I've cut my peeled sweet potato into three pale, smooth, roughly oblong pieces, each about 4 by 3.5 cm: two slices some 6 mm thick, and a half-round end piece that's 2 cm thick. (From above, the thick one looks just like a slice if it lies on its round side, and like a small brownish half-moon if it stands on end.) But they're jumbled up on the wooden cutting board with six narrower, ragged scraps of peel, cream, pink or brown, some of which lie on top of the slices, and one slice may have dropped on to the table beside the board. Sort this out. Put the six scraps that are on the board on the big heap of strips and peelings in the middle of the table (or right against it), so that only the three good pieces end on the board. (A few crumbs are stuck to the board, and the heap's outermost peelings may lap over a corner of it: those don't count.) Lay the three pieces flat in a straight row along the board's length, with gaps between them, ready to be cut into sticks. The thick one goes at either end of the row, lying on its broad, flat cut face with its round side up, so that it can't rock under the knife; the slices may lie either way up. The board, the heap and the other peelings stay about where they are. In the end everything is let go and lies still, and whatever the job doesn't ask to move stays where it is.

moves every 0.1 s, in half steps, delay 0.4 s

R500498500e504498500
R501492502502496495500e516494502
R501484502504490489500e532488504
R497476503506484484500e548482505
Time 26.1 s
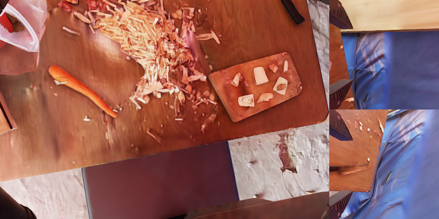C578 R613639350464558573589498545108e632631229 L446610322508528596600501491108e473636200

R492472501508480479500e562474508
R487468499509476474500e574464509
R482470495508472473500e583452514
R476472491506468469500e589440518
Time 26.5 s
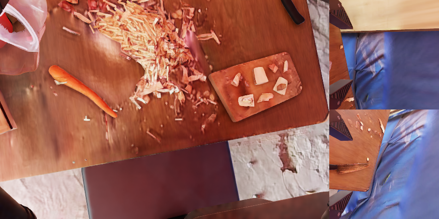C578 R613637350464558573586492550108e638629230 L446610322508528596600501491108e473636200

R472478481505464465500e592428521
R465486474502462464500e590416522
R463498464500460465500e585404526
R462506453498458464500e579394527
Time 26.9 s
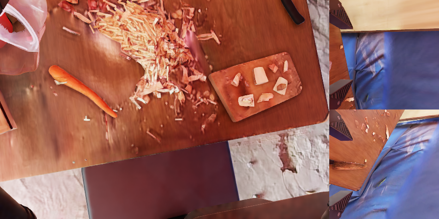C578 R609630349461561569572474564108e653620232 L446610322508528596600501491108e473636200

R466520443492456462500e570384531
R471530434490456461500e557376536
R478538424486458462500e545370537
R488544416484462463500e530368539
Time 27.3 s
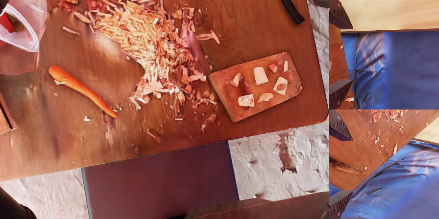C578 R601629342459571557543459581108e669601238 L446610322508528596600501491108e473636200

R501546412482464464500e517370539
R510548408479466466500e504374540
R521546408477470466500e491376541
R527544412478472468500e480386539
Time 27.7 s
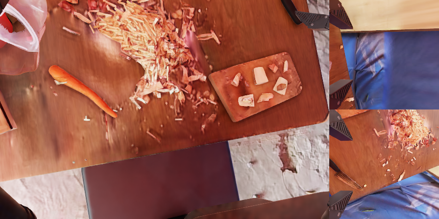C578 R596635328465585539506461592108e679577245 L446610322508528596600501491108e473636200

R537534419481476471500e475398533
R540526426482480473500e470410531
R539520435481484476500e466422528
R534516444485488480500e467436525
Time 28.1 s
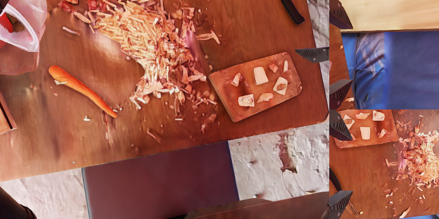C578 R598644311477595520481475595108e679555252 L446610322508528596600501491108e473636200

R530512454488492483500e471450519
R524508466490494487500e478464514
R514504481495496493500e486480508
R505502491e494490502
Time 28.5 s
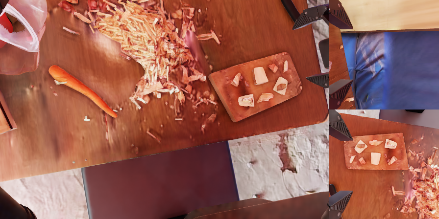C578 R606649296494600504465494594108e673537258 L446610322508528596600501491108e473636200

hold
hold
hold
hold
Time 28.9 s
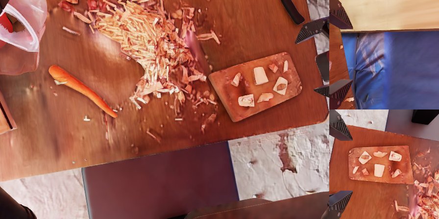C578 R610650291500600500463500593108e669532260 L446610322508528596600501491108e473636200

R502528490499492503460
R505550481498488505460
R511556471494490502460
R507532482498494501460
R505526487498494501460
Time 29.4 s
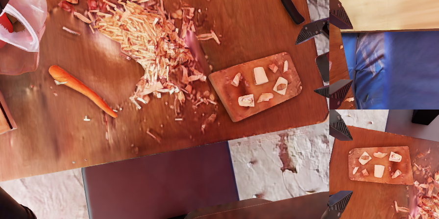C578 R609651291498600501460498592104e669532261 L446610322508528596600501491108e473636200

R503528488499494503468
R505528487498494501480
R506524489498496501492
R503518492498496501500
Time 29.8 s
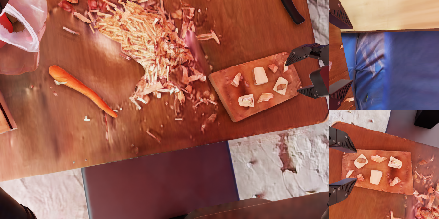C578 R610659288497600499454499589051e669534262 L446610322508528596600501491108e473636200

R503516492e493500509
R501516493498496501500
R504516494
R505516496501496502500
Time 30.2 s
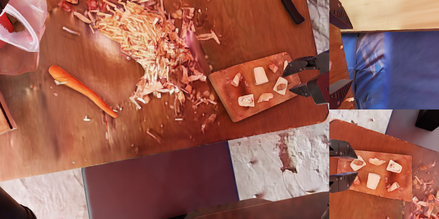C578 R611663286496600499451499587032e669535263 L446610322508528596600501491108e473636200

R502510495
R503504497
hold
hold
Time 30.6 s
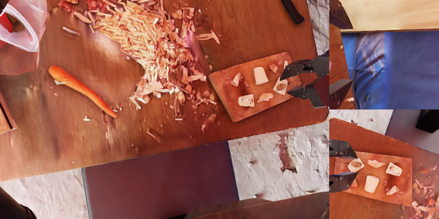C578 R611666285495600498449499586031e668536265 L446610322508528596600501491108e473636200

hold
R503512501
R503524501
R502528499
R499526498
R499516498
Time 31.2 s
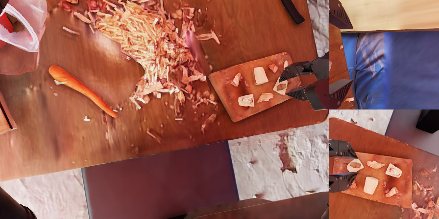C578 R611668285494600498448499586031e668537265 L446610322508528596600501491108e473636200

R499510498
R501504502500502500468
R501502502500502500468
R500502500500500500477
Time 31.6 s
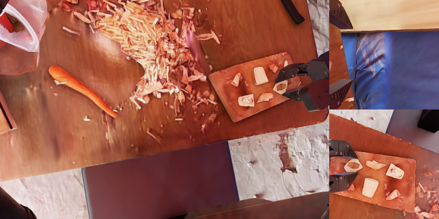C578 R611672284494600498448499586031e668540267 L446610322508528596600501491108e473636200

R500502500500500500489
R500500500500500500489
R500500500500500500489
R501494502
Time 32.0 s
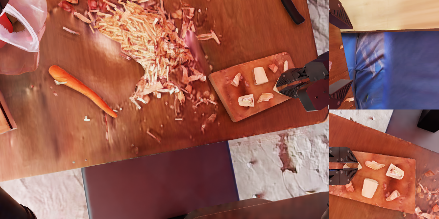C578 R611673284494600498449499586012e668541267 L446610322508528596600501491108e473636200

R501486502
R501474502
R500466500
R501476502
R501490502
hold
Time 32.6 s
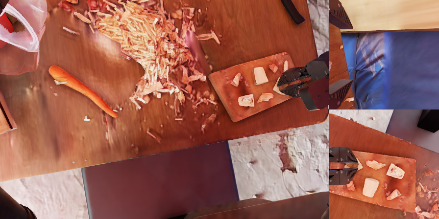C578 R612671284494600498449499586012e668540267 L446610322508528596600501491108e473636200

hold
hold
R484492498504512509490
R468484496509522520490
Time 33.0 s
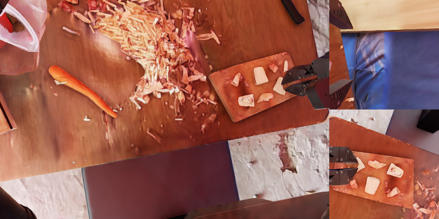C578 R612667285494600498449499586012e669536264 L446610322508528596600501491108e473636200

R458480499509526526490
R458480499509526526490
R455478502511526526490
R452478499509526526490
R444480500509526526490
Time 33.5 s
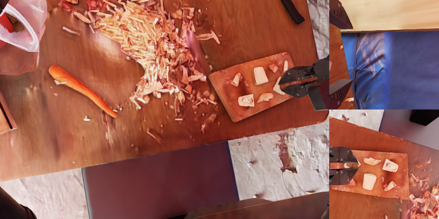C578 R606665284483598504460490591012e672537259 L446610322508528596600501491108e473636200

R438480503508526525490
R430484504504522520490
R426486510502518514490
R425484513502514514490
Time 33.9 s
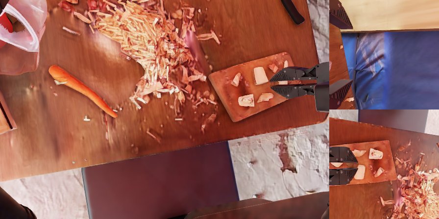C578 R597661285467593516481477596012e676542253 L446610322508528596600501491108e473636200

R421488514500508509490e487736451
R422494521496504502490
R404486524495506504490e410690543
R433484520
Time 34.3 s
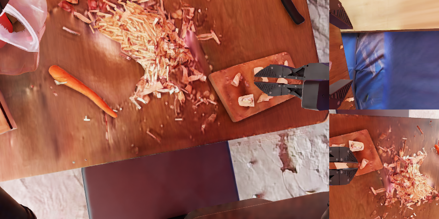C578 R584658286460589523497474596012e677564250 L446610322508528596600501491108e473636200

R445490524501496497490
R445502528497496488490
R421498534497492488490
R451496528499494494490
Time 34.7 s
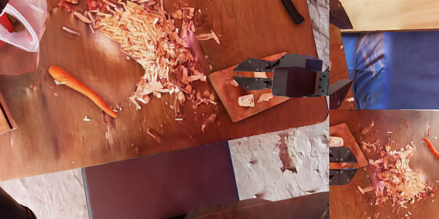C578 R570658289461590521499477597012e668596253 L446610322508528596600501491108e473636200

R457492541502496490490e436444604
R445500539500492485490e413442607
R430498550499490483490e394444603
R455496537502494490490
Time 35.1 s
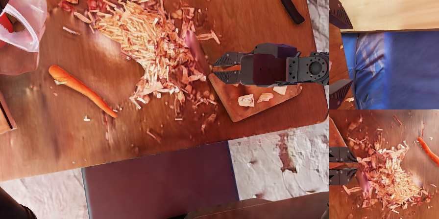C578 R560659292466593516493481598012e653598271 L446610322508528596600501491108e473636200

R459500531503492492490
R447508527499490487490
R431506536499488487490e406438554
R458504525500492491490e444442537
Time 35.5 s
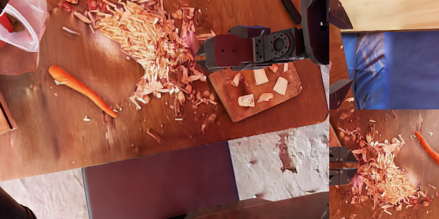C578 R551660298473595513487483598012e640590286 L446610322508528596600501491108e473636200

R466504532502492490490
R448510531502488488490
R433508538503484488490
R461506526503490492490e443456514
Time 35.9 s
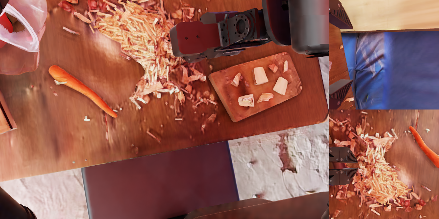C578 R541661302479597510480486597012e626583294 L446610322508528596600501491108e473636200

R464506527504492494490
R460508528501490493490
R453506527504488494490
R465506526504492494490
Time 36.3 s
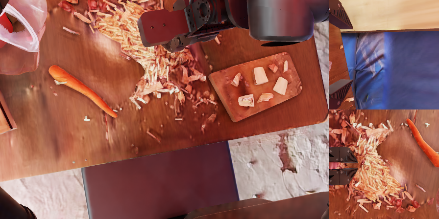C578 R530663308485599509470487594012e611573298 L446610322508528596600501491108e473636200

R472506516502494495490
R481512512
R488516507
R493518503
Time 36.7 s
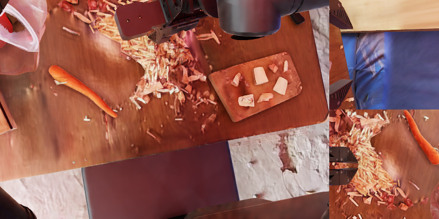C578 R522665312489599509463488592012e602568299 L446610322508528596600501491108e473636200

R495512498
R497506499500500500514
R497502499500500500511
R497502499500500500509
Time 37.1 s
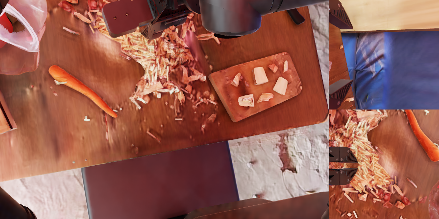C578 R520667315490599510462487592012e598568299 L446610322508528596600501491108e473636200

hold
hold
hold
hold
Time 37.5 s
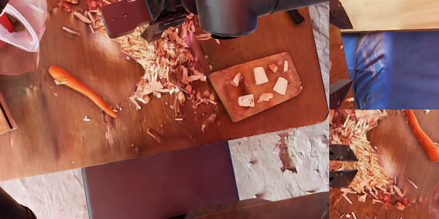C578 R519668314490599509462488592021e597569298 L446610322508528596600501491108e473636200

R500488500
R502476499
R500480500
R501490502
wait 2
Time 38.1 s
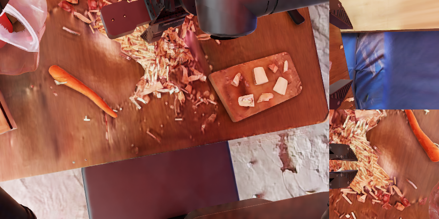C578 R519667314490599509462488592021e597568298 L446610322508528596600501491108e473636200

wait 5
R528500488498502501510
R555502476497504499510
R568504471497506499508
R566504465496504500500
R566504465496504500500
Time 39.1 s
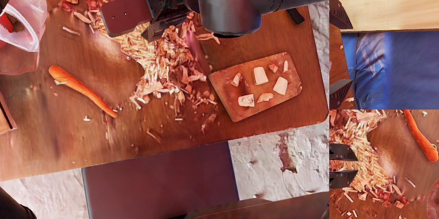C578 R520665314490599509462488592022e599567299 L446610322508528596600501491108e473636200

R564504468497506499500
R566504465496506500500
R566504465496504500500e559494494
R567504469496504500500e556486493
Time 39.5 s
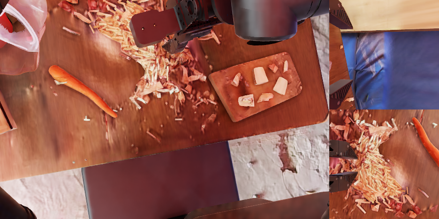C578 R535665308491599508465490593031e611569299 L446610322508528596600501491108e473636200

R566502471497504499500
R567502473497506499500
R566504467497506499500
R566504467497506499500e557484482
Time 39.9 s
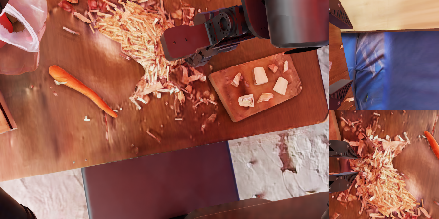C578 R548666300492600505469493595031e623570298 L446610322508528596600501491108e473636200

R566504465496504500500e557478482
R568502475497504499500
R569502472497506499500
R567504469497506499500
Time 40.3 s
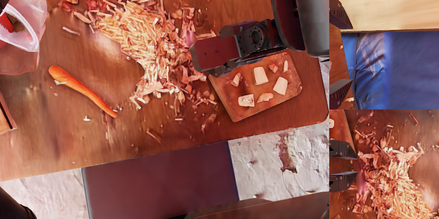C578 R560666295493600504472494596031e634569295 L446610322508528596600501491108e473636200

R567504469497506499500
R565502470497506499500e559480461
R564502468497506499500e560478457
R562502473
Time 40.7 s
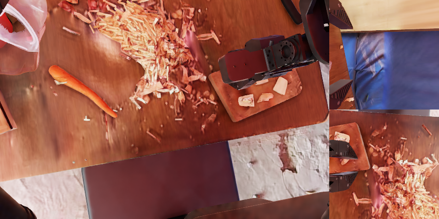C578 R574666289493600502476497597031e646566290 L446610322508528596600501491108e473636200

R541502480497502499500
R531502482
R529500487498502501500
R532502484
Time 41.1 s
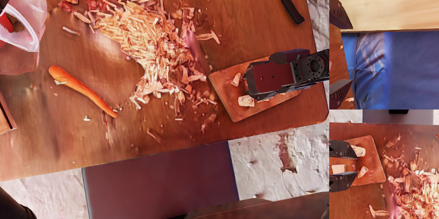C578 R588667283494600501479498598031e658564282 L446610322508528596600501491108e473636200

R526502489498504501500
R519502488
R514500492
R512500493
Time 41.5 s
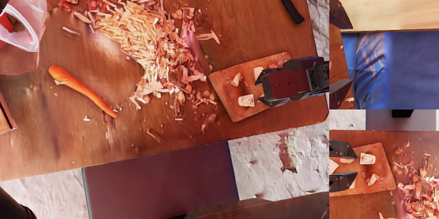C578 R594667280495600499480500598031e664563276 L446610322508528596600501491108e473636200

R513500494e509490490
R512502493e509488490
R514500496500502500500
R507500497
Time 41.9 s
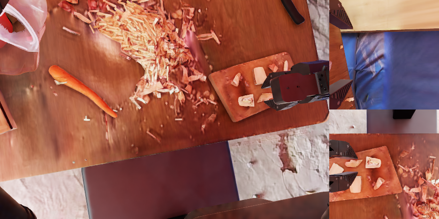C578 R598667278494600498482501598031e669562271 L446610322508528596600501491108e473636200

hold
hold
hold
R497514499
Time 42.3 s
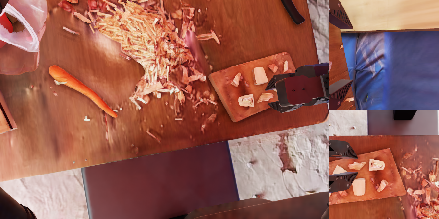C578 R601667277494600498483501599031e670561268 L446610322508528596600501491108e473636200

R495528498
R498532496
R500528496
R501520497
R501512497
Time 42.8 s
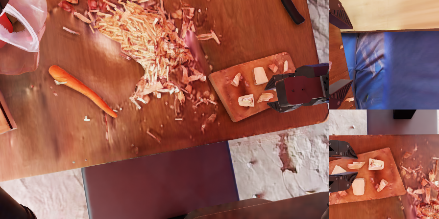C578 R600669277494600499483500599031e670562269 L446610322508528596600501491108e473636200

R500506500499500498469
R500504500500500500468
R501502502500500500477
R502502499500500500484
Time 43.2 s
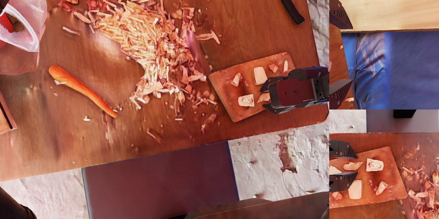C578 R600673277494600498483501599031e669563270 L446610322508528596600501491108e473636200

R502502499499500498484
R502502499499500498484
R502494499
R502488499
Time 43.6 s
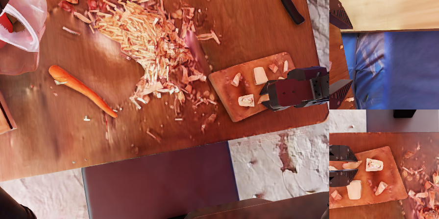C578 R599673277494600498483501599017e668563271 L446610322508528596600501491108e473636200

R501472502
R502458504
R500470504
R498490505
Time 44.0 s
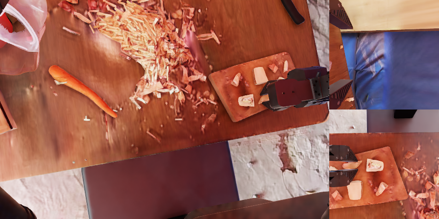C578 R600673276495600498483501599017e668563271 L446610322508528596600501491108e473636200

hold
hold
hold
R475496513501502502490
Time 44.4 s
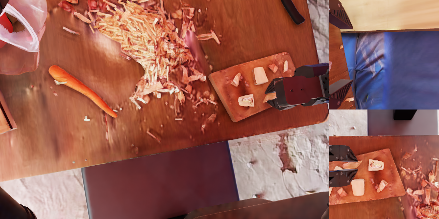C578 R600667277495600498483501598017e669561271 L446610322508528596600501491108e473636200

R447492523503502503490
R432490534506500504490
R431492532503500503490
R431492532503502503490
R429492533503502503490
R430494530503502503490
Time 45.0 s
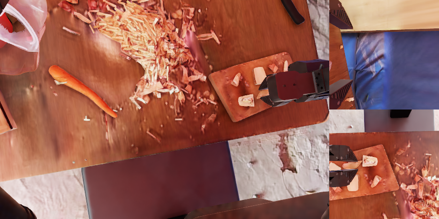C578 R593666279493600499484500599017e664561276 L446610322508528596600501491108e473636200

R430494530503502503490
R429494528503502503490
R428494531503502503490
R428494529503502503490
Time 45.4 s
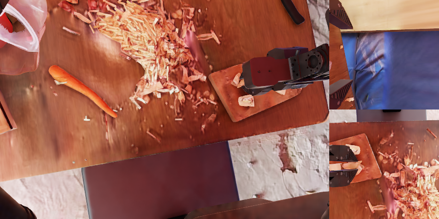C578 R580664286492600502486497599017e652562286 L446610322508528596600501491108e473636200

R429494528504504505490
R429494528504502505490
R432496529503502503490
R429494528
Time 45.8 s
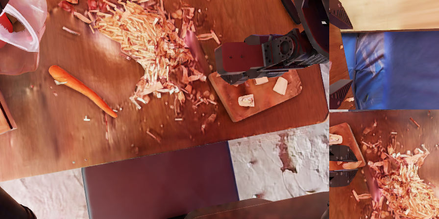C578 R566663292490599505487494599017e640562293 L446610322508528596600501491108e473636200

R429496528502504504490
R429496528504504505490
R431498528
R429500527503502503490
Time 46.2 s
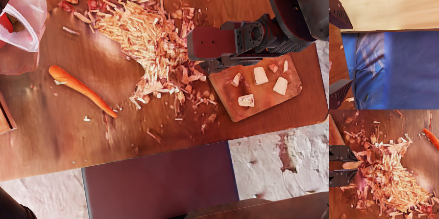C578 R551662298488599508490491599017e626562298 L446610322508528596600501491108e473636200

R428500531
R429502528503502503490
R429506528504504505490
R431510528
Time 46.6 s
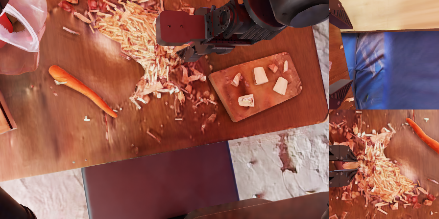C578 R539661303486599510492489599017e616562299 L446610322508528596600501491108e473636200

R433512527503502503490
R433512527
R443514520501502502490
R452512521503504503490e460526489
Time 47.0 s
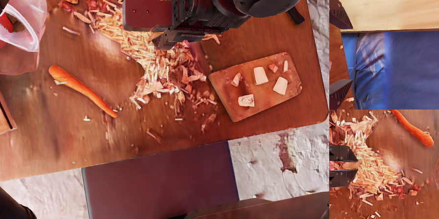C578 R523662310484598513494486599017e602563299 L446610322508528596600501491108e473636200

R463512516e470528491
R472510506
R482514503
R489518505
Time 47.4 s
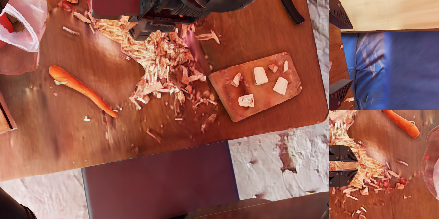C578 R511664316482597516496483598017e593565298 L446610322508528596600501491108e473636200

R494520501
R496512500
R497506499500500500514e501514497
R500502500500500500514e504512498
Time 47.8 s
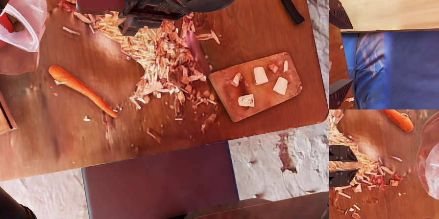C578 R507666317482597516497483598017e589568297 L446610322508528596600501491108e473636200

R500502496498500501512
R502502499500500500505
hold
hold
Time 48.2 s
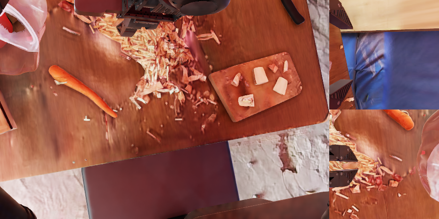C578 R507667317482597516497483598021e588570296 L446610322508528596600501491108e473636200

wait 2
R502488499
R502476499
R501480502
R499490503
hold
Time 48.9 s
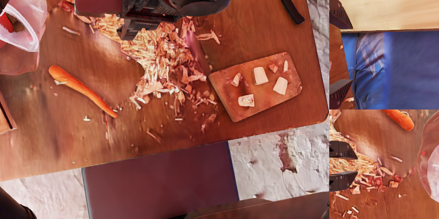C578 R507668316482597516497483598029e588570296 L446610322508528596600501491108e473636200

hold
hold
R527500486497502499500
R553500473497502497500
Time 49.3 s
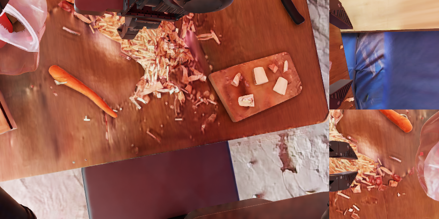C578 R507665316482597516497483598029e590569297 L446610322508528596600501491108e473636200

R566502467496502495500
R565504463494502496500
R565502463494504496500
R566504465495504493500
R563502464496502495500
R563502464494502496500e548486505
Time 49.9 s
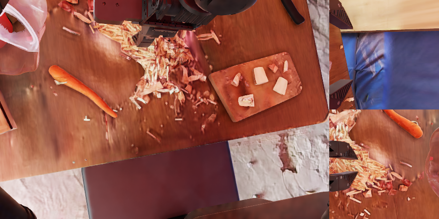C578 R518665310485598514498485599029e598570298 L446610322508528596600501491108e473636200

R566504465494502496500e547482504
R567502473498502494500
R567502469496504495500
R566502465496504495500
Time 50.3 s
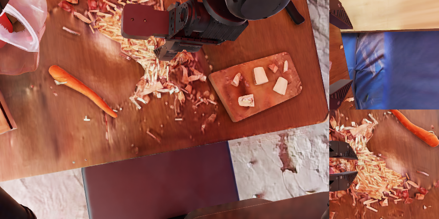C578 R530665304488599511499489599029e606571299 L446610322508528596600501491108e473636200

R566502465496504495500
R566502465496502495500e546486495
R566502467496502495500e547484493
R567500469496504495500
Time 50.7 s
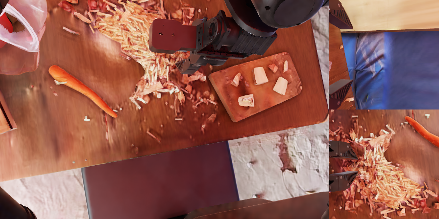C578 R543665297492599509501491600029e616569299 L446610322508528596600501491108e473636200

R566502465496504495500
R566502465496504495500
R566502465496504495500
R566502465496504495500
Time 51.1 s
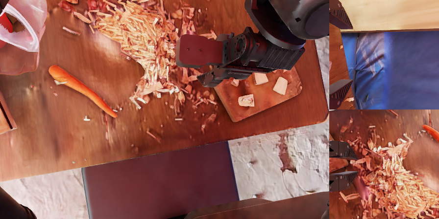C578 R558665289495600505503495600029e627568297 L446610322508528596600501491108e473636200

R560502467496502495500
R539500479
R532500484497502497500
R532500484
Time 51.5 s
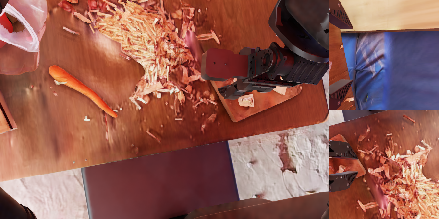C578 R569666283499600503505497600029e635567295 L446610322508528596600501491108e473636200

R532502484498502496500
R525502487e515488494
R520502487e513488494
R517500493499502498500
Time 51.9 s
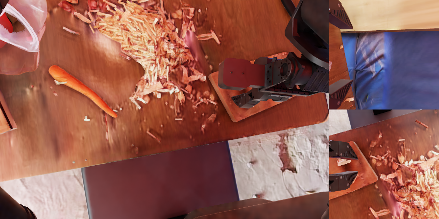C578 R578666278501600501506499600029e642567292 L446610322508528596600501491108e473636200

R515500494
R513500494
R515500494
R513500494497500499500
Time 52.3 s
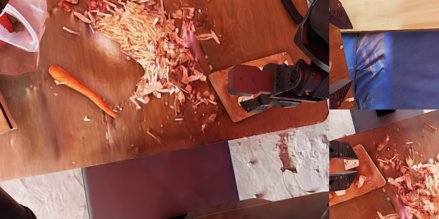C578 R582666276502600500506500600029e645566290 L446610322508528596600501491108e473636200

R509502496
hold
hold
hold
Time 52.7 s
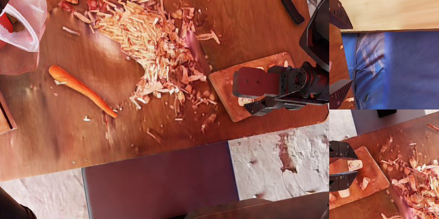C578 R585666274503600499507501600029e647566289 L446610322508528596600501491108e473636200

hold
R503510501
R505522502
R504526500
R503524497
R500516496
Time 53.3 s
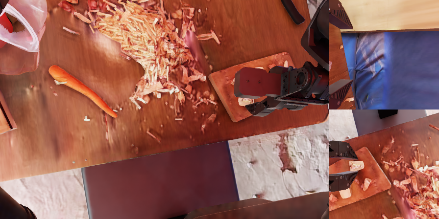C578 R586666275503600499507501600029e648566289 L446610322508528596600501491108e473636200

R500510496
R499506498500500500470
R499502498500500500470
R499502498500500500479
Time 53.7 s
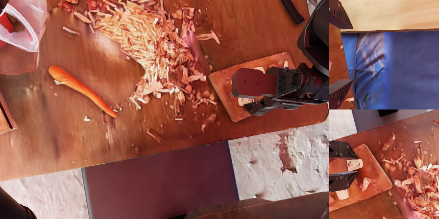C578 R586670275503600499507501600029e648568288 L446610322508528596600501491108e473636200

R497502499500500500486
R497500499500500500486
R499500498500500500486
R500494500
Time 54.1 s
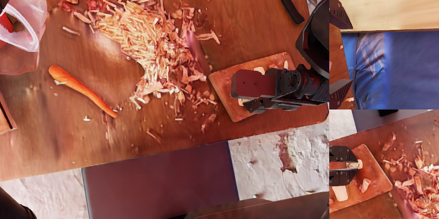C578 R586671275503600499507501600014e648569288 L446610322508528596600501491108e473636200

R500488500
R498478501
R496472502
R497482503
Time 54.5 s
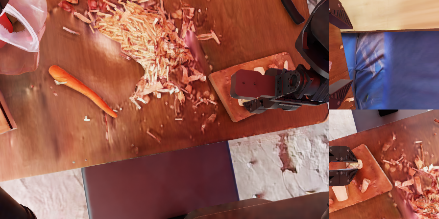C578 R586671274503600499507501600014e648568288 L446610322508528596600501491108e473636200

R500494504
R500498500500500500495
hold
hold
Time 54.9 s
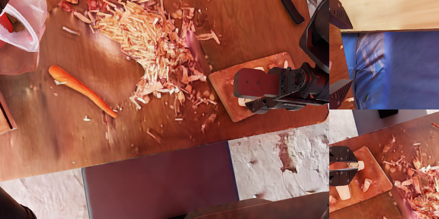C578 R586667274503600499507501600004e648567289 L446610322508528596600501491108e473636200

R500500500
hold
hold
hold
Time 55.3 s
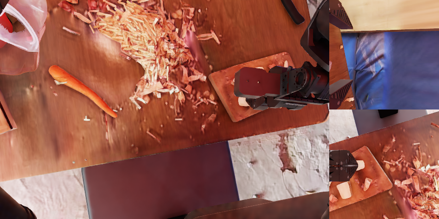C578 R586667274503600499507501600000e651566286 L446610322508528596600501491108e473636200

R530502498499502503535
R559504496499504507535
R569504494499506507529
R545502494500504504512
R534502494500504504500
R534502494
R535502496499502503500
R526502495
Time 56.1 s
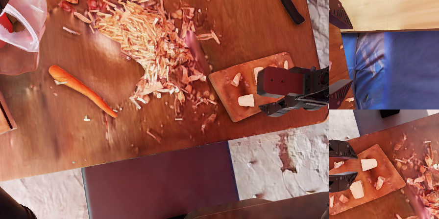C578 R596668274499600498509502600032e662566278 L446610322508528596600501491108e473636200

R524502494499502503500
R520502496
R516502497
R514502496501502502500
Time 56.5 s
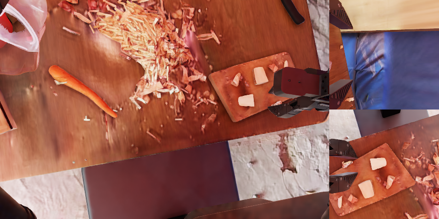C578 R603668274497600499511502599033e670566268 L446610322508528596600501491108e473636200

R514502496
R514500496
R508500499
hold
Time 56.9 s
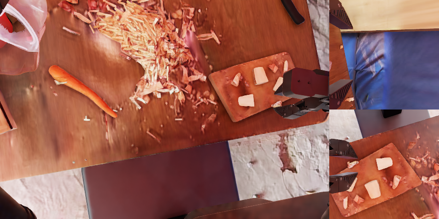C578 R607668274495600499511502599033e674565263 L446610322508528596600501491108e473636200

hold
hold
hold
R501506497503494501500
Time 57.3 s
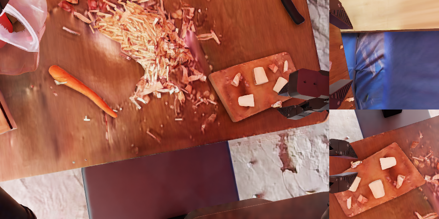C578 R608669274495600499512502599033e676565259 L446610322508528596600501491108e473636200

R503512497506486504500
R504514489504482505500
R506516484503482503500
R503518488503490501500
R501522487
R498516494
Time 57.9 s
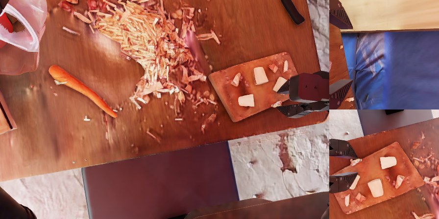C578 R609670275493600502505498600033e677566256 L446610322508528596600501491108e473636200

R499512498
R499506498497500499495
R501504497499500498495
R500502500500500500490
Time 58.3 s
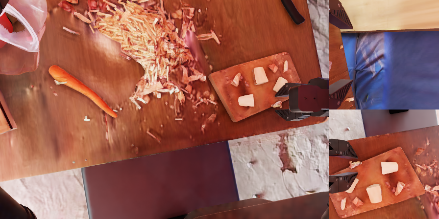C578 R609673273492600504499496600033e679566253 L446610322508528596600501491108e473636200

R500500500500500500490
R500500500500500500490
R502502499500500500490
R500502500500500500490
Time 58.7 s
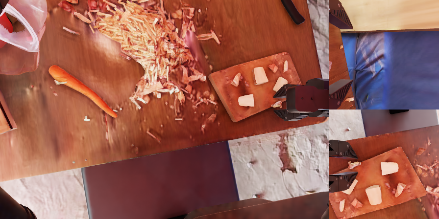C578 R609674273493600503499497600030e678567254 L446610322508528596600501491108e473636200

R499500498500500500490
R499500498500500500492
R499500498500500500493
R499500498500500500495
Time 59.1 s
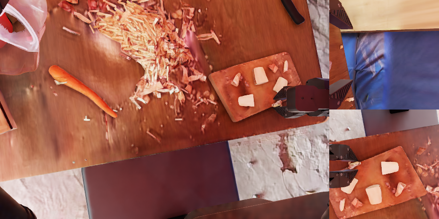C578 R609674273493600503499497600018e678567254 L446610322508528596600501491108e473636200

R500500500500500500495
R502494499500500500505
R502488499
R501478502
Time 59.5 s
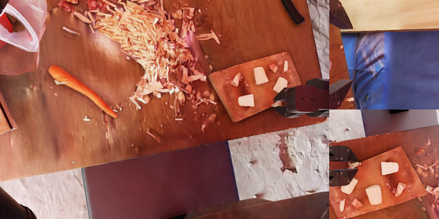C578 R609674273493600503499497600015e678567254 L446610322508528596600501491108e473636200

R501474502
R501482502
R501494502
hold
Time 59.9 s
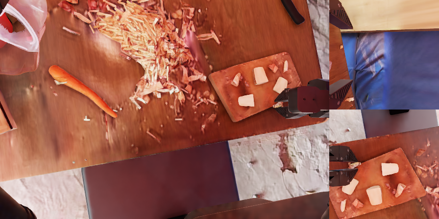C578 R609672273493600503499497600015e679566252 L446610322508528596600501491108e473636200

hold
hold
R472494512500502500500
R445490524500504500500
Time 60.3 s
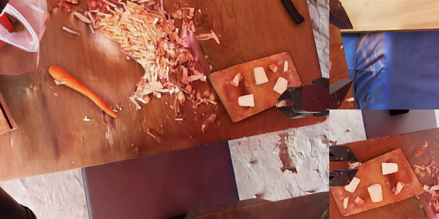C578 R609670273493600503499497600015e679566252 L446610322508528596600501491108e473636200

R430486544502504499500
R453490533
R454494529502502499500
R443494525500506500500
R429492533500506500500
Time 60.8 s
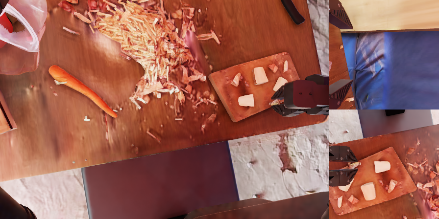C578 R601668275493600502502498600015e673566264 L446610322508528596600501491108e473636200

R453494522
R453496522501504502500
R441496525500506500500
R427494534500506500500
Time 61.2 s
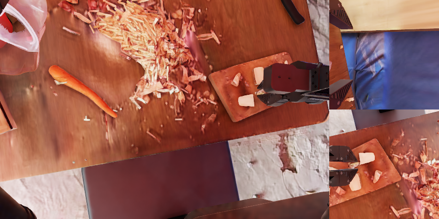C578 R591667281494600503506498600015e662567277 L446610322508528596600501491108e473636200

R451496523
R454496524503504501500
R442496527500506500500
R428494531500506500500
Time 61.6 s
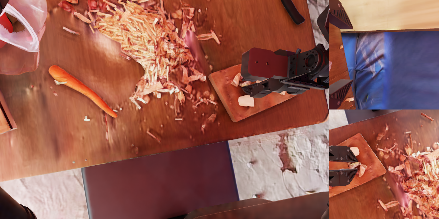C578 R580666285494600502509498600015e652567286 L446610322508528596600501491108e473636200

R451496523
R453496522502504499500
R442498527500506500500
R428496531500506500500
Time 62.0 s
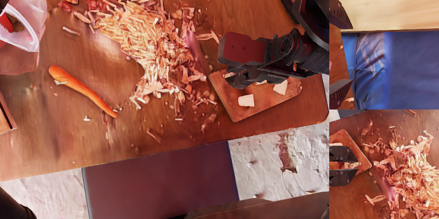C578 R569665290494600503513498599015e641567292 L446610322508528596600501491108e473636200

R452496521
R450496521503504501500
R441498525500506500500
R430498530500508500500
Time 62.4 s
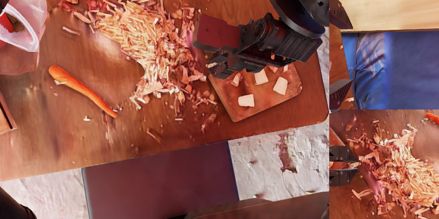C578 R558665295495600503517498599015e630566296 L446610322508528596600501491108e473636200

R453498522
R452500521500504500500
R441502525500506500500
R428500529500506500500
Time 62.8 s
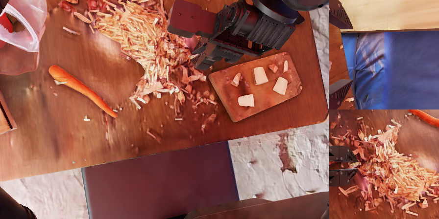C578 R549664299495600503520498598015e621566299 L446610322508528596600501491108e473636200

R451500519
R454500520502504499500
R450502521500506500500
R447502519
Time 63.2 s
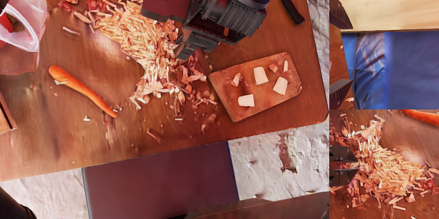C578 R537665305495600503524498597015e608565300 L446610322508528596600501491108e473636200

R459502520502504499500
R469502514
R481510506
R488518503
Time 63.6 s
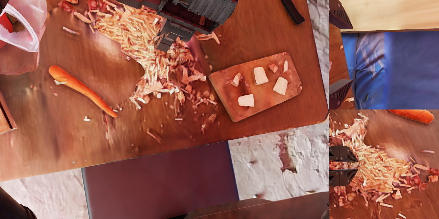C578 R527665309495600504527498596015e598565299 L446610322508528596600501491108e473636200

R491520500
R495512498498502501514
R499506498498502501511e499512498
R499502498500500500509
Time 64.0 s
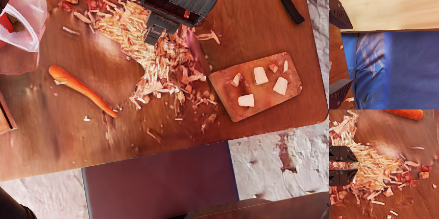C578 R523666311495600505528497596015e592566298 L446610322508528596600501491108e473636200

hold
hold
hold
hold
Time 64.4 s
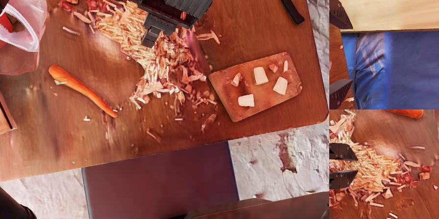C578 R522668311495600504529497596024e591567297 L446610322508528596600501491108e473636200

R499488498
R499476498
R498480501
R499490503
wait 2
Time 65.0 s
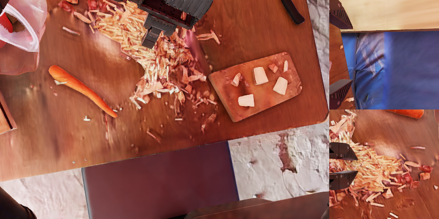C578 R522666311495600504529497596025e591567297 L446610322508528596600501491108e473636200

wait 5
R531502495498504501508
R561502491497506499508
R572504491497508499507
R568504486498506501500
R572506484498508501500
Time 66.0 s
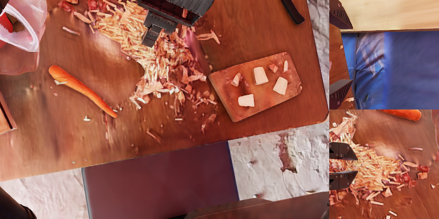C578 R524664310495600504529497596026e595566298 L446610322508528596600501491108e473636200

R570506485496508502500
R570506485496506502500
R571506487498508501500
R569504488498508501500
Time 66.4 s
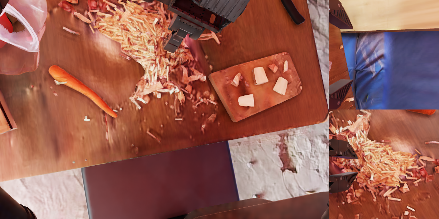C578 R538664309496600504534498594033e609567299 L446610322508528596600501491108e473636200

R570506485497508499500e571516482
R572504486497508499500e571518478
R568506481496506502500
R568504486496506502500
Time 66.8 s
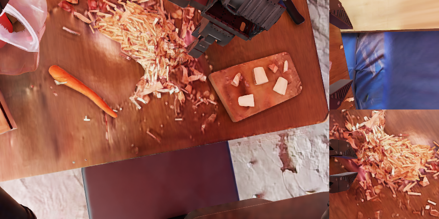C578 R551665306495600503538499592033e622567298 L446610322508528596600501491108e473636200

R570504485496508502500
R569504488498508501500
R571504487498508501500
R572504486498508501500
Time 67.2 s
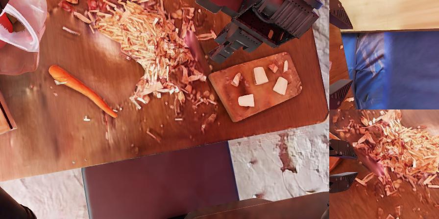C578 R565666304495600501543501590033e636569294 L446610322508528596600501491108e473636200

R571504487498508501500
R570504485497506499500
R568504486497506499500
R562502488498506501500
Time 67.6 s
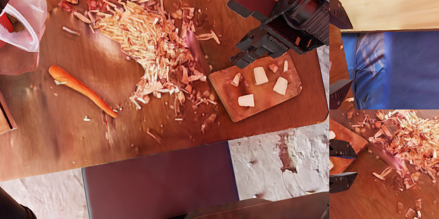C578 R581666301495600501548502588033e651569286 L446610322508528596600501491108e473636200

R542502491
R534502492498504501500
R532502493
R533502495500504500500
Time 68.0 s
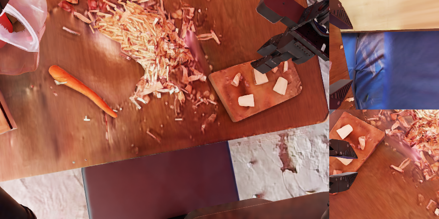C578 R593667299495600499551503586033e660568279 L446610322508528596600501491108e473636200

R526502495
R522502495498504501500
R518502497
R515502495
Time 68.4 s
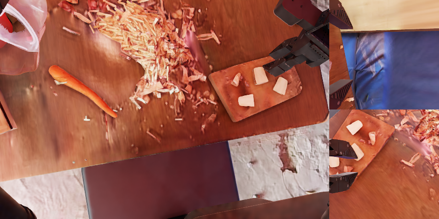C578 R600667298494600499553504584033e666567274 L446610322508528596600501491108e473636200

R514502496
R514502496
R514502496500502500500
R507502497
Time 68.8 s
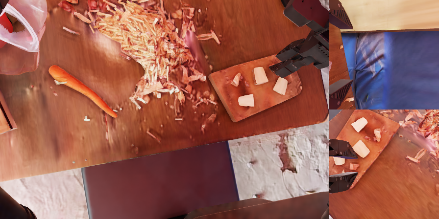C578 R605667297494600499555504583033e669567270 L446610322508528596600501491108e473636200

hold
hold
hold
R497518499
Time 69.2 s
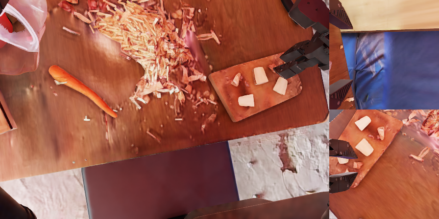C578 R607667297494600499556504583033e670567268 L446610322508528596600501491108e473636200

R497534497
R497534493
R499528494
R499518498
R498512496
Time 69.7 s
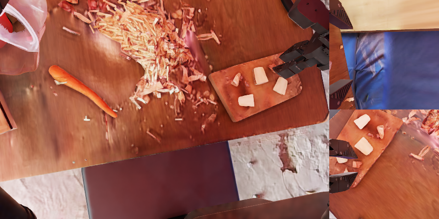C578 R607670297494600499556504583033e670567268 L446610322508528596600501491108e473636200

R499506498500500500495
R500504500499500498495
R500502500499500498490
R499500498498500501490
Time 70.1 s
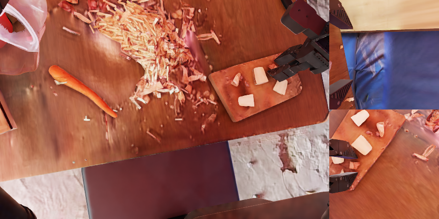C578 R607674296494600499556504583033e669569269 L446610322508528596600501491108e473636200

R502500499500500500490
R503500501500500500490
R500500500500500500490
R500500500500500500491
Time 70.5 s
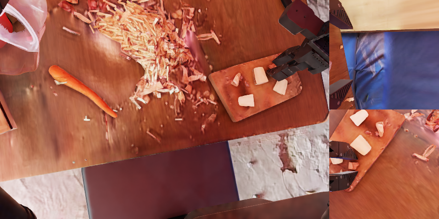C578 R606674296494600498556505583024e669569269 L446610322508528596600501491108e473636200

R500500500500500500492
R500500500500500500493
R500500500500500500495
R500500500500500500495
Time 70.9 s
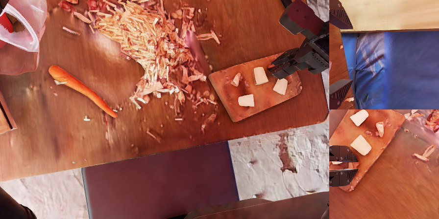C578 R607674296494600498556505583015e669569269 L446610322508528596600501491108e473636200

R502494499500500500505
R502486499
R503468501
R502452504
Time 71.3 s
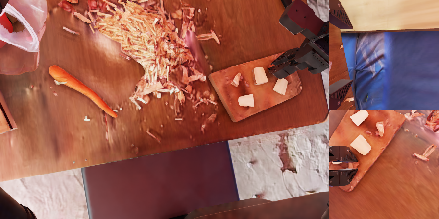C578 R607674296494600498556504583014e669569269 L446610322508528596600501491108e473636200

R501466506
R499488507
hold
hold
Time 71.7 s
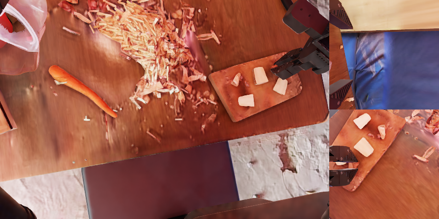C578 R607670295494600498556505583014e670568268 L446610322508528596600501491108e473636200

R473494507500506500500
R442490512500510500500
R425490517500512500500
R453496512500508500500
R455498511500508500500
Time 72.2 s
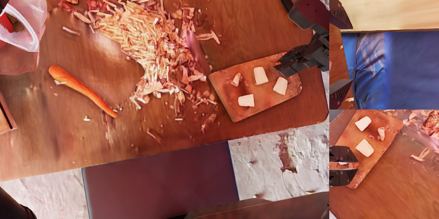C578 R606667296494600498557505582014e669567269 L446610322508528596600501491108e473636200

R440496513502512499500
R424494515503512501500
R454498509500506500500
R454500509500506500500
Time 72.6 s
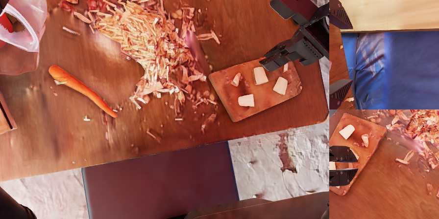C578 R595666299494600499563504578014e663568277 L446610322508528596600501491108e473636200

R440500513500512500500
R425498513500512500500
R454500509500506500500e465518520
R452502510500506500500e466520517
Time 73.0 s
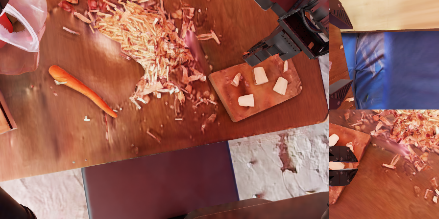C578 R584665301494600500568504573014e655569283 L446610322508528596600501491108e473636200

R439504511500512500500
R422502512501514502500
R453502507500508500500
R453502507500508500500
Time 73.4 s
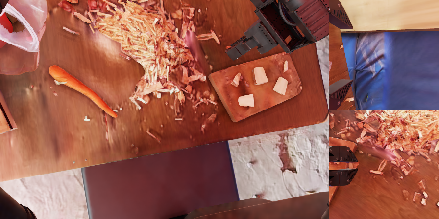C578 R572665304495600501574503568014e646572289 L446610322508528596600501491108e473636200

R438504512500512500500
R424504511500512500500
R451502508500506500500
R451502508500508500500
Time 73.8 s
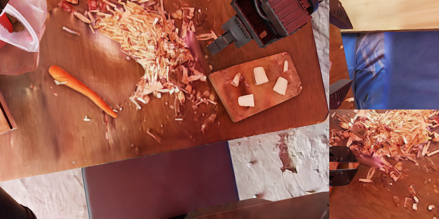C578 R560665306495600502579503562014e637574293 L446610322508528596600501491108e473636200

R439502511500512500500
R423502509501512502500
R451502508501508502500e460516502
R451500508500508500500
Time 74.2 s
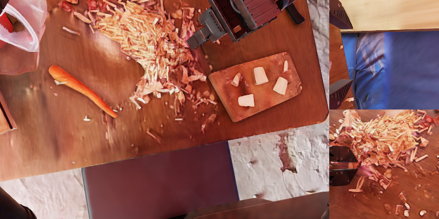C578 R549665309495600503583502556014e627576296 L446610322508528596600501491108e473636200

R439502511500512500500
R422500510498512501500
R453500507498508501500
R454498509500508500500
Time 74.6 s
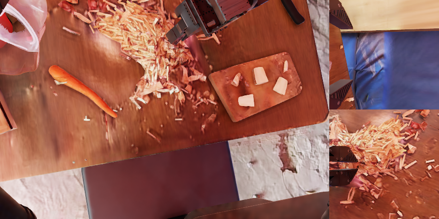C578 R538665310495600504586502551014e618578297 L446610322508528596600501491108e473636200

R448500511502510499500
R440498507501510502500
R455500506500508500500
R468500507
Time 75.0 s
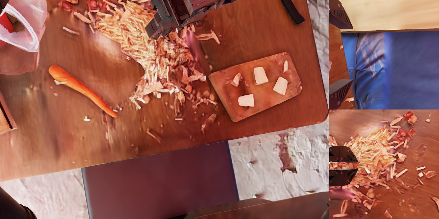C578 R526665313496600504590502543014e606579297 L446610322508528596600501491108e473636200

R479510502
R487516501
R492518501
R496512500500502500514
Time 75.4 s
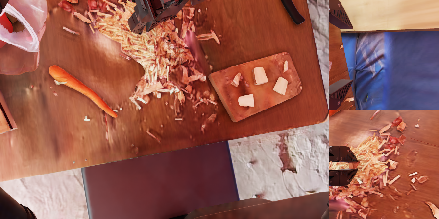C578 R516665314496600505592502539014e598580296 L446610322508528596600501491108e473636200

R499506498500502500513
R499502498500500500510
hold
hold
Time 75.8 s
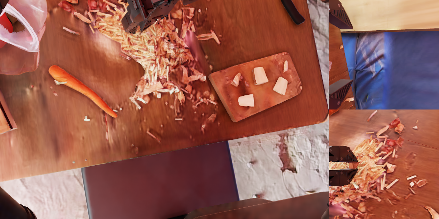C578 R515668315496600505592502538016e595580296 L446610322508528596600501491108e473636200

hold
hold
R502488499
R502476499
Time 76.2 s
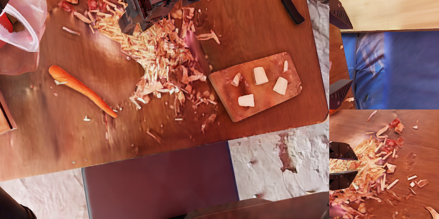C578 R514668315495600505592502538025e595580296 L446610322508528596600501491108e473636200

R498478501
R497490503
hold
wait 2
R529500496498506501500
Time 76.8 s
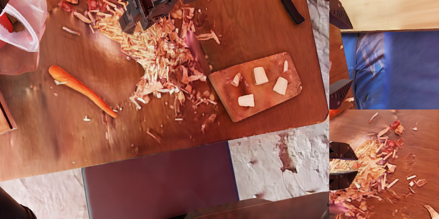C578 R515665314496600505592502539025e597580296 L446610322508528596600501491108e473636200

R560500492498510501500
R578504488498512501500
R545504489498506501500
R546504491498506501500
R559502490498510501500
R578506490497514499500e576492495
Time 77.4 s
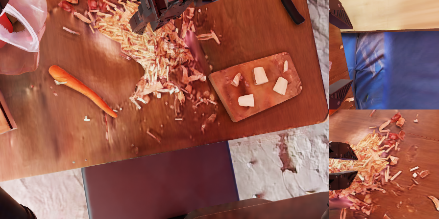C578 R524665313495600504594503533025e605580297 L446610322508528596600501491108e473636200

R546504491498508501500e546486500
R547500493500506500500
R559498490500508500500
R576502489497512499500
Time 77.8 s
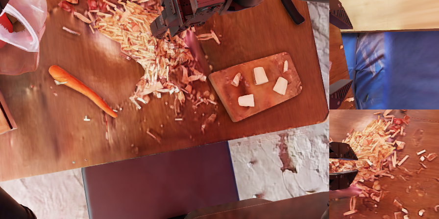C578 R535666311495600503596504527025e617581296 L446610322508528596600501491108e473636200

R548504490497508499500
R548502490498508501500
R560500487498510501500
R578502490497512499500
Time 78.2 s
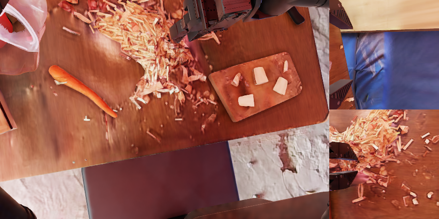C578 R546665310495600503598504521025e628579295 L446610322508528596600501491108e473636200

R547502493500506500500
R546502491500508500500
R559502485498510501500e552482475
R576502489498512501500e564480466
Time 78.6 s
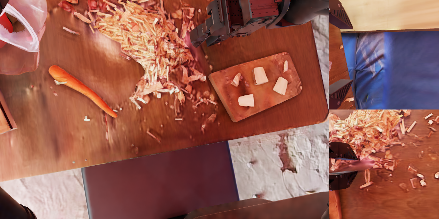C578 R558665308496600502599504514025e639578291 L446610322508528596600501491108e473636200

R548500495498508501500
R547500493498508501500
R560500487498510501500
R577502486497512499500
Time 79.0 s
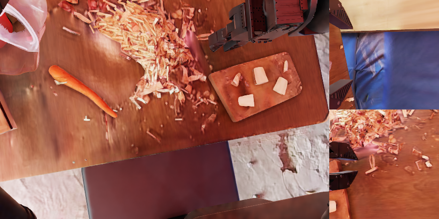C578 R569666306495600501600505508025e649577286 L446610322508528596600501491108e473636200

R546504491497506499500
R546504491500508500500
R561504489498510501500
R577506486497512499500
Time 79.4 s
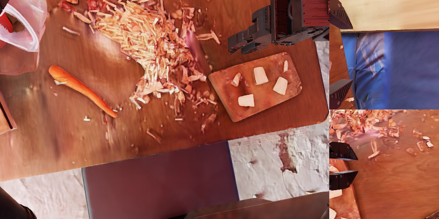C578 R580666305495600501600505501025e658574280 L446610322508528596600501491108e473636200

R546504491497508499500
R545506489498508501500
R560508487498510501500
R572510486497512499500
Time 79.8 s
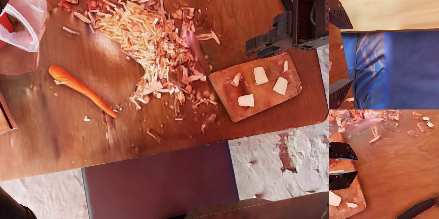C578 R591666303495600500600505495025e666572272 L446610322508528596600501491108e473636200

R545506489498506501500
R538506492500506500500
R536506493
R535506491497506499500
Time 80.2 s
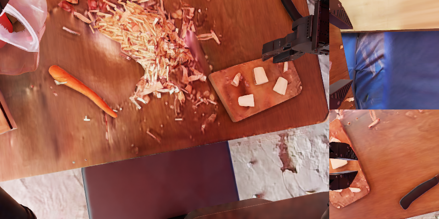C578 R601667302495600500599505489025e671570265 L446610322508528596600501491108e473636200

R529506492
R524506494498504501500
R520504496
R518504497500504500500
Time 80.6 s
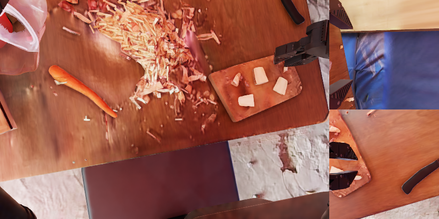C578 R609668300495600499599505485025e676568259 L446610322508528596600501491108e473636200

R518504497
R518504497
R515504495499502498500
R510504498
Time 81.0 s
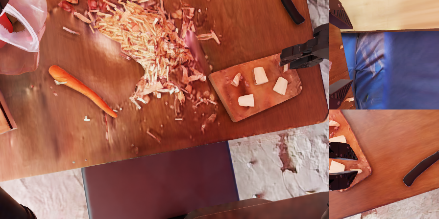C578 R612669300494600499598505483025e677567256 L446610322508528596600501491108e473636200

R506502498
hold
hold
hold
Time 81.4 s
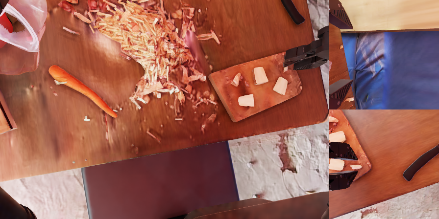C578 R615669299495600499598505481025e678567254 L446610322508528596600501491108e473636200

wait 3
R502512499
R504522498
R501526497
R497524499
R497516499
R497508499
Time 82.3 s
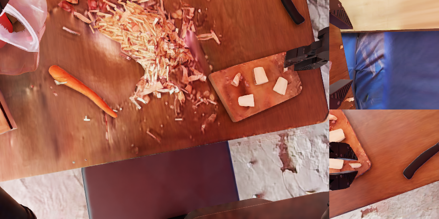C578 R616671299495600499598504481025e678567255 L446610322508528596600501491108e473636200

R498504501501500502495
R496502502501500502495
R498500501500500500490
R500500500500500500490
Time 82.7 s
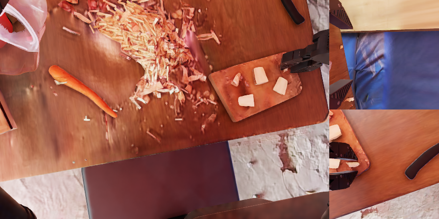C578 R616674298495600499598504481025e677568255 L446610322508528596600501491108e473636200

R498500501500500500490
R498500501500500500492
R498500501500500500493
R498500501500500500494
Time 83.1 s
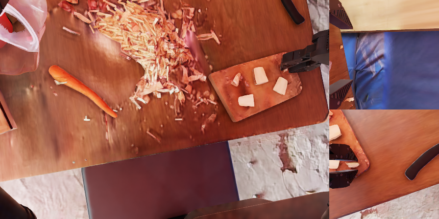C578 R616675299495600499598505481017e677568255 L446610322508528596600501491108e473636200

R498500501500500500495
R498500501500500500495
R498500501500500500495
R500494500499500503505
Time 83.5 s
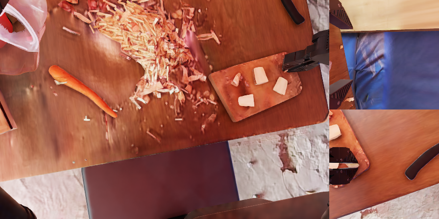C578 R616675299495600499598505481010e677568255 L446610322508528596600501491108e473636200

R501486502
R502476504
R502472506
R499480503
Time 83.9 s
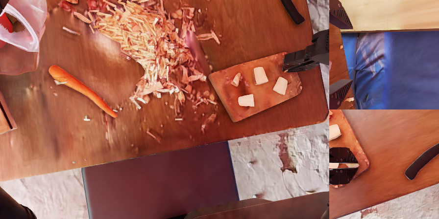C578 R616675298495600498598505481010e677568255 L446610322508528596600501491108e473636200

R499492503
hold
hold
hold
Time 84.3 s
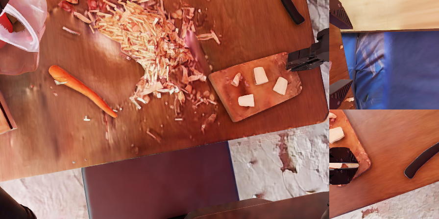C578 R617671299495600498598505481010e678567254 L446610322508528596600501491108e473636200

R469490505502502499500
R442482508
R421480508
R449486507
R449488507501500502500
R439486509502504499500
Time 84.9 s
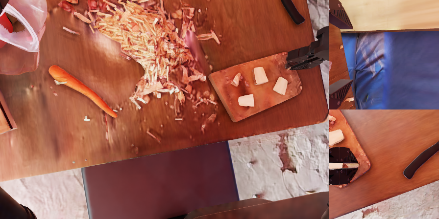C578 R614670299495600499598504479010e677567256 L446610322508528596600501491108e473636200

R422482510
R445488504
R449492507
R439492509500502500500
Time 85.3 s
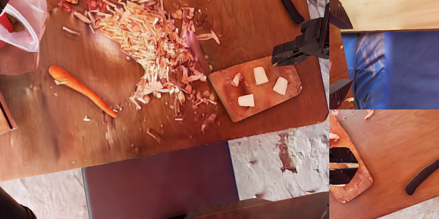C578 R600667301496600499597504478010e672570264 L446610322508528596600501491108e473636200

R422490510503502501500
R449492507e469520529
R450494504e466520528
R437498505500502500500
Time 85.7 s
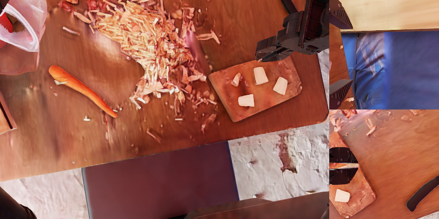C578 R588665302495600500597504477010e666573272 L446610322508528596600501491108e473636200

R423496507
R448496505
R449496507500502500500
R439498509
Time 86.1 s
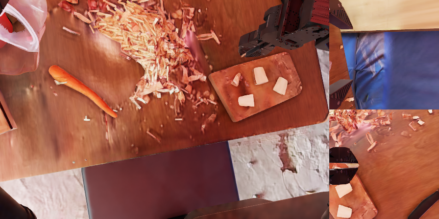C578 R579663304495600501597505476010e659576278 L446610322508528596600501491108e473636200

R423496507501502502500
R450498504
R450498504e452494525
R439500509502502499500e438494529
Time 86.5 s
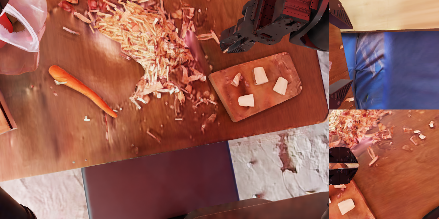C578 R565662306496600501597505475010e648579286 L446610322508528596600501491108e473636200

R425496513
R450498506500502500500
R450500506
R437502510502504499500
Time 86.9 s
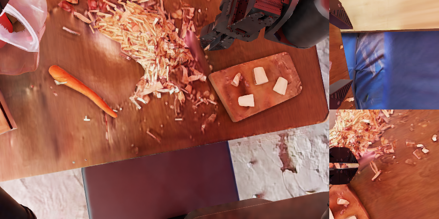C578 R553662307495600502596505474010e637580291 L446610322508528596600501491108e473636200

R423502507
R450500504
R450504506
R439508509500504500500
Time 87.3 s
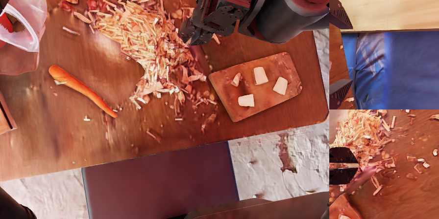C578 R543662309495600502596505472010e627580294 L446610322508528596600501491108e473636200

R424508507
R450506504
R451506504
R446510506502502499500
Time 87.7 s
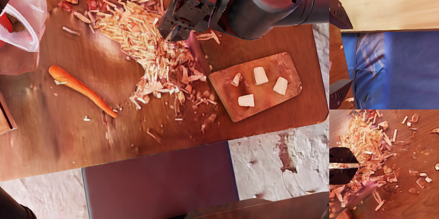C578 R529663311496600504596505471010e614582296 L446610322508528596600501491108e473636200

R442510503
R454510505
R469508505500502500500
R480514500
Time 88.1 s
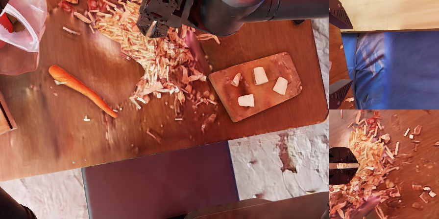C578 R518664312496600504595505470010e603583296 L446610322508528596600501491108e473636200

R487518499
R493520499
R495512498500500500514
R499506498500500500511
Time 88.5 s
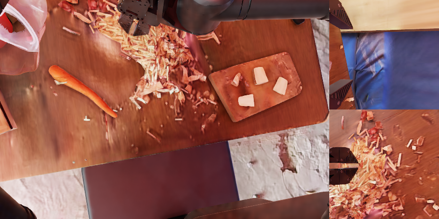C578 R511666313496600505595506469010e595584295 L446610322508528596600501491108e473636200

R499502498500500500508
hold
hold
hold
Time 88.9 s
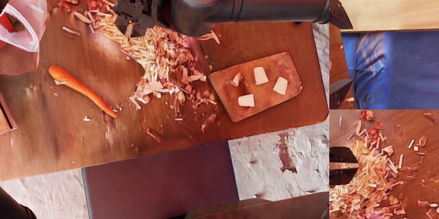C578 R510668313496600505595506469018e593585294 L446610322508528596600501491108e473636200

hold
R500488500
R500474500
R498478501
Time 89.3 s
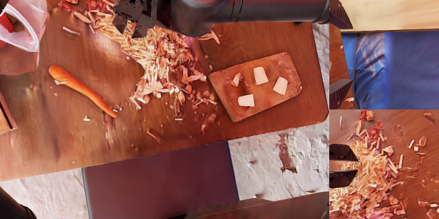C578 R511668313496600505595506469019e593584294 L446610322508528596600501491108e473636200

R499490503
hold
hold
R530500489498502501509
R557500480498502501509
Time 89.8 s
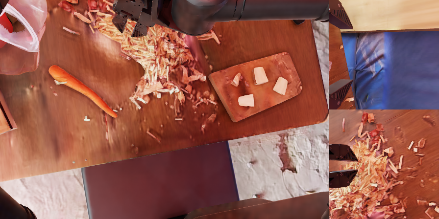C578 R510665313496600505595506469019e594584294 L446610322508528596600501491108e473636200

R572502475498504501507
R550504479
R550504479
R559504475497502499500
R572506471
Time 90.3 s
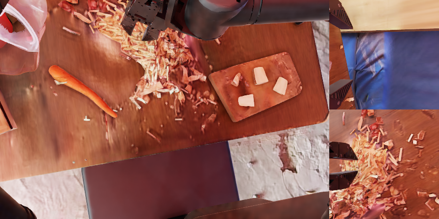C578 R517665310495600504594506468026e601584295 L446610322508528596600501491108e473636200

R550504479
R550504479498502501500
R559502475498504501500e555486496
R571504472e565484494
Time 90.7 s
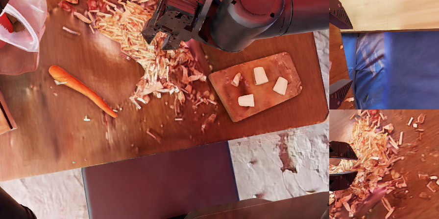C578 R530665305495600503594505466028e613584295 L446610322508528596600501491108e473636200

R549500483
R549502483500502500500
R560502476498504501500
R571504472
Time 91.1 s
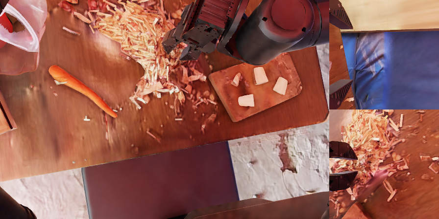C578 R540666301495600502593505464028e623584294 L446610322508528596600501491108e473636200

R550504479
R550502479498504501500
R560502476e554482479
R567504473497504499500e559478475
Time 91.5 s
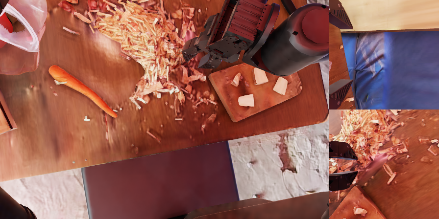C578 R553666296495600501592505462028e635582291 L446610322508528596600501491108e473636200

R549502481
R539502485
R538500486500502500500
R536500487
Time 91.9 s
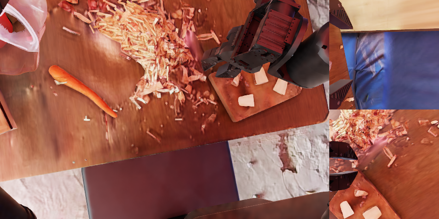C578 R564667291495600500592504460028e645580287 L446610322508528596600501491108e473636200

R528500490
R522502490499502503500
R517500493
R517500493e511488495
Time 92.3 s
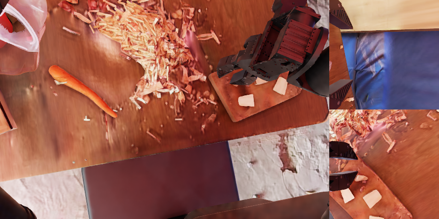C578 R571667288496600499591504459028e652578284 L446610322508528596600501491108e473636200

R514502492e507488497
R514500496
R514500496
R510500498
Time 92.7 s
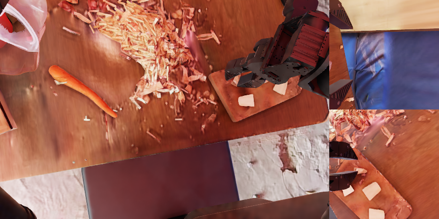C578 R576667286494600499590505458028e657577280 L446610322508528596600501491108e473636200

R504500498
hold
hold
hold
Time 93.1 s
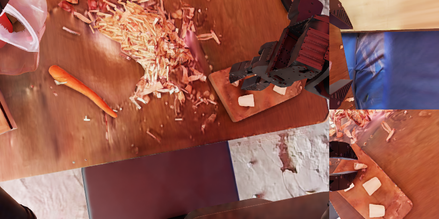C578 R578667286495600499590504458028e659575279 L446610322508528596600501491108e473636200

R496510502
R494520502
R498526501
R499524498
R499518498
R499512498
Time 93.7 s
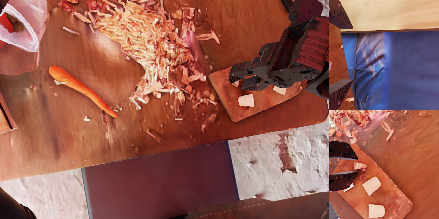C578 R578669286494600499591505458028e659576279 L446610322508528596600501491108e473636200

R500506500499500498495
R500502500499500498495
R500502500500500500490
R502502499500502500490
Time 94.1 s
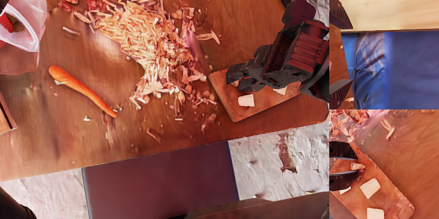C578 R578672286494600499591505458028e657577280 L446610322508528596600501491108e473636200

R502502499500502500490
R502502499500500500490
R502500499500500500492
R502500499500500500493
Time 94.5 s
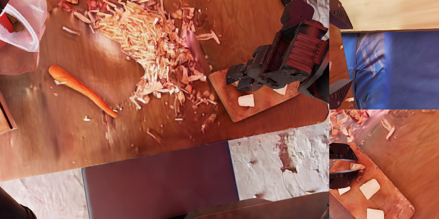C578 R577672286495600499591504458021e657577280 L446610322508528596600501491108e473636200

R499500498500500500495
R499502498500500500495
R502494499499500498505
R502488499
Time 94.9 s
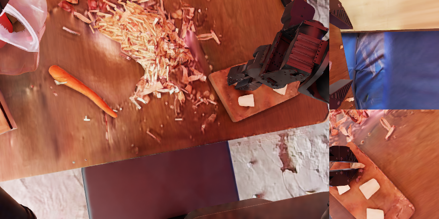C578 R578672286495600499590504457014e657577280 L446610322508528596600501491108e473636200

R498478501
R499472503
R501482502
R501494502
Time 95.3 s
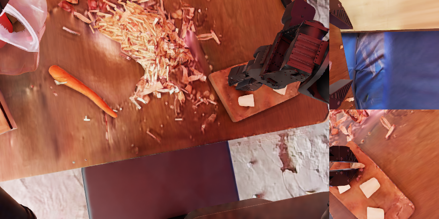C578 R578672286495600499590504458014e657577280 L446610322508528596600501491108e473636200

hold
hold
R472498512501500502500
R445496524503500503500
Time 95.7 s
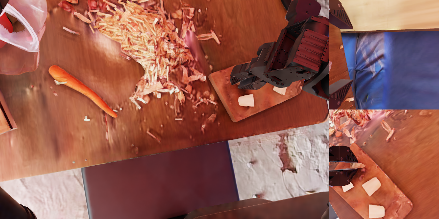C578 R578668286495600499591504458014e657576280 L446610322508528596600501491108e473636200

R428494531504500505500
R451496517
R450496520503500503500
R440496524503500503500
R429494527504498505500
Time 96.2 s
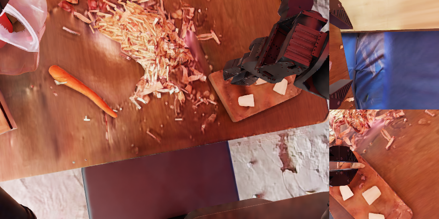C578 R569667289494600501590506457014e651577284 L446610322508528596600501491108e473636200

R451496519
R451496517503500501500
R440496524503500503500
R427494527504500505500
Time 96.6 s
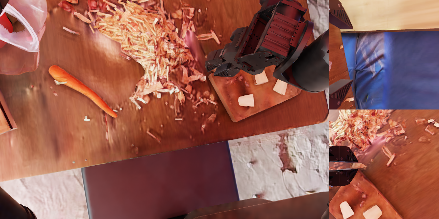C578 R560666293492600503590509458014e643579289 L446610322508528596600501491108e473636200

R450496520
R449496518503500503500
R440496524
R429494527503498503500e442518508
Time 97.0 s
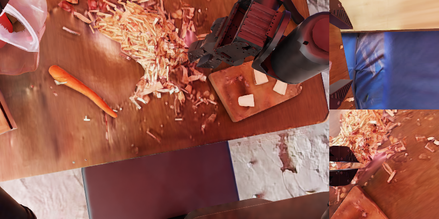C578 R549665298490599505590511458014e634580293 L446610322508528596600501491108e473636200

R449496518e460516502
R450498515502500504500
R440498522503500503500
R427494527504500505500
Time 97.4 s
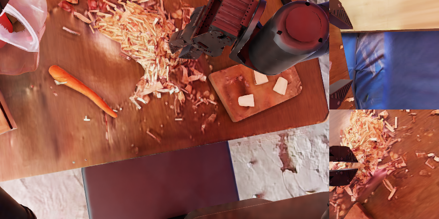C578 R536664304488599508590514459014e623581295 L446610322508528596600501491108e473636200

R449496518
R450496520503500503500
R439498524
R427496527504500505500
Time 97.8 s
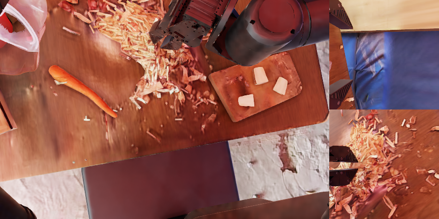C578 R524664308486598510590517459014e614583296 L446610322508528596600501491108e473636200

R448496520e460512493
R453508518503500503500e460518489
R453520516
R452520514503500503500
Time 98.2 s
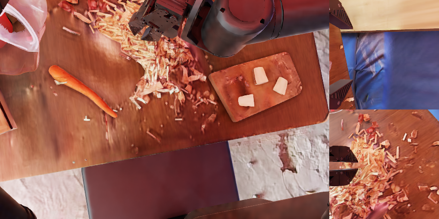C578 R515663312484598512589519459014e605583296 L446610322508528596600501491108e473636200

R460516513
R473514507
R484518503
R489520500
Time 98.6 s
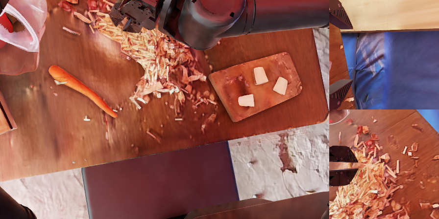C578 R505665316482597515589522460014e597585294 L446610322508528596600501491108e473636200

R493520499e492520491
R495512498500498500514e497516493
R496506495498500501511
R497502497500500500509
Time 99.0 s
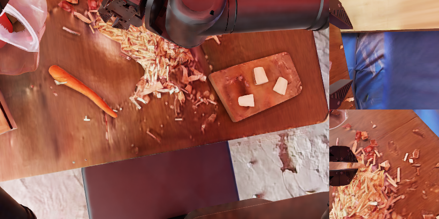C578 R500668318482597516589523460014e591587293 L446610322508528596600501491108e473636200

hold
hold
hold
hold
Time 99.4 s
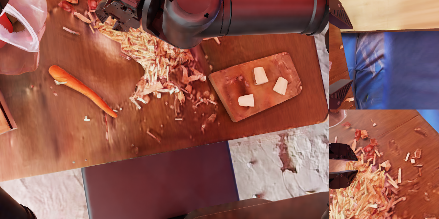C578 R500669318482597516589523460023e591589292 L446610322508528596600501491108e473636200

R501488497
R503474497
R500478500
R500490504
hold
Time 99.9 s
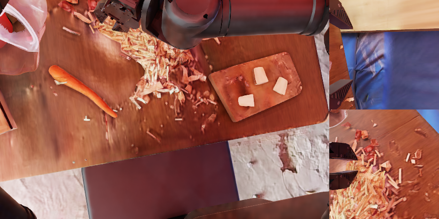C578 R500669318482597516589523460024e591589292 L446610322508528596600501491108e473636200

hold
R528488494498500501525
R555478485497500499525
R569474483497500497519
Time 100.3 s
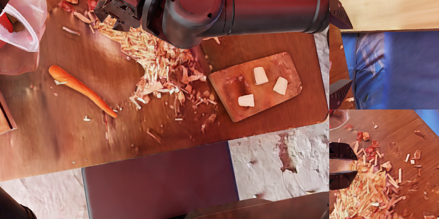C578 R499667317482597516589523460024e592588292 L446610322508528596600501491108e473636200

R541482489499498498507
R544484490
R558482484497500499500
R571482482
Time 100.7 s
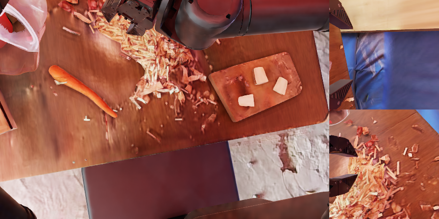C578 R507664315483597514589522460045e598587294 L446610322508528596600501491108e473636200

R544486490
R545490487497500499500e539480505
R558492484e552478504
R574492485498500496500
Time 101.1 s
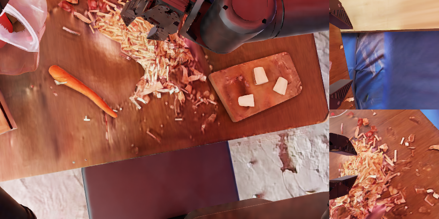C578 R519661312484598513589520460048e609585295 L446610322508528596600501491108e473636200

R547496488
R546500486
R559502481497498499500
R575504481497500497500
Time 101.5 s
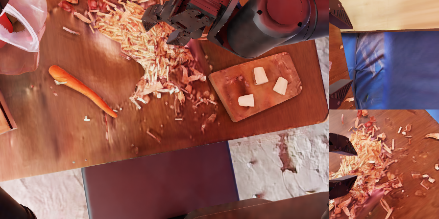C578 R529659309485598511589519459048e618583296 L446610322508528596600501491108e473636200

R548502486
R547506484497500497500
R559508481
R574510479497500497500
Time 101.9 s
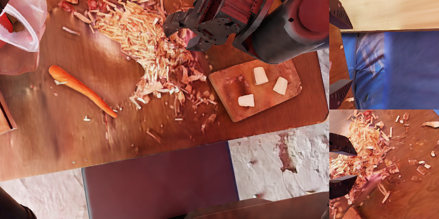C578 R542659306486599510590517459048e630581294 L446610322508528596600501491108e473636200

R547508484e539484485
R546508485497500499500
R558506484497498497500
R574510479
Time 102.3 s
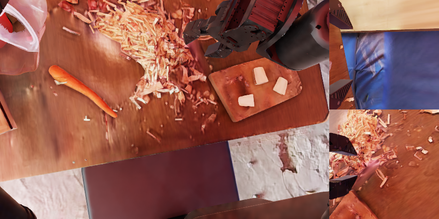C578 R551660303488599508590515459048e639580291 L446610322508528596600501491108e473636200

R546506486
R548506486497500499500
R557508482
R574510479497502497500
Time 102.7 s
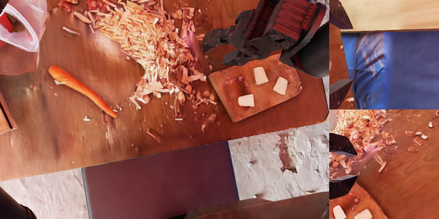C578 R564662299489599506591512459048e650577285 L446610322508528596600501491108e473636200

R547506484
R546506486498500496500
R557508482
R574510479497500497500
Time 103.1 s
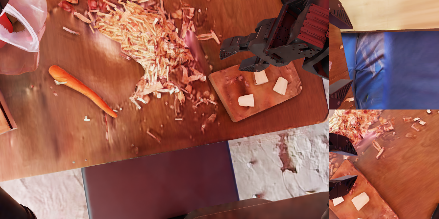C578 R574663297490599505591511459048e658575279 L446610322508528596600501491108e473636200

R548506486
R547504488
R557506482497498499500
R570508481
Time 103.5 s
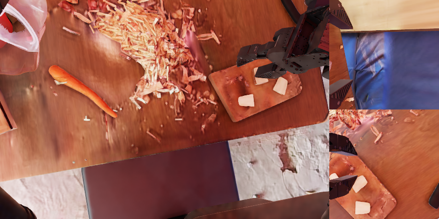C578 R587665293492600503591508460048e667572270 L446610322508528596600501491108e473636200

R547504488
R539504490497502499500
R535502489
R535502491
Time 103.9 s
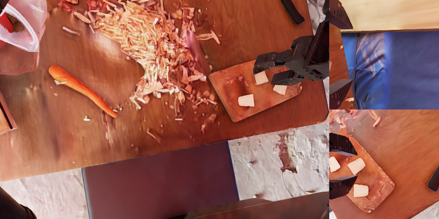C578 R596666290493600501591507460048e674570262 L446610322508528596600501491108e473636200

R530502494499500498500
R524504494
R518502497
R516502497
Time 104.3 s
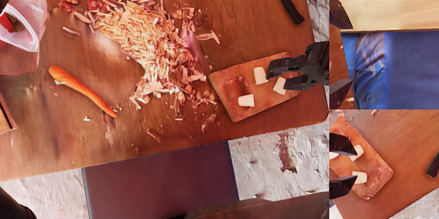C578 R605666287493600500591506459048e678567254 L446610322508528596600501491108e473636200

R516502497
R516502497499500498500
R515502495
R510502498
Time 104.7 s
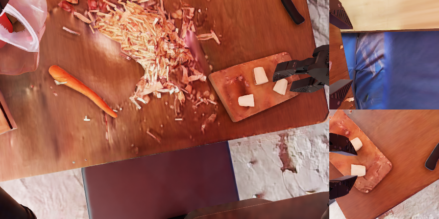C578 R609667286494600499591505460048e680566250 L446610322508528596600501491108e473636200

R506502498
hold
hold
hold
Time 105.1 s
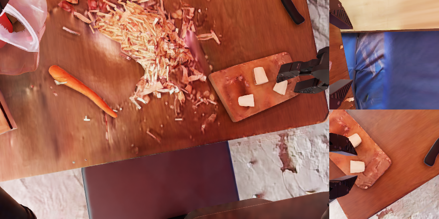C578 R611667286495600499591504460048e680566248 L446610322508528596600501491108e473636200

hold
R499518498
R498536496
R499538494
R500530496
R499518498
R500510500
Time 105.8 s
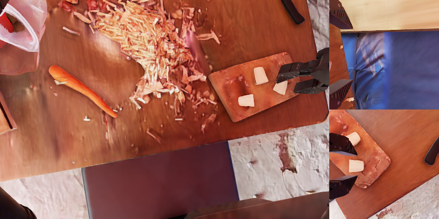C578 R611670286494600500591505460048e680566249 L446610322508528596600501491108e473636200

R498504501500500500460
R498502501500500500460
R498500501500500500460
R500500500500500500467
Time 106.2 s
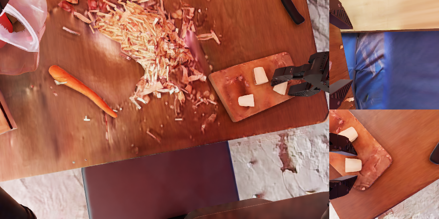C578 R611674285495600499591504460048e679567250 L446610322508528596600501491108e473636200

R500500500500500500467
R500500500500500500467
R500494500
R501486502
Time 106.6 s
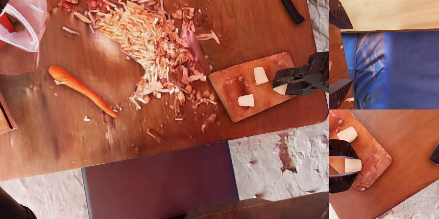C578 R611674285495600499591504460033e680567250 L446610322508528596600501491108e473636200

R501466502
R500450504
R498464505
R499486507
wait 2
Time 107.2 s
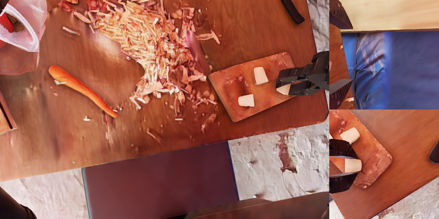C578 R612669284495600498591504460033e680566249 L446610322508528596600501491108e473636200

R492500497500486500490
R483502492502472499490
R480502494503466501490
R478500490501466502490
R478498494503466501490
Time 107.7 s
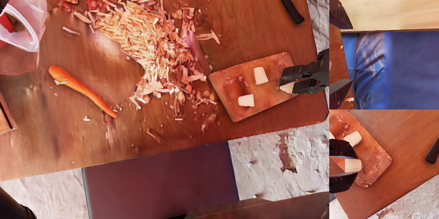C578 R611668284495600498593504463033e680566248 L446610322508528596600501491108e473636200

R478498494503466501490
R478498494503466501490
R478500494503466501490
R478504494503466501490
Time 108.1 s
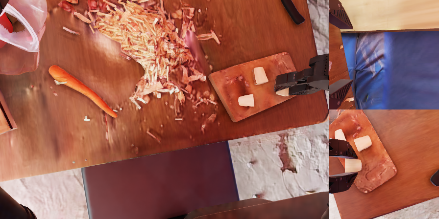C578 R608668282495600498599505484033e680566250 L446610322508528596600501491108e473636200

R480508494503466501490
R482512495503466501490
R482514495503466501490
R490520498502480499490
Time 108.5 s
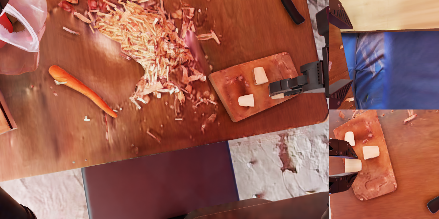C578 R604668280495600498599506509033e678567255 L446610322508528596600501491108e473636200

R496522500
R499518498
R498512496
R497506499500500500514
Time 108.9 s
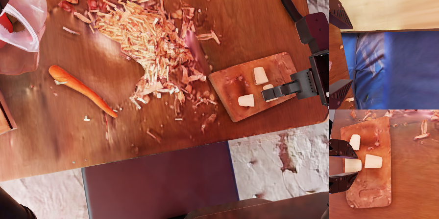C578 R600671279494600499594506532033e675569259 L446610322508528596600501491108e473636200

R497502499500500500511
R500500500500500500509
hold
hold
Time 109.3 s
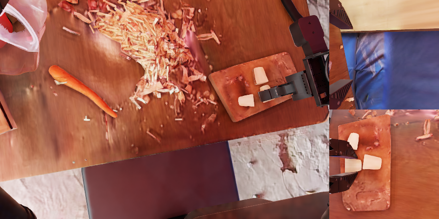C578 R600673279495600499594505532034e674570261 L446610322508528596600501491108e473636200

hold
hold
R500494500
R500486500
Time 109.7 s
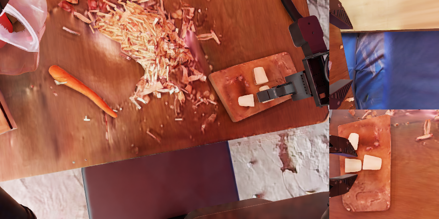C578 R600673279495600499594505532042e674570261 L446610322508528596600501491108e473636200

R501476502
R500470504
R500482504
R497492503
R498498501
hold
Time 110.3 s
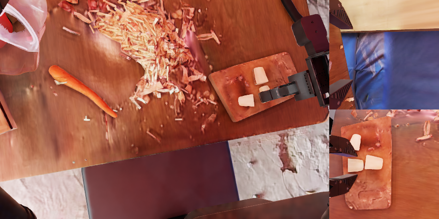C578 R600670279495600498594505532042e675569260 L446610322508528596600501491108e473636200

R497494508516502506505
R495488513531504511505
R495488504535506511500
R494490501535506511500
R493494499533506512500
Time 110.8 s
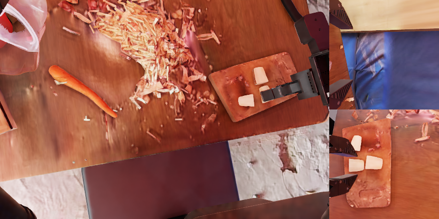C578 R600668281493600504594505532043e676568257 L446610322508528596600501491108e473636200

R493496499531506511500
R493502499531506511500
R492504501533506512500
R494510496531506511500
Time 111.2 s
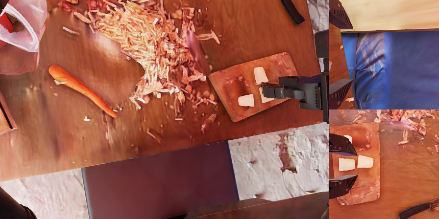C578 R599666285486594533595504530047e681567247 L446610322508528596600501491108e473636200

R496514495531504511500
R496512500533504510500
R496514500532504508500
R495514493516502506500
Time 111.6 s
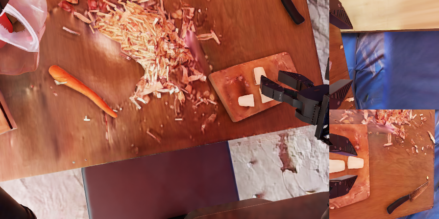C578 R597664289481580557596504527047e681570244 L446610322508528596600501491108e473636200

R494512496516502506500
R495500509527504508500
R492508501520502506500e481546506
R493506503520502506500e482546499
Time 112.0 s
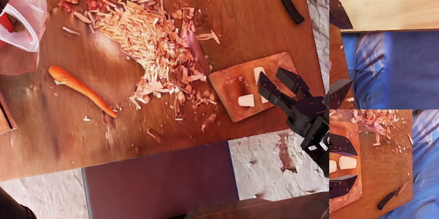C578 R596665291479565573597504525047e678578249 L446610322508528596600501491108e473636200

R496498511527504508500
R493504505520502506500
R496506500508500503500
hold
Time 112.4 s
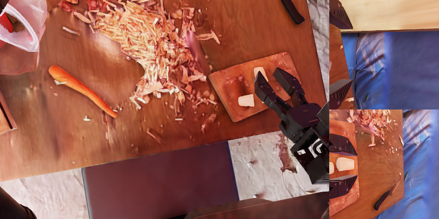C578 R596664293478549584597505523047e673587252 L446610322508528596600501491108e473636200

hold
hold
hold
hold
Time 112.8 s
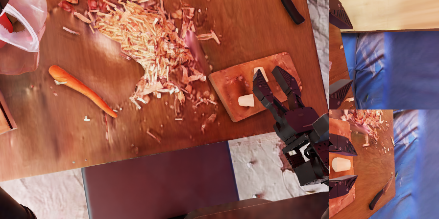C578 R595665293477541588597505523047e670593253 L446610322508528596600501491108e473636200

hold
R496512502
R494522501
R496526500
R497526499
R500518500e502512480
R500510500e507508475
R507506497499502498460
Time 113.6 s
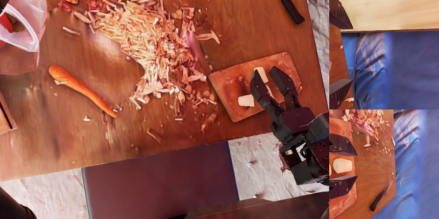C578 R594668293477540588597506523047e669595253 L446610322508528596600501491108e473636200

R504504498499502498460
R503502501500500500461
R500502500500500500466
R500502500500500500466
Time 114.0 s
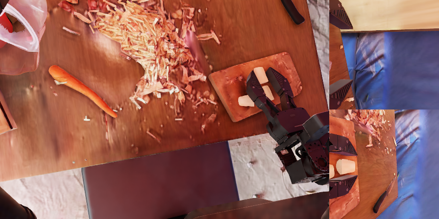C578 R593670293477540588597506523043e669597251 L446610322508528596600501491108e473636200

R502502499499500498466
R502494499
R502488499
R503474501
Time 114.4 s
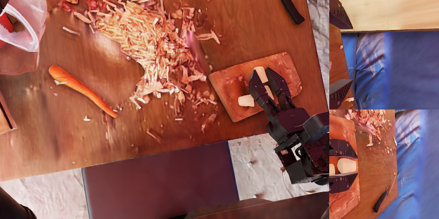C578 R594670293477540589597506522034e669597251 L446610322508528596600501491108e473636200

R503466501
R501476502e515484485
R501490502e510494487
hold
hold
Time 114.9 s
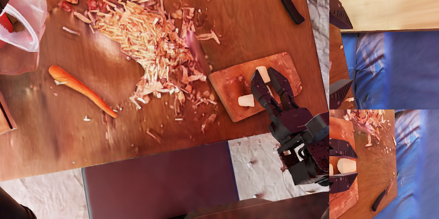C578 R594667293478541588597505522034e670596250 L446610322508528596600501491108e473636200

hold
hold
R528498490500494500490
R556496482501486502490
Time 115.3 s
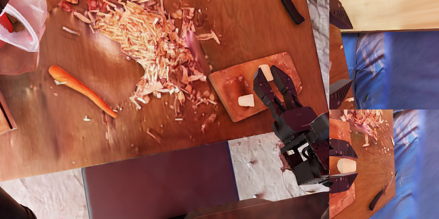C578 R594665293477541589597505522034e673592248 L446610322508528596600501491108e473636200

R571502478499488498490
R571502478500488496490
R563498479501486497490
R562500482499490498490
R546500486500494500490
R525502493516478461490
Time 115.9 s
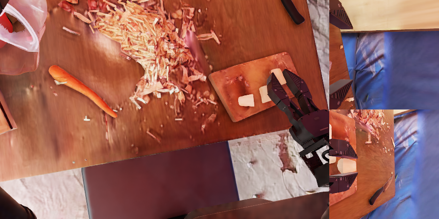C578 R604664290468540586594506532034e677584244 L446610322508528596600501491108e473636200

R507502497532462423490
R504492509541460413490
R500490511541458413490
R501490508541458413490
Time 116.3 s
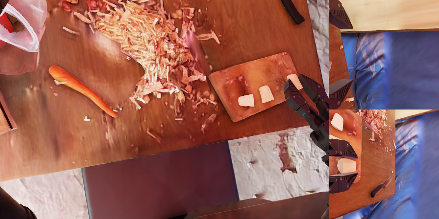C578 R613665286463541583590494543034e681576241 L446610322508528596600501491108e473636200

R501492506541460413490
R498494505539460413490
R494494502538458412490
R496496500538458412490
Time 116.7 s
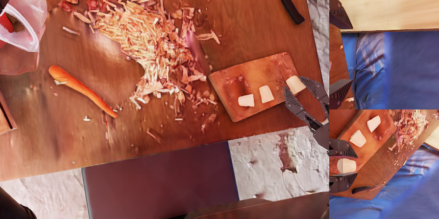C578 R614664287463541583547431555034e683568239 L446610322508528596600501491108e473636200

R495502493534460418490
R499502492520476450490
R502504488521476447490
R502504495532464423490
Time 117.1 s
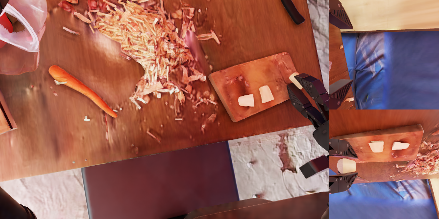C578 R614663288464540584486408538034e683568239 L446610322508528596600501491108e473636200

R500504491541454404490
R503500492548448390490e500504496
R504494494558440377490e505478496
R512494493566434360490
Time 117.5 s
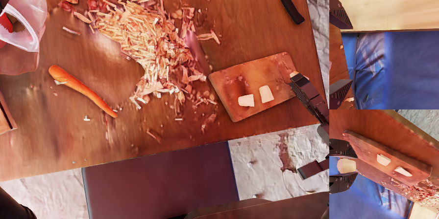C578 R613663288464541583438422512034e682574239 L446610322508528596600501491108e473636200

R525506498567452388490e501492502
R535510511565472424490e492532506
R530516513552488460490
R508524503525496492490
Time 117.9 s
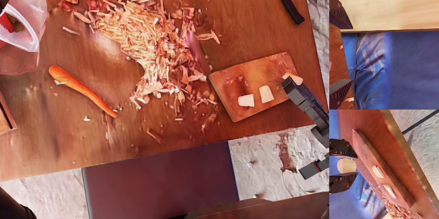C578 R610665287461544581415450486034e681576239 L446610322508528596600501491108e473636200

R497520497510498502490
R499512498505500502490
R499512498
R497514499
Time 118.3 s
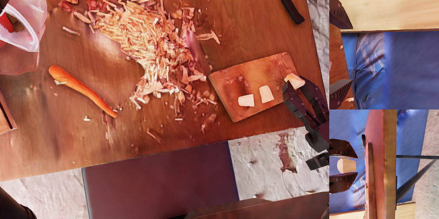C578 R614667288463530588407494463034e680581240 L446610322508528596600501491108e473636200

R498512501
R498508501
R500508500
R500506500500500500514
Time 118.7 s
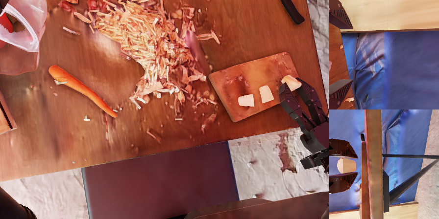C578 R614670287463528589407495463034e678586241 L446610322508528596600501491108e473636200

R500502500500500500508
R498500501500500500506
hold
hold
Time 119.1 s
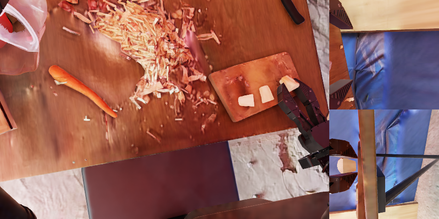C578 R613671287463528589407495463034e677587241 L446610322508528596600501491108e473636200

hold
hold
hold
hold
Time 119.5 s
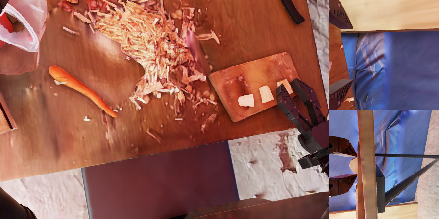C578 R613671287463528589407495463040e677587241 L446610322508528596600501491108e473636200

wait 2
R500490500
R500480500
R507448491
R510420483
R517412469
R521416458
R515454469
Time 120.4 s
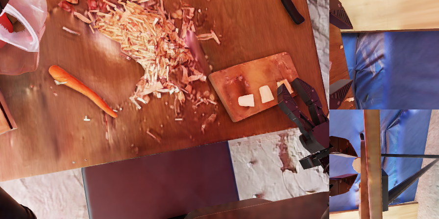C578 R613666287463528589407494463040e679582240 L446610322508528596600501491108e473636200

R507488491
hold
hold
hold
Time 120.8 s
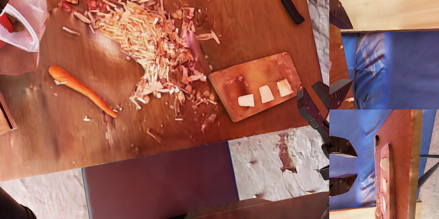C578 R616652281463527589407495463040e682571238 L446610322508528596600501491108e473636200

hold
hold
hold
hold
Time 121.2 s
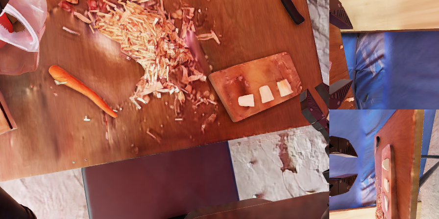C578 R616651281463528589407495463040e683570238 L446610322508528596600501491108e473636200

hold
hold
hold
hold
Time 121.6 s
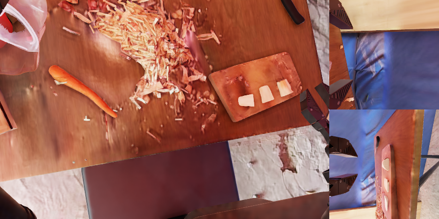C578 R616651281463528589407495463040e683570238 L446610322508528596600501491108e473636200

hold
hold
hold
hold
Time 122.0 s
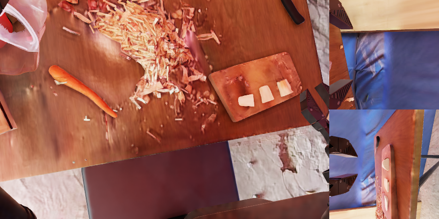C578 R616651281463528589407495463040e683570238 L446610322508528596600501491108e473636200

done
